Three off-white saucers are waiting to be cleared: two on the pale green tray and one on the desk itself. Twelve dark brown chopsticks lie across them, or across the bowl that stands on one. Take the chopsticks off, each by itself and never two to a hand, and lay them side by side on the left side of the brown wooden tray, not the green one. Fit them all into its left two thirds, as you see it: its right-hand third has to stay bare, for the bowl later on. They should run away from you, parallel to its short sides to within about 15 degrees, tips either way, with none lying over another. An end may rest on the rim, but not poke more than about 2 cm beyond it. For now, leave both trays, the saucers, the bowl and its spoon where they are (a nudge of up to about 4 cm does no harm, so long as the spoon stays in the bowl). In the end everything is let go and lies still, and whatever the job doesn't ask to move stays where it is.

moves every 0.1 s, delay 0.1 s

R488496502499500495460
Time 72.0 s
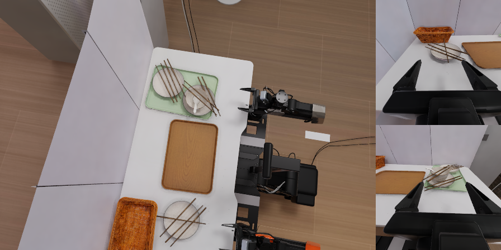C577 R568779351401501514514498599097 L541785188401510514514502599097

R477493505498501491460
R455492509496501479460
R438491511495502471460
R430496511491508465464
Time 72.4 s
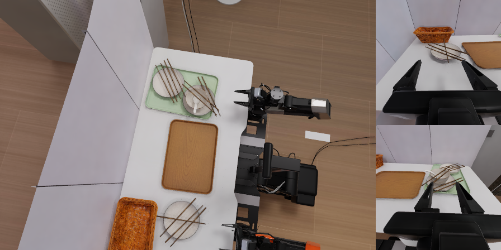C577 R559774353402511515514499599042 L541785188401510514514502599097

R424503508488512461481
R428515501486517459494
R434524498485523459500
R440529495486525460500
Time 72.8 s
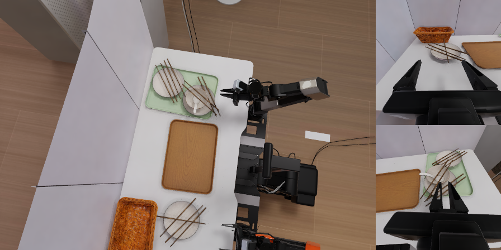C577 R542771356413544523529508595015 L541785188401510514514502599097

R445531494487526461500
R453530495489524465500
R459528497491521469500
R471524499495514477500
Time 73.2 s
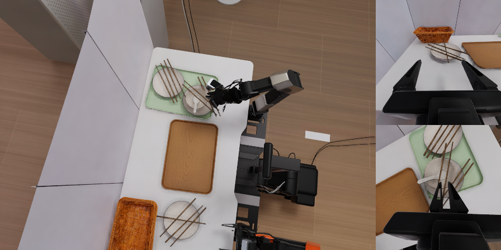C577 R526777354445577532559508581015 L541785188401510514514502599097

R481519500497508485500
R494511502499504492500
R497504503500502497500
R501501503
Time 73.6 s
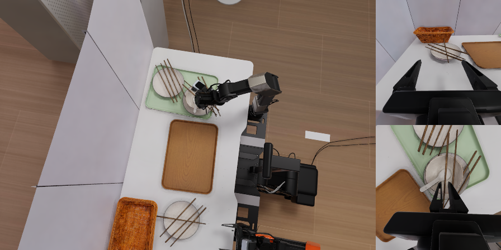C577 R519783353463587533567500575015 L541785188401510514514502599097

R500499503
R501499502
R501500502
R501500502
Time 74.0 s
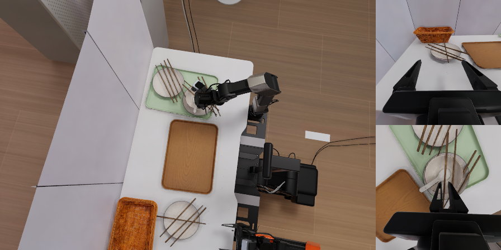C577 R519783353463587534567500574015 L541785188401510514514502599097

hold
hold
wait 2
R501509501
R501518501500501500500
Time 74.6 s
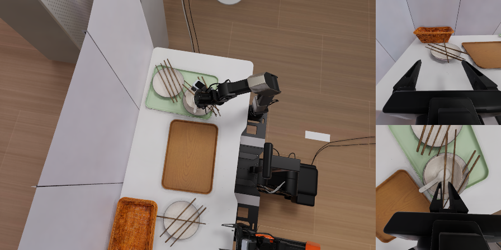C577 R519783354463587534567500574015 L541785188401510514514502599097

R503524501
R503524501
R502519501
R502514501
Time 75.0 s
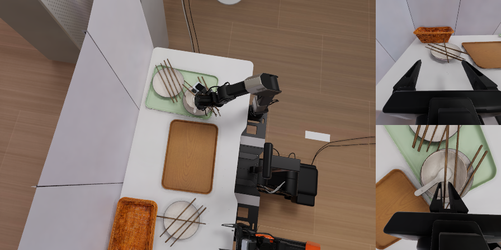C577 R519791354463587534568501573015 L541785188401510514514502599097

R501508500
R501504500
hold
hold
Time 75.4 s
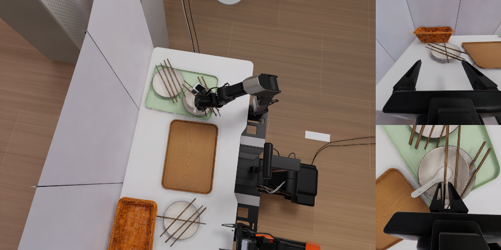C577 R520793354463587534568500573015 L541785188401510514514502599097

hold
R500501500500501500486 L496499501500500498460
R500501500500501500486 L492497502499500497460
R500488499 L482496503498500492460
R500476499 L474495504498500488460
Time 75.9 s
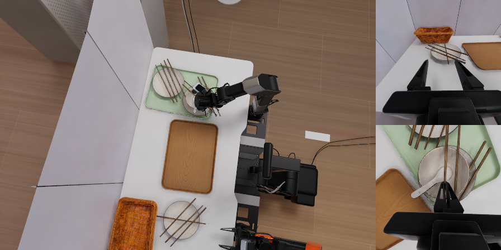C577 R520793354464587534569500573004 L539783188401511513513502599057

R495469479500496502500 L465497506497500483464
R491470458499492503497 L460498507497500479481
R489485439499487501497 L456500508496500477494
R488499433500486500497 L454502510496500476500
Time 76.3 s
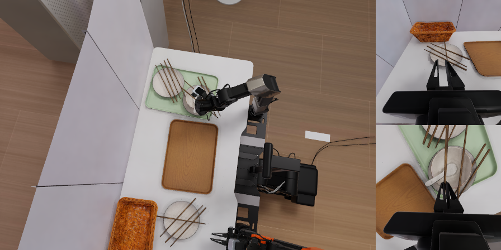C577 R519783344461587531564501577004 L527779190405527513514502599015

R489511430500485499497 L456510512496500475500
R489515430500485500497 L460516513496500475500
R489519431500486500497 L466523513496500475500
R488520430500486500497 L469525513496499476500
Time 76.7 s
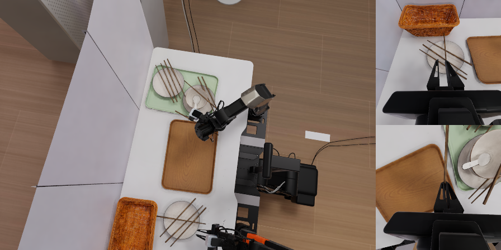C577 R515786317455587522547502588004 L513779195416552512515501599014

R488522431500486499497 L471526513496499476500
R489523430500486499497 L472526514496500477500
R489524430500487499497 L475524512497500480500
R490525430501486499497 L479523511497500482500
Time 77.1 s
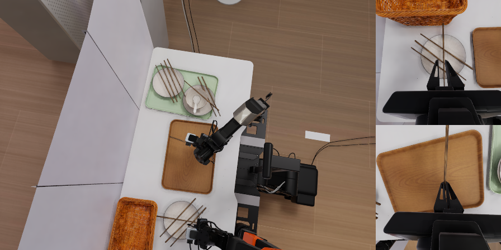C577 R511792290451586512530504595004 L502786199433574509515501599014

R491524439501488499497 L483519509498500485500
R493523447501490499497 L485516509498501488500
R495519463501493499497 L490512507499501491500
R497515473500495499497 L493509506500501494500
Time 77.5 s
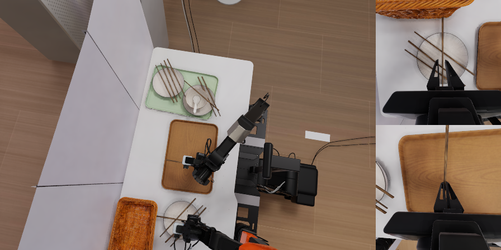C577 R508798268450586505515504599004 L496791202447584506514501599014

R499509487 L497506504500500496500
R500504494 L499503503
R501500498 L500502502
R501498498
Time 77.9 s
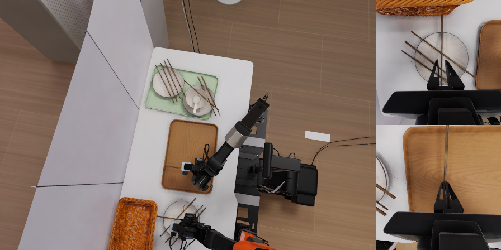C577 R507802264450587504512503599004 L495793203450587506514501599014

R501498498
R501498498
R501498499
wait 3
R501507498 L502509501
R502514497 L503518502501499500500
R503519499 L504525501
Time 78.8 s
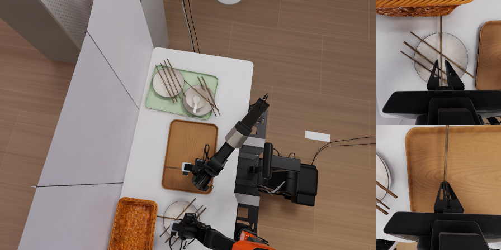C577 R507802263450586502512504599004 L495795203450586507514500599014

R502520501 L504525500
R501515501 L502520499
R500511501 L502515499
R500506501 L501508499
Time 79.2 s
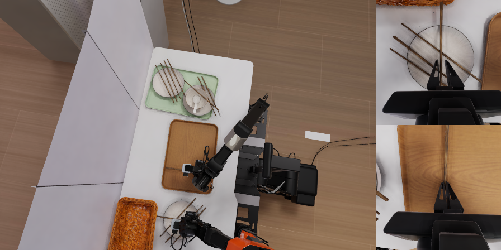C577 R508809262450587503511504599004 L495802203450586507513500599014

R501504502 L501504499
R500502502
hold
hold
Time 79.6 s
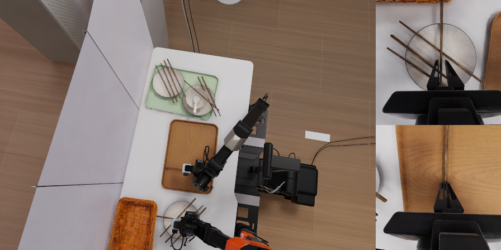C577 R508810262450587502511504599004 L496804203450587507513500599014

hold
hold
R500501501501501500514 L500500500500500500486
R500500500501501500511 L500500500500500500486
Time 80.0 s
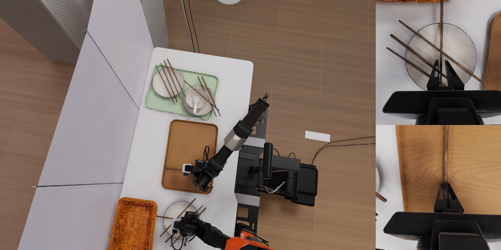C577 R508810262450587503512504599006 L496804203451587507513500599009

R500486501500500500507 L501494500
R500472501 L501487501
R502464523499505501500 L510481506
R504463544499509501500 L517475511
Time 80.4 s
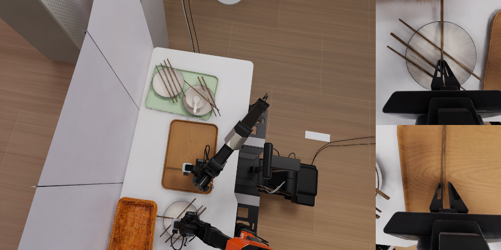C577 R509805264451587504513503599015 L497803204453588507513500599004

R508470566501512500500 L519478524
R508473574500513502500 L515482536499500504497
R510476576499513502500 L511490547499502503497
R510476576499514502500 L508495551499503501497
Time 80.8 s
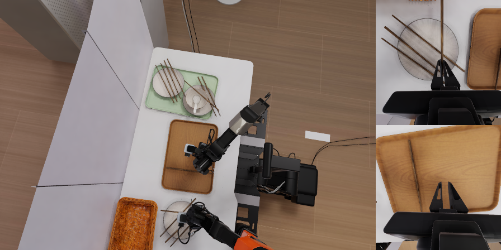C577 R511798288453588513527500596015 L503796214451587506511499599004

R510476576499514502500 L504501552
R511478575499514502500 L502506552
R511479575499514502500 L500509551
R512480574499513502500 L498511551
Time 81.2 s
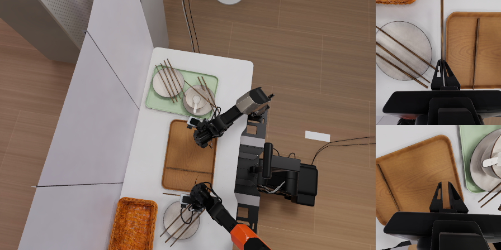C577 R515792317456587522545499589015 L505795233450586508512498599004

R512481574499514502500 L496512546
R512482574500514502500 L495513542
R510484566500513502500 L496512534
R509486558500512501500 L496510529
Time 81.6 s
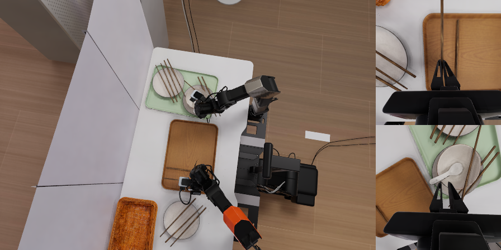C577 R518786346461587530560499580015 L503798251451587508513498599004

R506489541500508501500 L497507519
R504492528500506501500 L498505513
R502495513499503501500 L498502506
R500497505 L498500502
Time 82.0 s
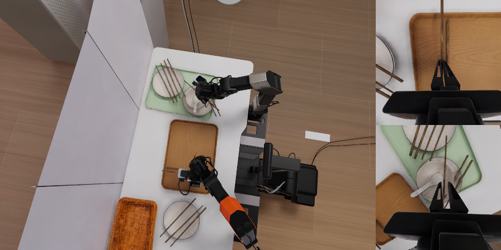C577 R521784361464587534567499574015 L503801258451587507514499599004

R499497501
R500498500 L499498499
R499498500 L499498499
R499498500 L499498499
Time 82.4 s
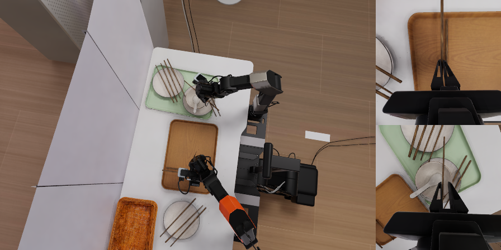C577 R521783362464587534568500573015 L503801258451587507514500599004

R499498500
hold
hold
hold
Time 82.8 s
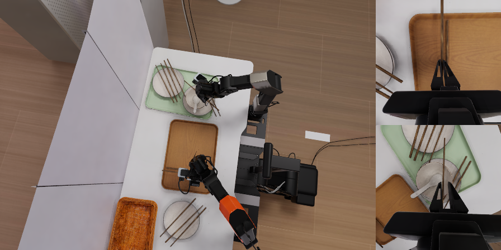C577 R520783362463587534568500573015 L502801258451587506513500599004

R500509500 L500507500
R500519500 L500515500
R502525500 L501520499
R502526500 L501522498
R501521500 L501517498
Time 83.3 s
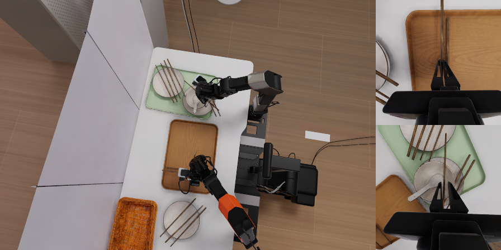C577 R520788362462586534568501573015 L502805258450586507513500599004

R502516500 L501514498
R501509500 L500508499
R501505500 L500504499
R501503500 L500502499
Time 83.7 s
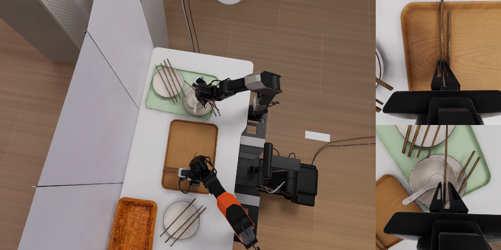C577 R520793362463586534568501573015 L503809258450587506513500599004

R501502500 L500502499
R501502500
R501502500
hold
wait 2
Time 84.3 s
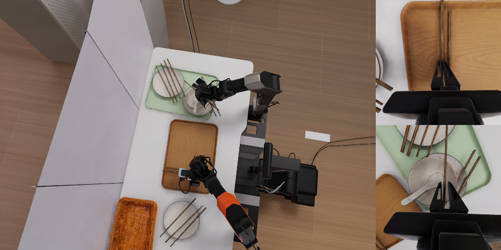C577 R520794362463587534568500573015 L503809258450587506513500599004

hold
R500500500500500500486 L500500500500500500514
R500499500500500500486 L500500500500500500511
R500486499 L500493501500500500506
R500473499 L500487500
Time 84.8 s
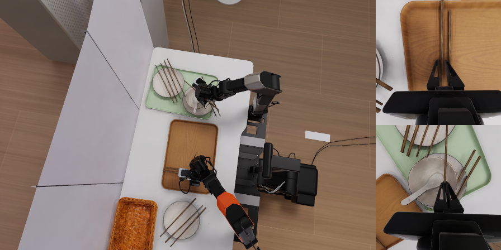C577 R521793362464587534568500573005 L503809258451587506513501599015

R493469477500495501500 L498474496501497500500
R488470455500491502496 L497465492501495501500
R486486436500487501496 L493468478502487502500
R485500430500486501497 L491477464502480502500
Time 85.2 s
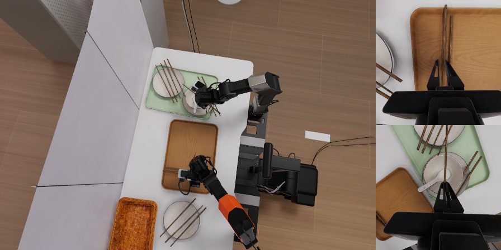C577 R519783351461587531563501578005 L503802255451587503508501600014

R486512428501485499497 L491486456500477501500
R486515428501486499497 L491489455500477501500
R486519428501486499497 L492492455500477501500
R486521429501486498497 L492492454499477501500
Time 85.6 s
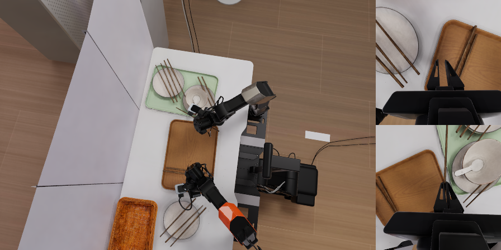C577 R514786323455586523547501588005 L500798240452587489476500597014

R486523429501486498497 L492492454499477501500
R486524429501487499497 L491492454500477501500
R486526429501487499497 L492492457500479501500
R487526429502487499497 L493492460500480501500
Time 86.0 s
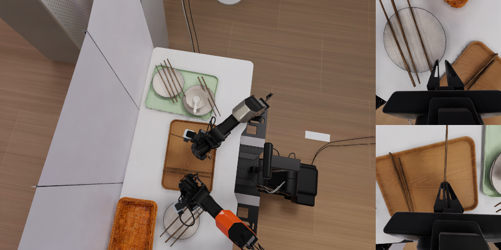C577 R508792295451586514530502595005 L497797223459587474447501585014

R488525437502488499497 L494493468500484501500
R490524444502489498497 L494494473499487501500
R493520461501493498497 L496494481499490501500
R495516472501495499497 L497495487500493501500
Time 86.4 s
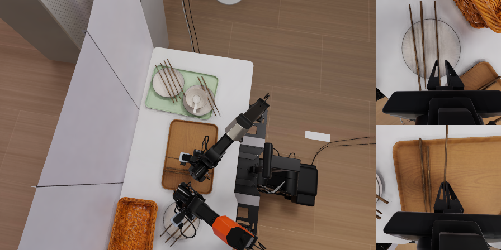C577 R504798272450586507516501599005 L495795211465587465431501572014

R498510486501497499497 L498497493500497501500
R499505493 L498497496
R500502499 L499497498
L499498498
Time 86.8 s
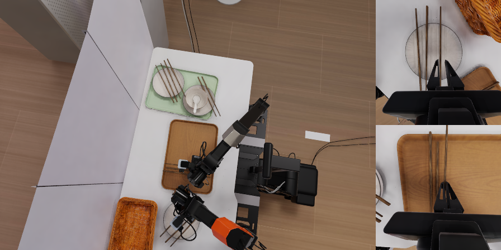C577 R503802268450587507513500599004 L495795209466587464428500569014

R501498499 L499498499
R501498499 L500498499
L500498499
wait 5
R500508499 L500509500
R501515499 L500519500
R502519501 L501525499
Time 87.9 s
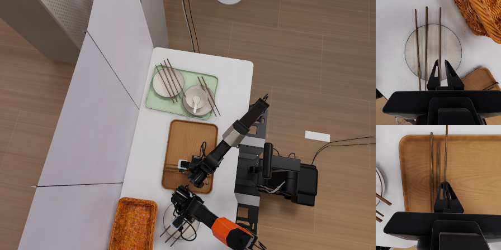C577 R503803267450586505512501599004 L494796209465587464428499569014

R502519501 L501526499
R500514501 L501521499
R500510501 L502517499
R500505501 L501511500
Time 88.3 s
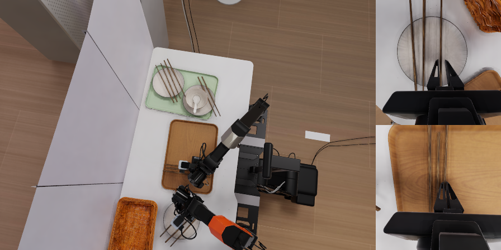C577 R503809267450587506512500599004 L494803209465586464427499569014

R500502501 L501507500
L501504500
L501503500
L501503500
L501503500
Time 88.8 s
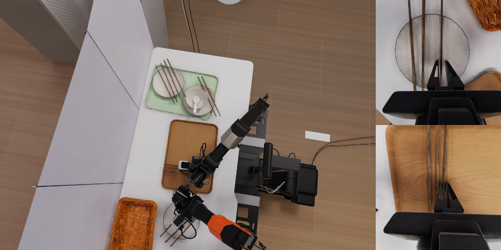C577 R504810267450587506512500599004 L495804209465586464427499569014

L500502501
hold
hold
hold
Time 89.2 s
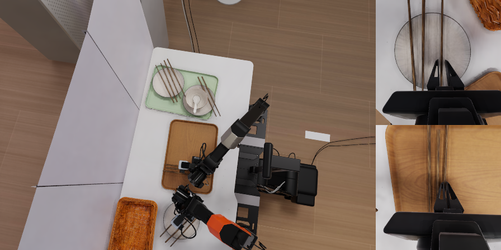C577 R504810267450587506512500599004 L495805209466587464427500569014

hold
R500500500500500500514 L500500500500500500486
R500500500500500500510 L500500500500500500486
R500486501500500500506 L500490500
R501472501 L500481500
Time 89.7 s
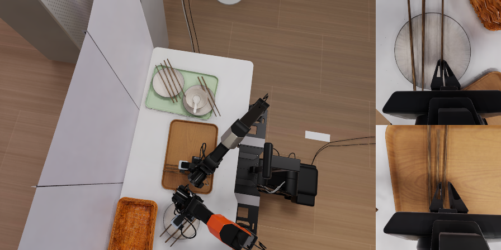C577 R504810267451587506512500599014 L495805209466587463427500569005

R510466521499509501500 L503471514501503500500
R520470541499518501500 L506466526501506501496
R531478560501522500500 L511477545501514502496
R532481566500524501500 L515492556501519501496
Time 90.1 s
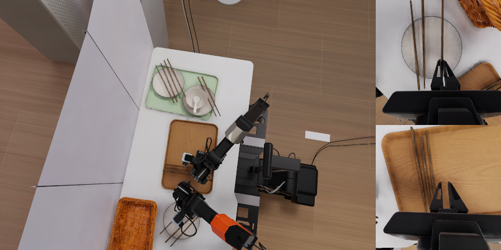C577 R510801277453587514528500596014 L496796215465587465431501573005

R534484570500524501500 L517502556500524501496
R534485570500524502500 L515506552499528501496
R534486569500525502500 L513508543499528501496
R534486569499525501500 L512508536500527500496
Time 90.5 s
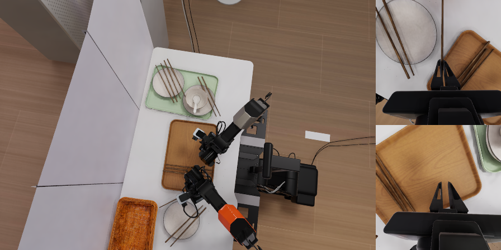C577 R523798304461587530560499580014 L502796236454587480460500591005

R535487569499525501500 L511508531501526500496
R535488569500525501500 L511507529502526500496
R532490561500522501500 L510505524502522500496
R528491554500520501500 L508503520501518500496
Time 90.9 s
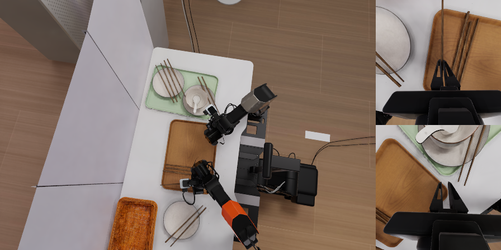C577 R535795330474587542584499554014 L505800248450587496496502600005

R521493538499515501500 L506502514501512500496
R515495526499510501500 L505501510502508500496
R507497512500505501500 L504500505501505499496
R502498505 L502498503
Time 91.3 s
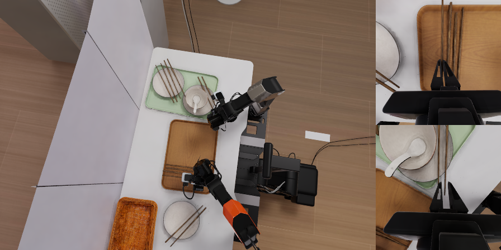C577 R543793344482587546593499538014 L507801252450587504511502599005

R500499501 L501498502
L501498501
L501498501
L501498501
L501498501
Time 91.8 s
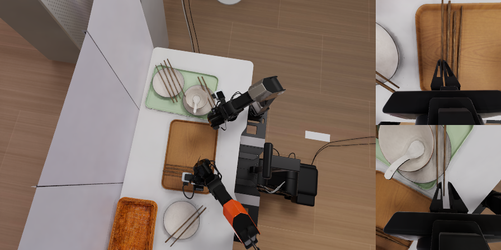C577 R543793345482587546593500537014 L507801253451587505513501599005

hold
hold
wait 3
R501510500500499500500 L500508501
R502519500 L499516500
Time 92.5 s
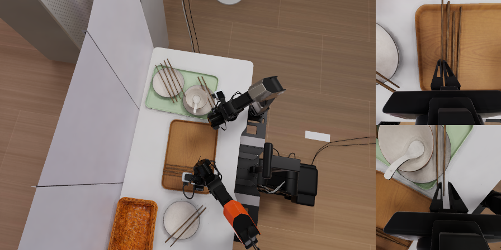C577 R543793345481587546593500537014 L507801253450587506513501599005

R503524501500498499500 L500521499
R502524501 L500523498
R502519501 L500520498
R502514501 L500516498
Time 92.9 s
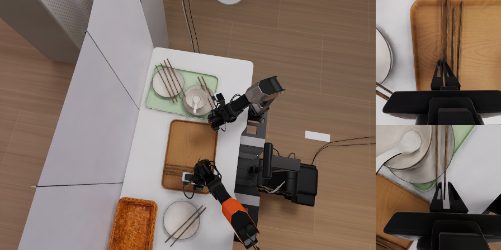C577 R543801345480587546592501538014 L507806254450586507513499599005

R501508501 L500510498
R500504501 L500506498
R500501500 L500504498
L499504499
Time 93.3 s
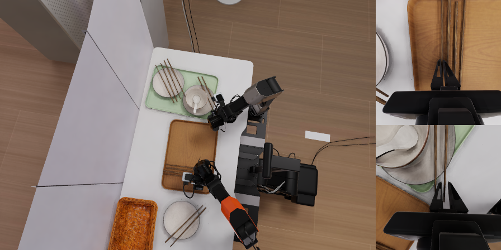C577 R543804345481587546592500538014 L507809254450586507513500599005

L499504499
L499503499
L500502498
hold
hold
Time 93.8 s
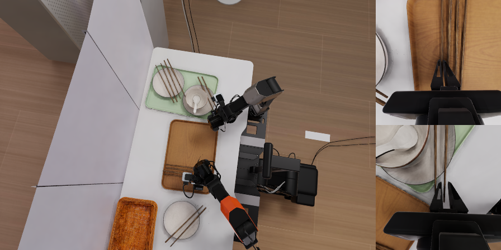C577 R543804345481587546592500538014 L507810253451587506513501599005

hold
hold
R500500500500500500486 L500499500500500501514
R500500500500500500486 L500499500500500501510
R500488500 L500493500500500500506
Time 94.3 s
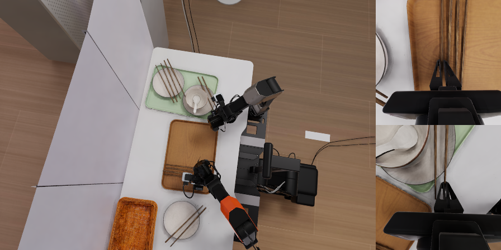C577 R543804345481587546592500538004 L507810253450587506513500599011

R500476500 L500487500
R497460497499499502500 L499475497501498501500
R496450494499498502497 L498466494501496501500
R491461470499489503497 L495469478502488502500
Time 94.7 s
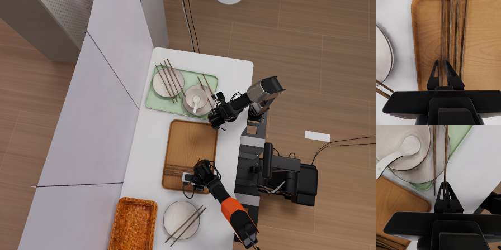C577 R544794345483587547592497539004 L508805252452588504512502599015

R486477448499480503497 L493477464502481502500
R484493436499475500497 L493486452499478501500
R483501434500474499497 L494489451499478501500
R484508432501474500497 L494491450499478502500
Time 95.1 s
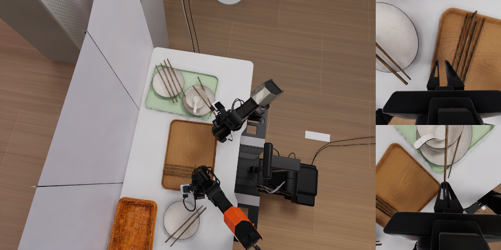C577 R539785326469587538578501562004 L506798239452588494487500599015

R484511431501475500497 L494491449499477502500
R485516432501475500497 L494492449499477501500
R484520433500476500497 L494492450499477501500
R485525435501476499497 L495493454499479502500
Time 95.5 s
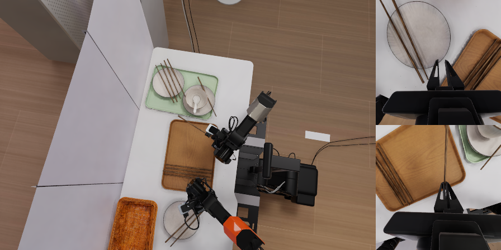C577 R534789300457587525551500586004 L504797221456587479457500590015

R486528436501477499497 L496493457499481502500
R489527444500481499497 L497494464499485501500
R490525452500483500497 L497494470499487501500
R493518466500488500497 L498496479499490501500
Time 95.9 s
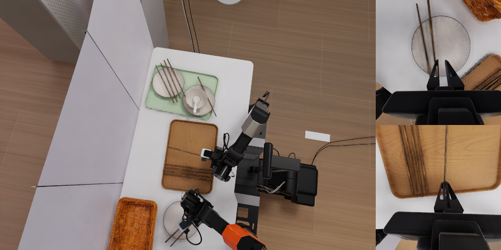C577 R529797277451587511522500598004 L502795206462587469437500578015

R496512476500493500497 L498496485499493501500
R498506488500497500497 L498497491499497501500
R499502494 L498497495
R500500498 L499497498
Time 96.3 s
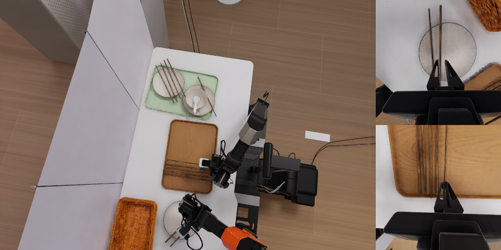C577 R527802269450587507513499599004 L502795201465587466431501573015

R500499498 L500497499
R500499498 L499497499
R500499498 L499498499
hold
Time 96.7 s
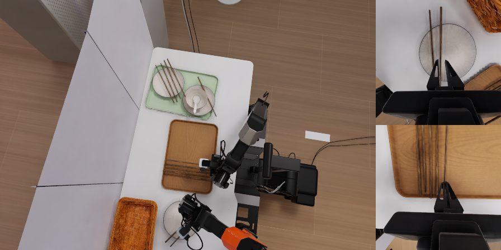C577 R527802269450587507513499599004 L502795201465587466431501573015

hold
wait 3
R499507500 L500509500
R499514501 L499519499
R500520503 L501525498
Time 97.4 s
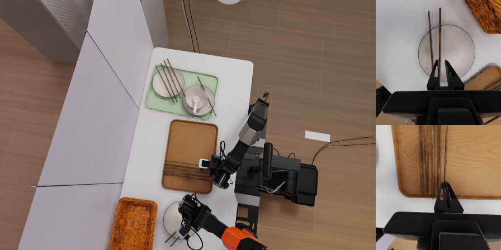C577 R527802268449586505513502599004 L501796201463587466431499573015

R501521504 L502526498
R500517503 L502522498
R501513503 L502517498
R500507503 L501510499
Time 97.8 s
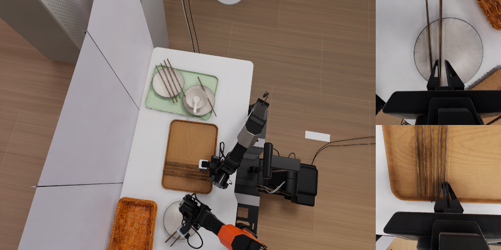C577 R527808267450586505512501599004 L502803201463586466431499573015

R500504503 L501506499
R500502503 L501504499
R500502503 L501504499
R500502503 L501504499
R500501503 L501503499
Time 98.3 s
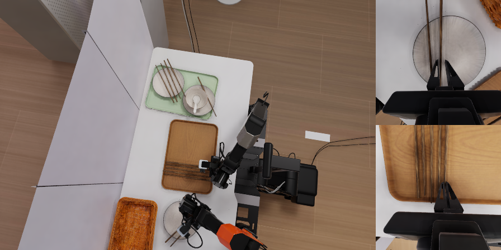C577 R527810268450586505512501599004 L502804201463586466431499573015

R500501502 L501502500
L501502500
hold
hold
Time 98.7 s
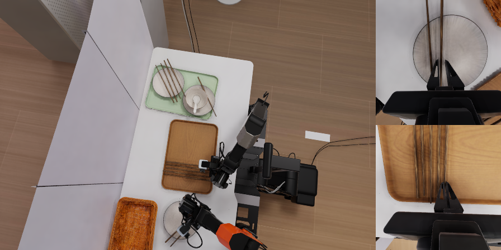C577 R527810268450586506512501599004 L502805201464587466431500572015

hold
hold
R500500500500500500514 L500500500500500500486
R500500500500500500511 L500499500500500500486
R500489501500500500507 L500492500
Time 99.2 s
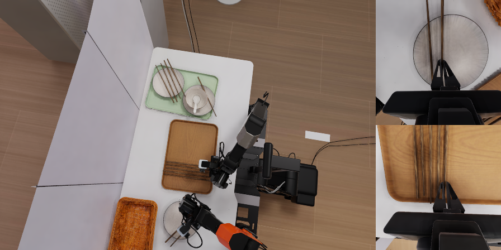C577 R527810268450586506512501599010 L502805201464587465431500572004

R500477501 L500485500
R501467516499507500500 L500474509500504501500
R504463532498514501500 L500466517501509501497
R508473551499521501500 L500477534502517502497
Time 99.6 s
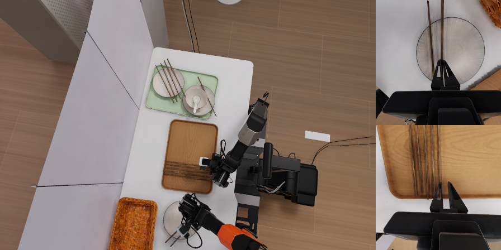C577 R528803273452587511519498598014 L502800202465587465433503575004

R510482560499524502500 L502492545502522502497
R512488567500525501500 L505502551501526501497
R512488567500525501500 L506506552501526500497
R512487567499526502500 L507508552500525499497
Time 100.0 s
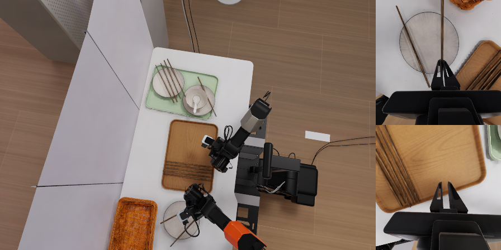C577 R532798296458587526551499586014 L502796218454586479459500591004

R513488567499526502500 L507509552500525499497
R513489566500525501500 L506509550501525499497
R513489565500525501500 L506508547501523499497
R511491556499522501500 L505506539501518500497
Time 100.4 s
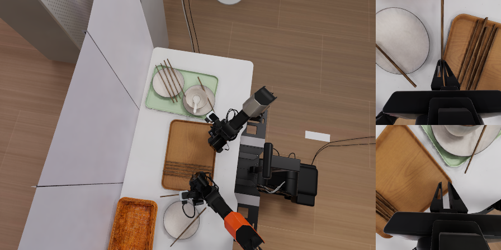C577 R536796323470587540579499562014 L504799236450586495492501600004

R510492548499519501500 L504505534501515500497
R507494533499514502500 L504504524500511499497
R505495522500510501500 L503503517501508499497
R503497510500504501500 L502501510501504499497
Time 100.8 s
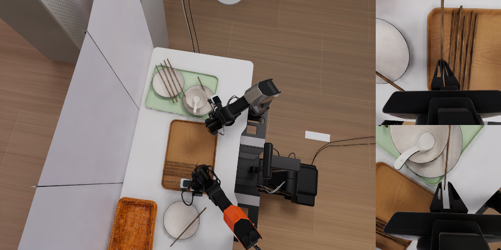C577 R539793340480587546591499541014 L505801247450586504510501600004

R501498504 L502500505
L502500504
L502499503
L502499503
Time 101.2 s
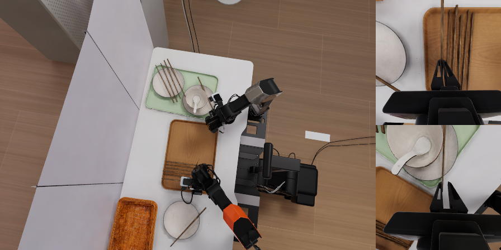C577 R540793342481587546592499539014 L505801248450586505512501599004

L502499503
L501500502
hold
hold
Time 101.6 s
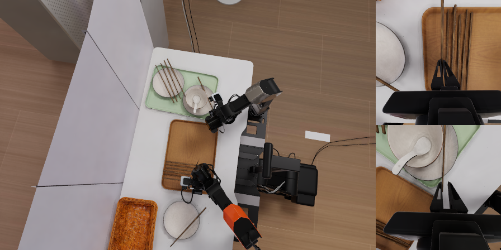C577 R540793342480587546592500539014 L505801249450587506512500599004

hold
R499510499 L501507500
R499520499 L502515500
R500524500 L503520499
R501525500 L502522498
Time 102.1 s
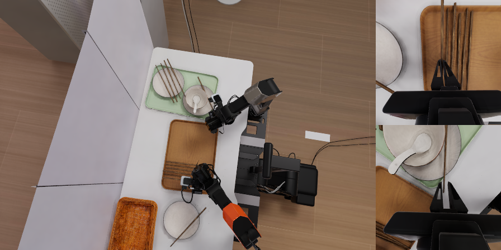C577 R539797341479587545592501539014 L505803249450586507513500599004

R501520500 L501517499
R501515500 L501513499
R500507500 L500507499
R500503500 L500504499
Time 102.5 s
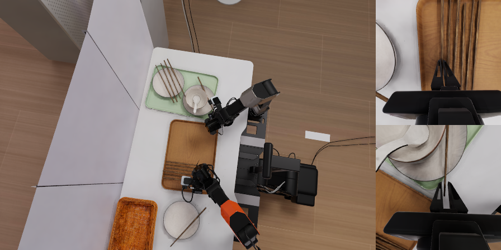C577 R539804341480587546592501539014 L506809249450587506513500599004

hold
hold
hold
hold
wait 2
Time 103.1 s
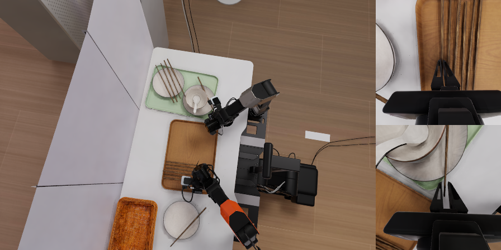C577 R539804341480587546592500539014 L506809249450587506513500599004

hold
R500500500500500500486 L500500500500500500514
R500500500500500500486 L500499500500500500510
R501489501 L500493500500500500506
R502478501 L500487500
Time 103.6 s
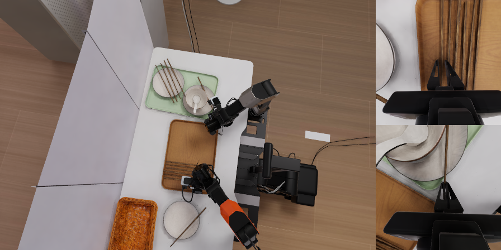C577 R540804341481587546592499539004 L506809249451587506513501599014

R500463500 L500474496500498501500
R499454499 L499463492501495501500
R496453485498495502498 L498467477502487502500
R494457473498489502498 L497476464502480503500
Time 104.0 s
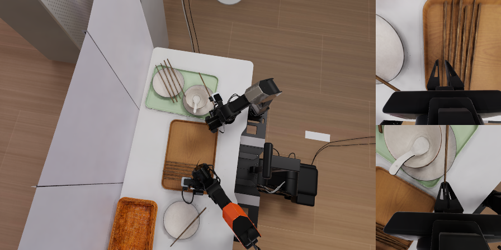C577 R540791341482586547592498540004 L507802247452588503508501600014

R491479452499480502498 L498486453499477502500
R489499438500474501498 L499490451499477502500
R489514433500471499498 L500491451499477502500
R489519433500472500498 L500490451499477502500
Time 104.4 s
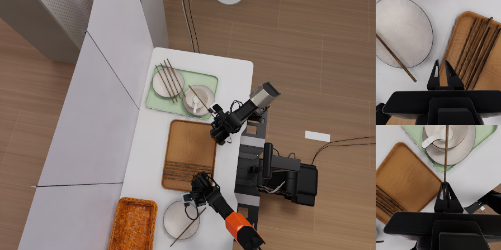C577 R537784323468587538577500564004 L507798231453588489477500597014

R490523435501473500498 L500490452499477502500
R490525434501473500498 L500491452499477502500
R490526435501474500498 L500492455499479501500
R491527436500475499498 L500492457499480501500
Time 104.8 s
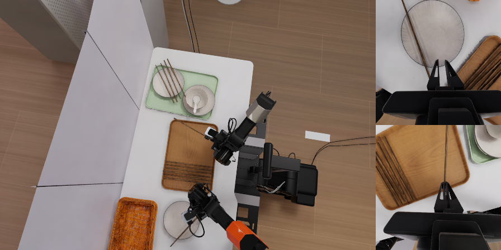C577 R533791297455587523546500589004 L507796213459588475448500585014

R493524444500478499498 L500493464499483501500
R494521452500481500498 L500494470498486501500
R496516466500487500498 L500495478498490502500
R498511476500492499498 L499495484498493502500
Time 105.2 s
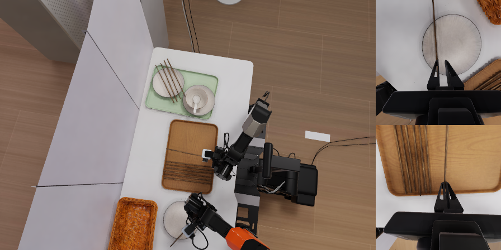C577 R530799277451586509518500598003 L508795202465588466431500572014

R499505488500496499498 L499495490499497501500
R500502494 L499496494
R501500497 L500497497
R501499497 L500497498
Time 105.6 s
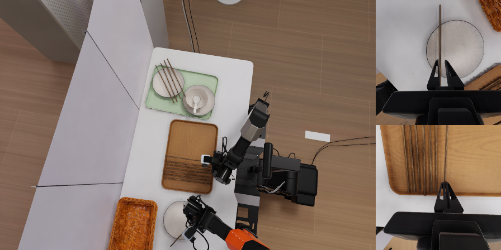C577 R529802273451587507513499599003 L508795199467587465428501569014

R501499498 L499497498
R501499498 L499497498
R501499498 L500497498
L500498498
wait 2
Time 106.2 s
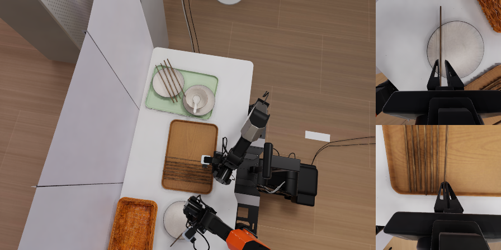C577 R530801273451587506513500599003 L508794198466587464428501569014

hold
R500507500 L500509500
R500515500 L499518500
R501520502 L501524499
R501521503 L501526499
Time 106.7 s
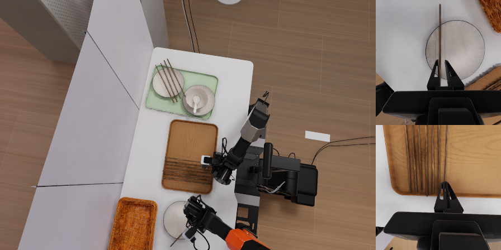C577 R529804272450587505513502599003 L507797198465587465428499569014

R500517503 L502522499
R500513503 L502517499
R500508502 L501509500
R501504502 L501505500
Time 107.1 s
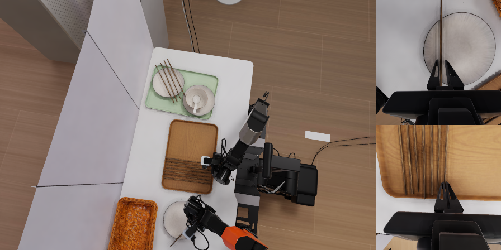C577 R530809272450587505512501599003 L508804198465587464428499569014

R501502502 L500503500
R500502502 L500503500
R500502502 L501503500
R500502502 L501503501
R500502502 L501502501
hold
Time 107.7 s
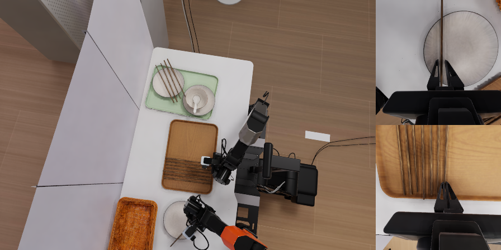C577 R530810272451587506512501599003 L508805198466587464428500569014

hold
hold
hold
R500500500500500500514 L500500500500500500486
R500500500500500500512 L500500500500500500486
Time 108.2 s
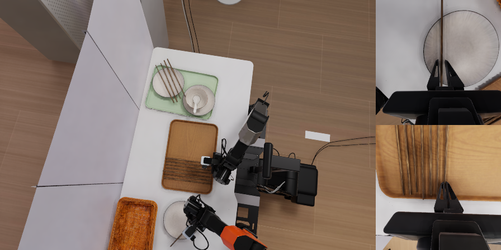C577 R530810272451587506512500599005 L508805198466587464428500569010

R500486500500500500508 L500496500
R500473501 L500491500
R492462517499505501500 L500481501
R485458535498510502500 L499473503
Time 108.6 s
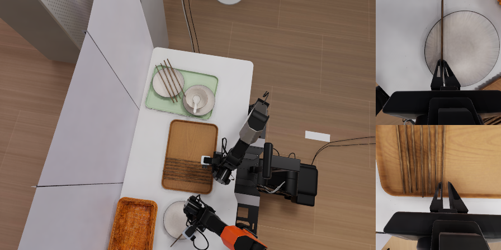C577 R530805274452587508513498599014 L508803198467587463428502569005

R479463554498514502500 L497474514501507502496
R477469562498516502500 L497480524501514502496
R477473567499517501500 L498490531501517502496
R479475568499517501500 L499498533501518501496
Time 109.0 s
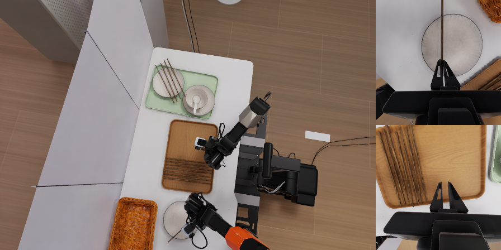C577 R521794294453587516531499595014 L508796204463587467436502577005

R479477567499517502500 L499502535501519501496
R479479567499517502500 L499503535501519501496
R478484568499517501500 L500505535501519500496
R477488568499517501500 L501507535500519499496
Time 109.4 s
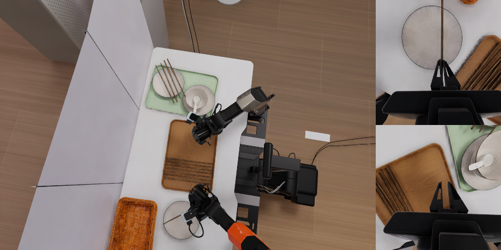C577 R512787321458587527552499586014 L506796217454586479458500591005

R477495568499518501500 L500507535500519499496
R477501568500518501500 L500507535501519499496
R476509568500517500500 L500506534501518499496
R475513567500517500500 L500506533501517500496
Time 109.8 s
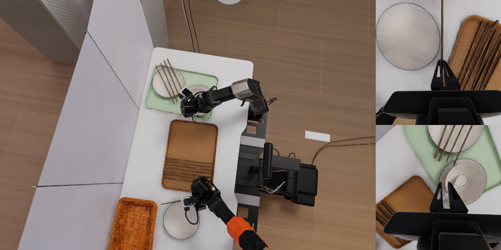C577 R503785349465587535571500571014 L506798229450586491484501599005

R476515567500517500500 L500505529501515500496
R476516566500517500500 L501504526501513499496
R478516559500515499500 L500503521501510499496
R480516552500513498500 L499503519501509500496
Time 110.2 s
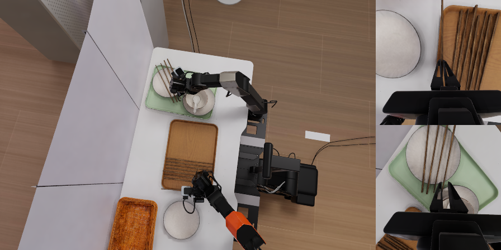C577 R494789375472586543585501553014 L506800239450587501504501600005

R485514536500509498500 L500502513500507500496
R490512525500506499500 L500501510501504500496
R495508511 L500500507
R497503503 L500499504
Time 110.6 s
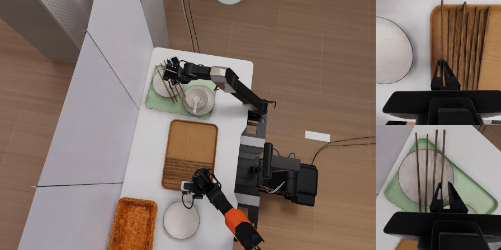C577 R489793389479586546590500543014 L506801243450586504511501599005

L501499503
L501499503
L500499503
L500499502
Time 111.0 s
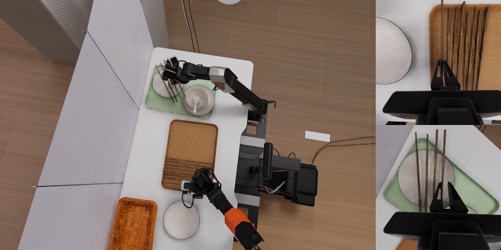C577 R489794389479587546590500543014 L506801244450586505512501599005

L500499502
hold
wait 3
R500510500 L499507500
R499519499500501500500 L499514500
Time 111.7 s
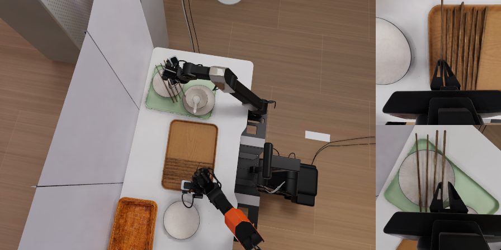C577 R488794389478586546591500543014 L506801245450586506512500599005

R501524499 L500521498
R501523499 L501523497
R501518499 L501518497
R502513499 L501514496
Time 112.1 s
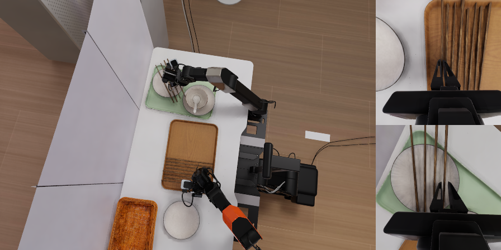C577 R488802389479587545591500541014 L505807246449586507512499599005

R501506500 L500508497
R501503499 L500505497
L500503497
L500502497
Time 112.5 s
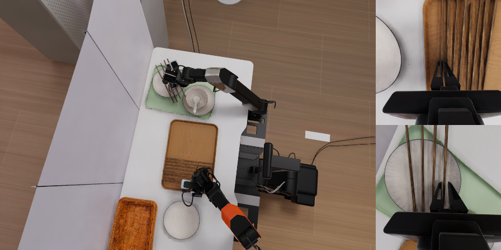C577 R488804389479587545591500541014 L505809246450586507513499599005

L500502497
L500502497
L500502498
L500501498
hold
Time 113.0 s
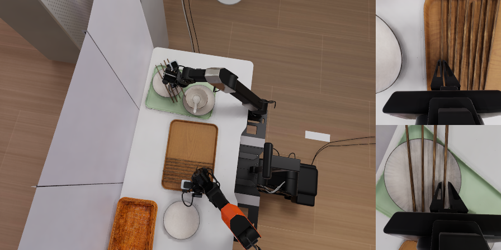C577 R488805389479587545591500541014 L505809245450586506512500599005

hold
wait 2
R500499500500500500486 L500500500500500500514
R500499500500500500486 L500499500500500500510
R500486500 L500496500500500500506
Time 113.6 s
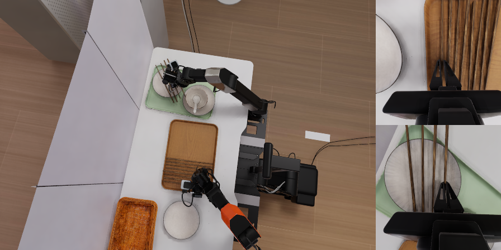C577 R488804389479587546591500542005 L505809245450586506512500599011

R500473500 L500492501
R498457497 L500484501
R499448493 L499477501
R503462468500497501497 L499471497
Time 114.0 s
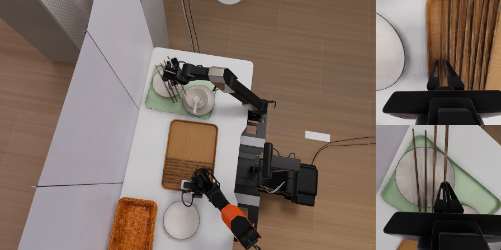C577 R489792388480587545591499541005 L506807244451587505512502599015

R507481445500494501497 L500468492501501503500
R513491428499490498497 L502471482502501504500
R515488429500491500497 L503474474502500505500
R515488431500491501497 L505478468502499505500
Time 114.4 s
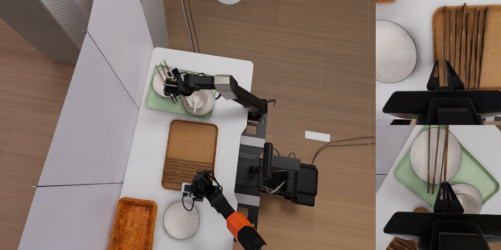C577 R492785366476587544588500548005 L507798240449586506514502599015

R516492430500489500497 L505478467503500506500
R516498430500487500497 L505479466503500506500
R515503430500484500497 L505479466503500506500
R515510431500480500497 L506479467503500506500
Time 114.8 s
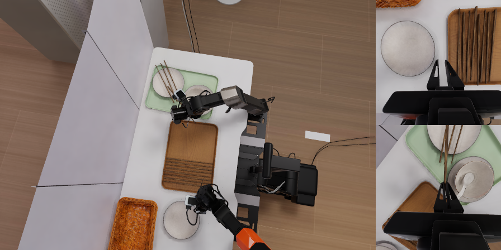C577 R498783338470587539579500561005 L509793227445584506515502599015

R514514432500478500497 L506479467503499506500
R515520433500475499497 L505479466503499507500
R514523434500473500497 L505480466503499507500
R515526435500473499497 L505481468503499506500
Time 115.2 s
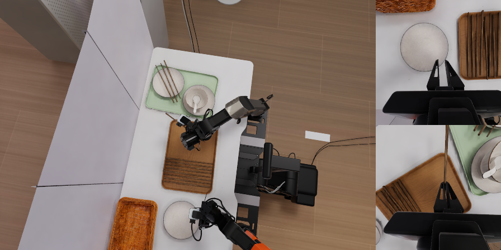C577 R503790311458586528556500583005 L511787214441580508516502599015

R515526434500472499497 L505481470503499506500
R512527440500475499497 L504484473502499505500
R512530447500478499497 L505486476502498504500
R508532468501487499497 L504489481501498503500
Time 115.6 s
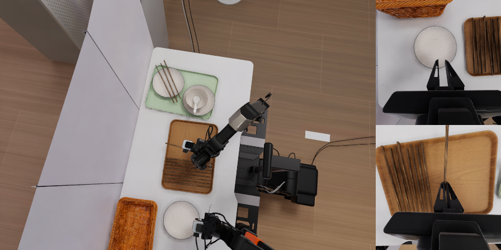C577 R508798286450586510521501598005 L513782204437577511517501598015

R505533485501494498497 L503491484501499503500
R502527496501498498497 L502494488
R501520500 L502495490
R500511501 L502497495
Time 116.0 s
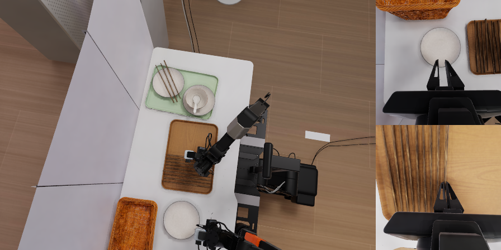C577 R510808279450586506513501599005 L514779199435575511517500599015

R500505501 L501498498
R500503500 L500498500
R500502500
R500502501
hold
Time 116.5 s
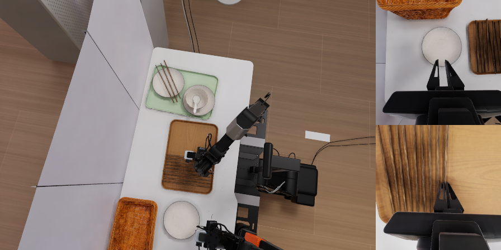C577 R510810279450586506512500599005 L514779198435575511516500599015

hold
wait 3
R500500500500499500514 L500500500500500501540
R500500500500500500511 L500500500500500501540
R500487500500500500507 L500499500500500501540
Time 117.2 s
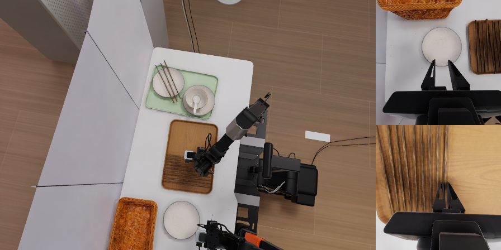C577 R510810279451587506512500599011 L514779198434575511516500599039

R499474500 L500500500500500500540
R493466519498506502500 L500500500500500500535
R488465539497512503500 L500500500500500500518
R484475559497517503500 L500500500499500500505
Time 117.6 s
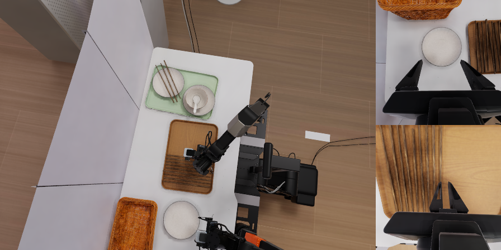C577 R509803284452587508516500599015 L514779198434575511516500599093

R484484566497519503500
R485490570498520503500
R485491569497520503500
R485491569497519503500
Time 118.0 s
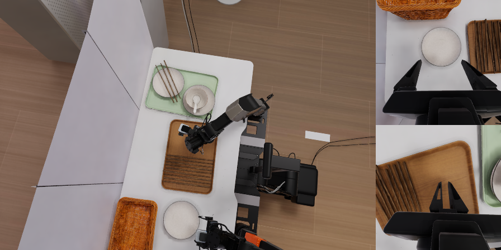C577 R502799310453586519541503591015 L514779198434575511517500599095

R485491569498519503500
R485492568498520503500
R485493568497520502500
R484494568497519502500
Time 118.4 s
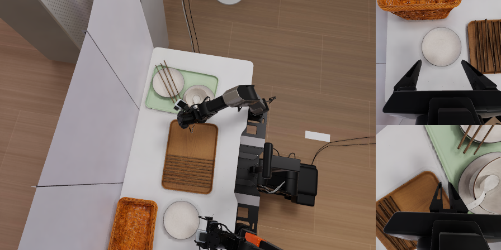C577 R496796337457586529564507576015 L514779198434575511517500599095

R483494569498520503500
R483497568498520502500
R483497568498519501500
R484499560498517501500
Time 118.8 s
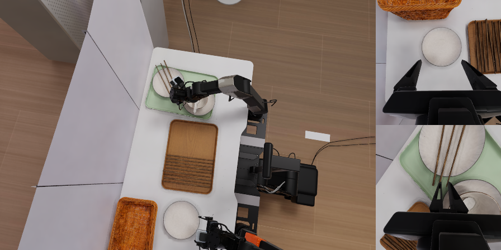C577 R490793365463585537582512556015 L514779198434575511517500599095

R486501552499515501500
R490503536499510500500
R492504524499506500500
R496504511499503500500
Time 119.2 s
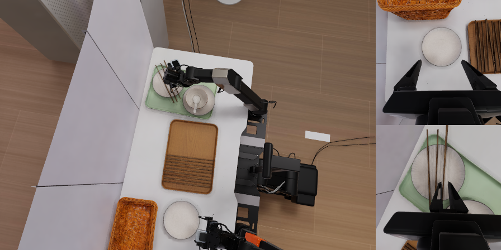C577 R485792383469585541591514540015 L514779198434575511517500599095

R498502503
hold
R498499499
R498499499
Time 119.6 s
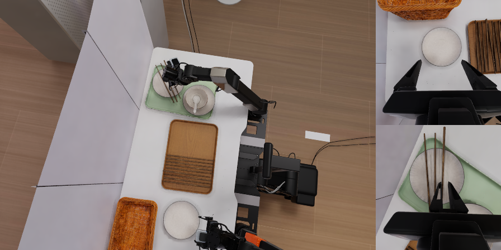C577 R485793385470586542591514538015 L514779198434575511517500599095

R499499499
hold
hold
R498509499
R497518498
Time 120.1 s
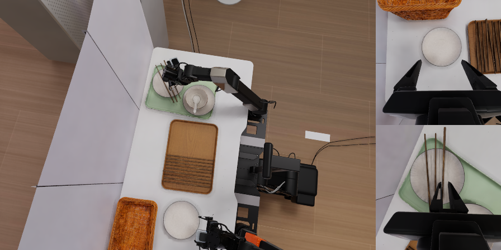C577 R484793385469586542591515538015 L514779198434575511517500599095

R498525497
R498526497
R499520498
R500516498
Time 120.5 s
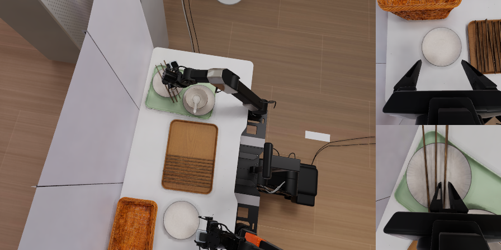C577 R483801385469586541591515538015 L514779198434575511517500599095

R500508499
R500504499
R500502499
R500502499
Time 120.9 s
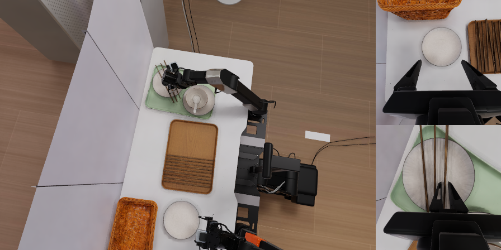C577 R483803384469586541591515538015 L514779198434575511517500599095

hold
hold
hold
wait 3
R500500500500500500486
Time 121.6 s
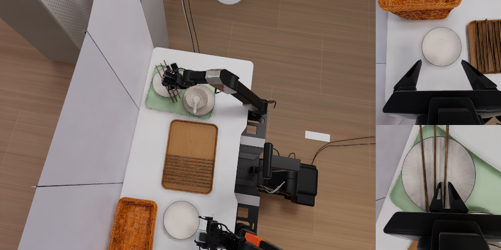C577 R483804384469586541591515538015 L514779198434575511517500599095

R500500500500500500486
R502487501
R504475501
R508469482501498501500
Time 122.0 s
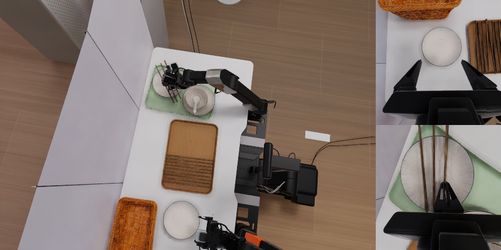C577 R484803384471586541592513538004 L514779198434575511517500599095

R512467462501495502497
R516478441501492501497
R518487435501492500497
R520493432501490500497
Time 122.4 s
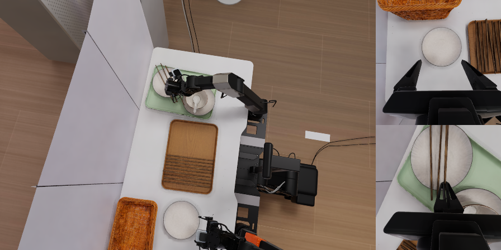C577 R489794368468586540589513543004 L514779198434575511517500599095

R520495433501489500497
R520496433501487500497
R518498433501485500497
R518501433501481499497
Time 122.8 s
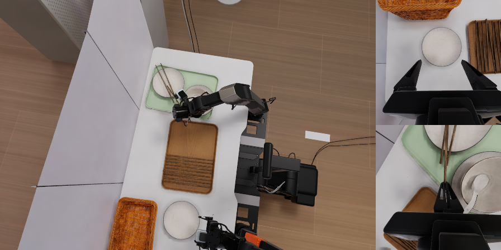C577 R496794341463586536582511557004 L514779198434575511517500599095

R519504434502477498497
R519506434503474498497
R519507434503472498497
R518509434503470498497
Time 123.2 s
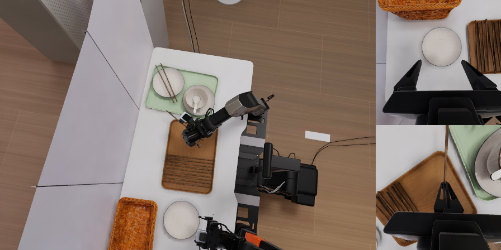C577 R504797314455586526559506581004 L514779198434575511517500599095

R518510434503469497497
R517514440502473497497
R514517447502476497497
R508521468501486498497
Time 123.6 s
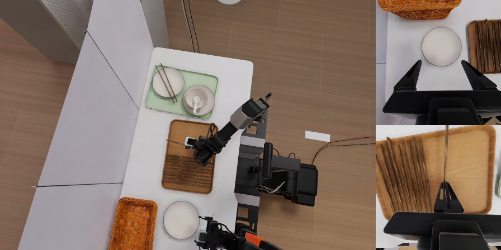C577 R511801290450586510522501598004 L514779198434575511517500599095

R503526484500494499497
R501523496
R502518500
R501508501
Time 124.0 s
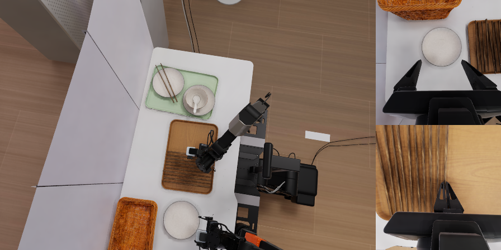C577 R512809283450586506513500599004 L514779198434575511517500599095

R500503501
hold
hold
R500499500500500500514
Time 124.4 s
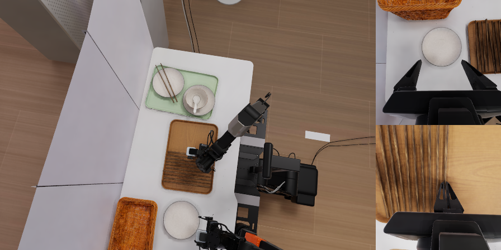C577 R513810283450587506512500599004 L514779198434575511517500599095

R500499500500500500510
R499485500500500500506
R499471501
R490465522498507502500
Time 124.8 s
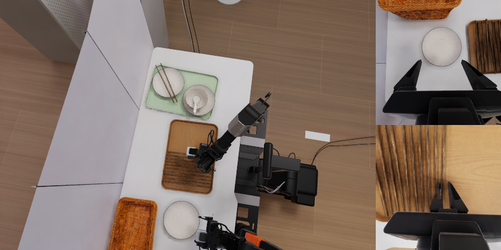C577 R513808284452587507512498599014 L514779198434575511517500599095

R483467544497515503500
R477478565497521503500
R476486569497521503500
R477491573497522503500
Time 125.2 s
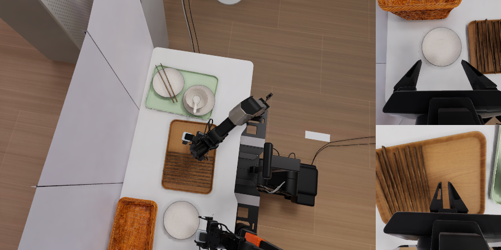C577 R506799301451586514531502595014 L514779198434575511517500599095

R478492573497523502500
R478492572497523503500
R478494572498522503500
R477493571497522503500
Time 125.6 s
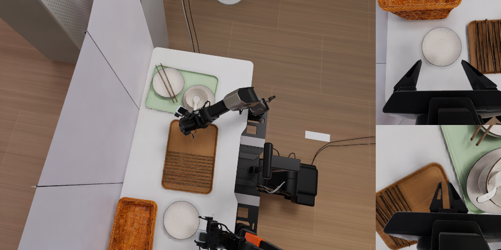C577 R497797330455586526559506581014 L514779198434575511517500599095

R476494571497523502500
R476497571498523501500
R476499571498522501500
R478501564498519501500
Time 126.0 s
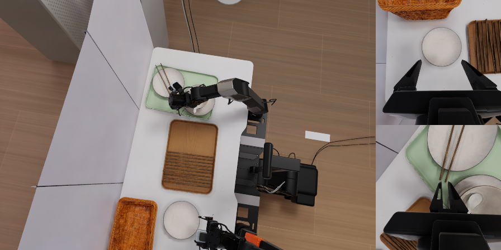C577 R488793358462585536580512559014 L514779198434575511517500599095

R480503557498518501500
R486505540498513500500
R490506527499508499500
R495506513499504499500
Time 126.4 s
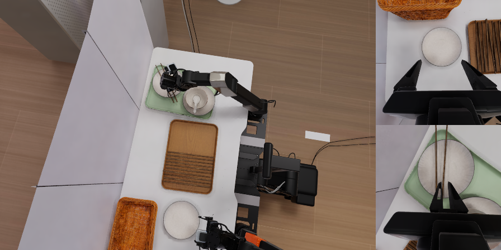C577 R482792378468585541591514540014 L514779198434575511517500599095

R497504504
R499503500
hold
hold
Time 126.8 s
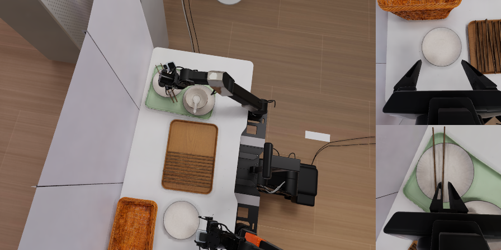C577 R481793380470586542591514538014 L514779198434575511517500599095

hold
hold
R498509500
R497519499
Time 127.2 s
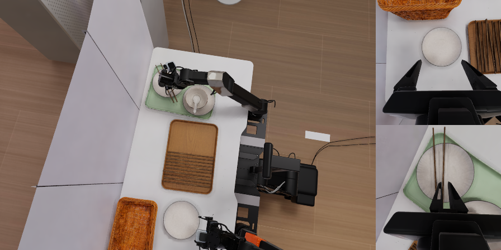C577 R480793380469586542591515538014 L514779198434575511517500599095

R498525498
R499524498
R499518498
R500514498
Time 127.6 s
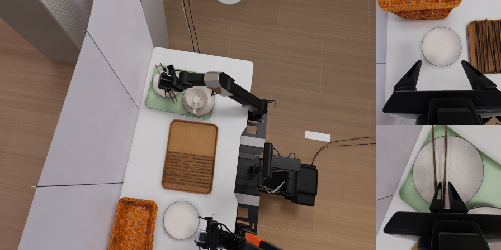C577 R479801380469586541592515537014 L514779198434575511517500599095

R500508499
R500504499
hold
hold
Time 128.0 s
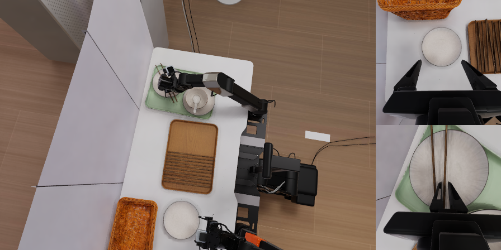C577 R479804380469586541592515537014 L514779198434575511517500599095

hold
R500501499501499499486
R500500499501499499486
R502487499
R504474500
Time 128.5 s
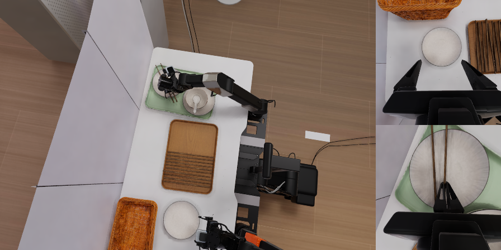C577 R479804379470586541592514538005 L514779198434575511517500599095

R510471479501492501500
R516474458502485501496
R525485438502480499496
R525490433502479501496
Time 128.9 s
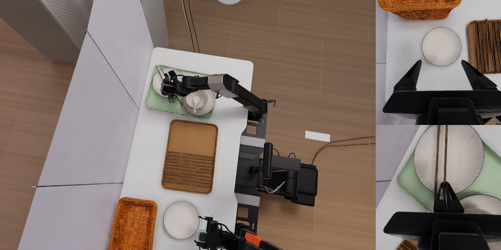C577 R484798368467586538586511550005 L514779198434575511517500599095

R527495432502478500496
R526496432503478500496
R525497433503478500496
R525500432502477499496
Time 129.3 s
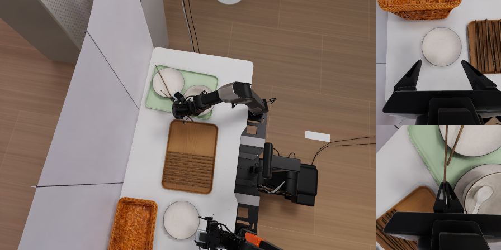C577 R493798341458586529567508574005 L514779198434575511517500599095

R525501433502478499496
R525502434503478499496
R525503433503478499496
R524504433502478499496
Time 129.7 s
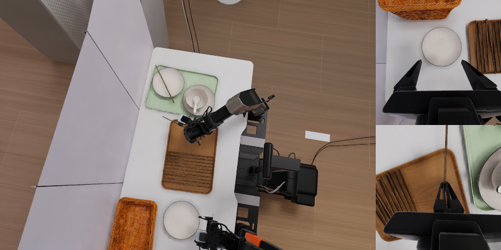C577 R503799314452586518541504591005 L514779198434575511517500599095

R522507438502479499496
R519510443503481498496
R511517463502488499496
R505524481501494500496
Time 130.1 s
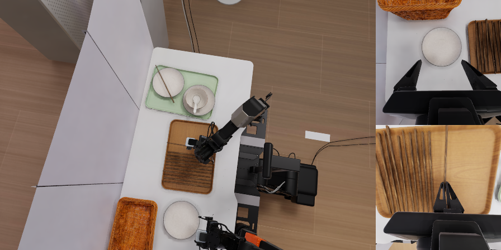C577 R512802290450587506515502599005 L514779198434575511517500599095

R502524497
R501518501
R500509502
R499503502
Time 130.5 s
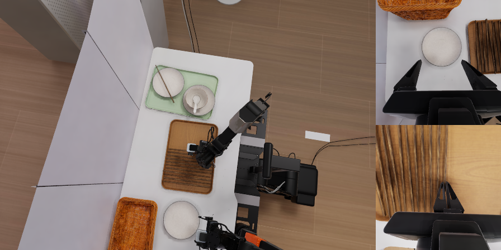C577 R513810287450587505512501599005 L514779198434575511517500599095

hold
hold
hold
R499499501500500500514
R499499500500500500510
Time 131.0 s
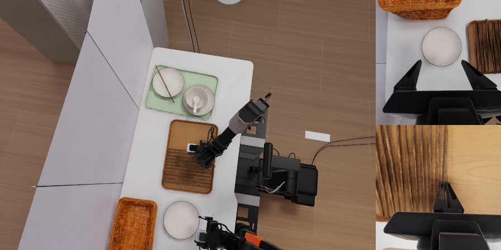C577 R513810287450587505512501599006 L514779198434575511517500599095

R499485500500501500506
R500473501
R489467520498507502500
R481467541496513504500
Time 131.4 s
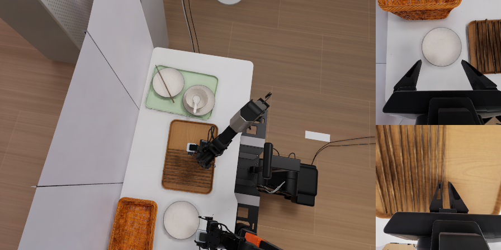C577 R513805288452587507513499599015 L514779198434575511517500599095

R475477561495519504500
R474485566494521505500
R474491569494522504500
R475493569494521504500
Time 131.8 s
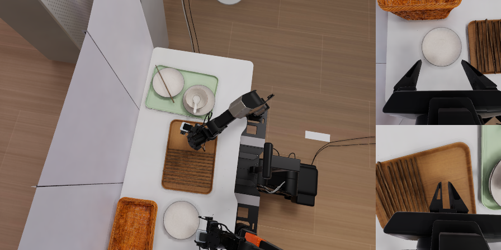C577 R503798311449585514537506593015 L514779198434575511517500599095

R474493568494521504500
R475494568495521504500
R473494568495521504500
R472496568495521504500
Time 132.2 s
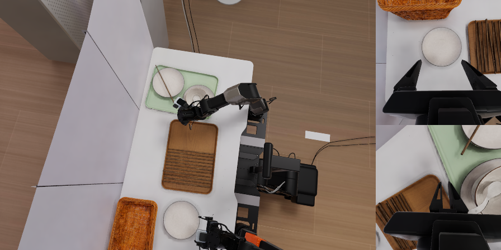C577 R493796338450584523561515578015 L514779198434575511517500599095

R472497568495522504500
R473499568495521503500
R475501560495518502500
R478503553496517502500
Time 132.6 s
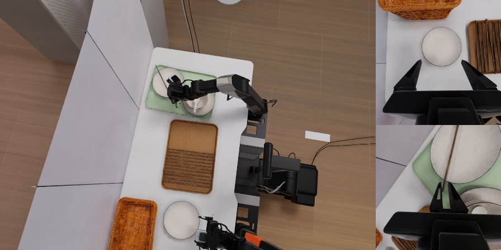C577 R482793364453583531579524556015 L514779198434575511517500599095

R484504537497512501500
R489505524498507500500
R495505511498503500500
R498503503
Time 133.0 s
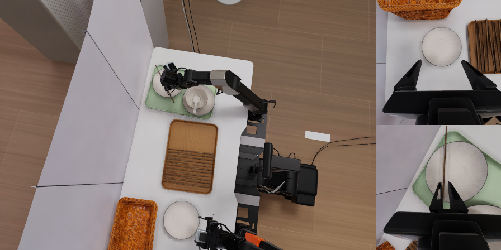C577 R476793378456583535586527543015 L514779198434575511517500599095

hold
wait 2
R497509499
R495518499
R495526498
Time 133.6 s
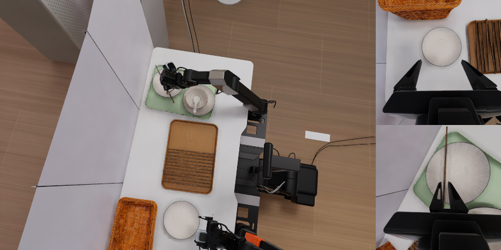C577 R475794378455582535586529542015 L514779198434575511517500599095

R496528497
R496521498
R497515497
R498508497
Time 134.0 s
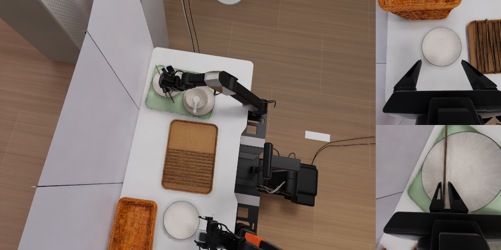C577 R473803378456583535586529542015 L514779198434575511517500599095

R500504498
R500502499
hold
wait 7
R500499500500501500486
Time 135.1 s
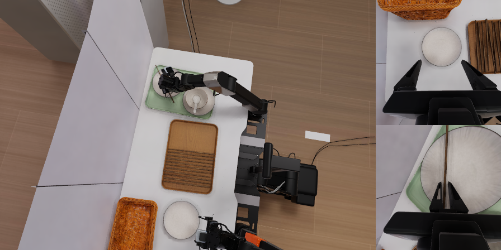C577 R473804378456583534586528542015 L514779198434575511517500599095

R501499500500501500485
R504487501
R507475502
R515470483502493499500
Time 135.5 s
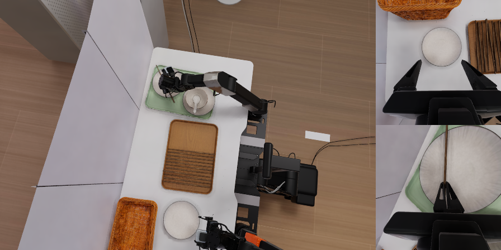C577 R474803377458584534587527541005 L514779198434575511517500599095

R521470463504486500496
R528483442504481499496
R530491436504480499496
R530496435504479498496
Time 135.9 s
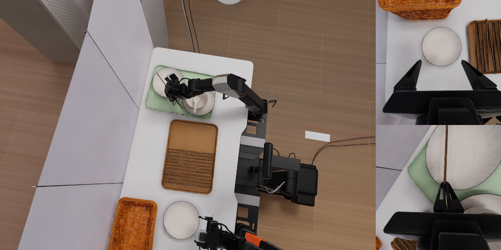C577 R482797362454584530578522559005 L514779198434575511517500599095

R529497435505479498496
R529498435505479498496
R529499435504479498496
R529500436504479498496
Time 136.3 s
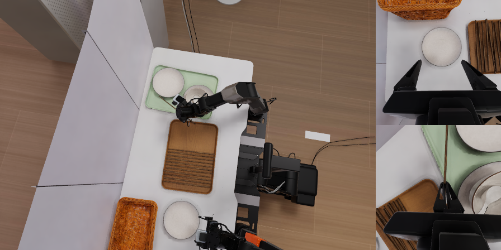C577 R494799335451584521558513580005 L514779198434575511517500599095

R528501436505479497496
R528503435505479497496
R528504435505479497496
R526507441504481497496
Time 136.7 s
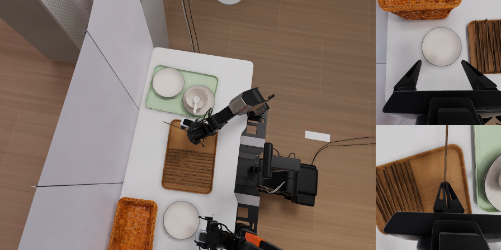C577 R506800310449585512532506594005 L514779198434575511517500599095

R523510447504483496496
R513518467503489498496
R505525483502494499496
R502523497
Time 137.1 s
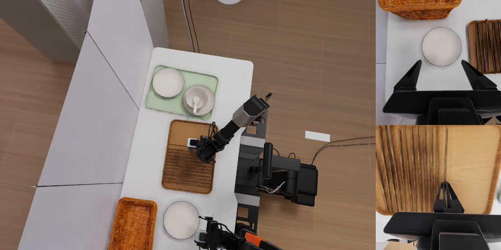C577 R513804291450586505512502599005 L514779198434575511517500599095

R502518501
R500509501
R500503501
hold
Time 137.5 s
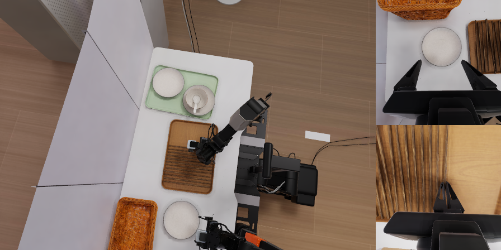C577 R514810291451587506512500599005 L514779198434575511517500599095

hold
R499500501500501500514
R499499501500501500509
R499489500500500500505
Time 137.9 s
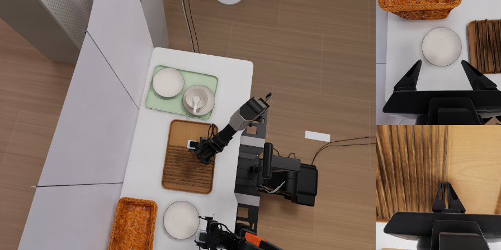C577 R514810291451587506512500599011 L514779198434575511517500599095

R500479500
R498475499
R498475499
R499485499
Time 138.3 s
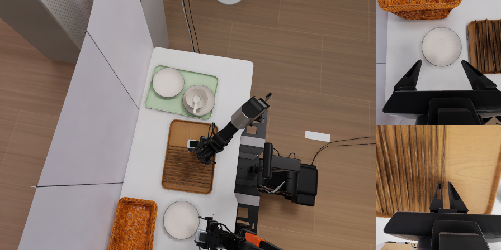C577 R514805292452587507512499599014 L514779198434575511517500599095

R499492499
R500497499
R499498499
R499498499
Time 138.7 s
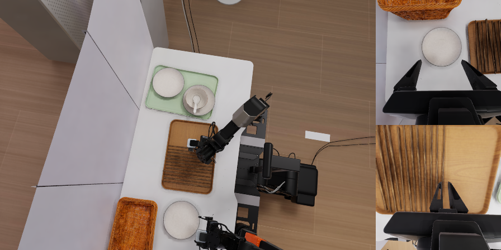C577 R514802292451587506512499599014 L514779198434575511517500599095

R499498499
hold
hold
hold
R504496509500500501540
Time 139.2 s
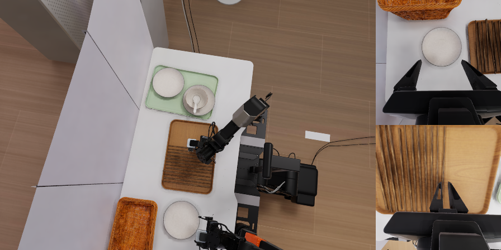C577 R514802292451587506512500599014 L514779198434575511517500599095

R508493518500500502540
R517486538500501504540
R522479553500502506540
R526472561500502507536
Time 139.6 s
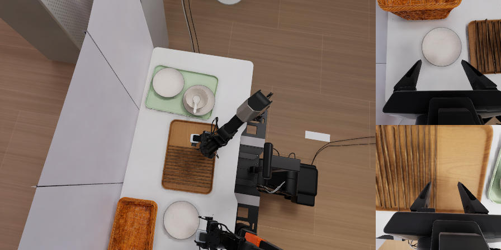C577 R518800300449586507511499599069 L514779198434575511517500599095

R526469560499502508519
R527469561498503508505
R528470561498503508500
R528471560498502509500
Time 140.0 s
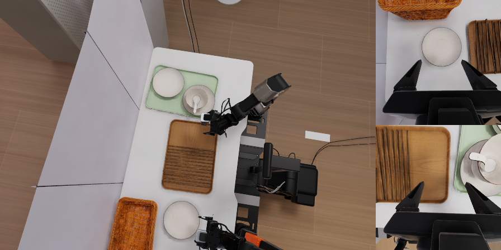C577 R527791324443582509513498599096 L514779198434575511517500599095

R527472559499502509500
R524475553499503508500
R522478545499504507500
R517485532499504505500
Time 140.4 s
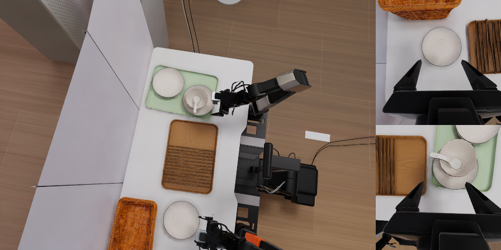C577 R536782345436577509513499599096 L514779198434575511517500599095

R512490522500503504500
R506495511
R504500505
R502502501
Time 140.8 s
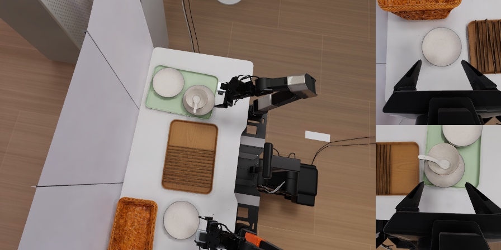C577 R539778353433574511516500599096 L514779198434575511517500599095

R502502500
R501502500
R501502500
hold
hold
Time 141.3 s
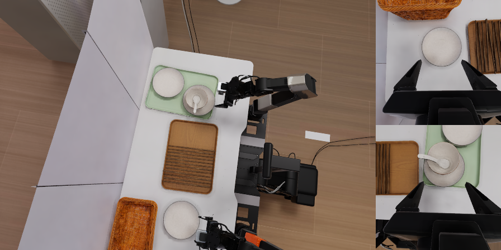C577 R540778353434574511516500599096 L514779198434575511517500599095

hold
hold
hold
hold
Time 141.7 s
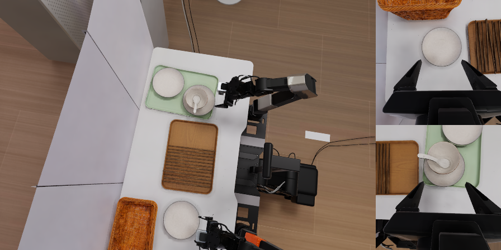C577 R540779353434574511516500599096 L514779198434575511517500599095

hold
hold
hold
hold
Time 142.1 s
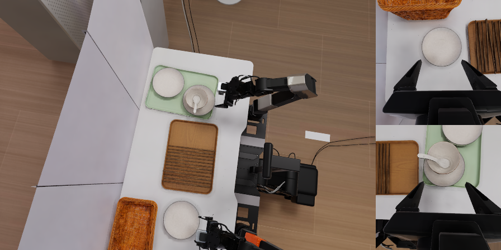C577 R540779353434574511516500599096 L514779198434575511517500599095

hold
hold
hold
hold
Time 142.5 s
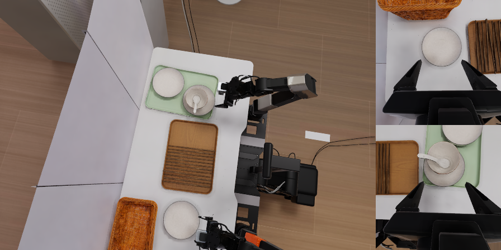C577 R540779353434574511516500599096 L514779198434575511517500599095

done
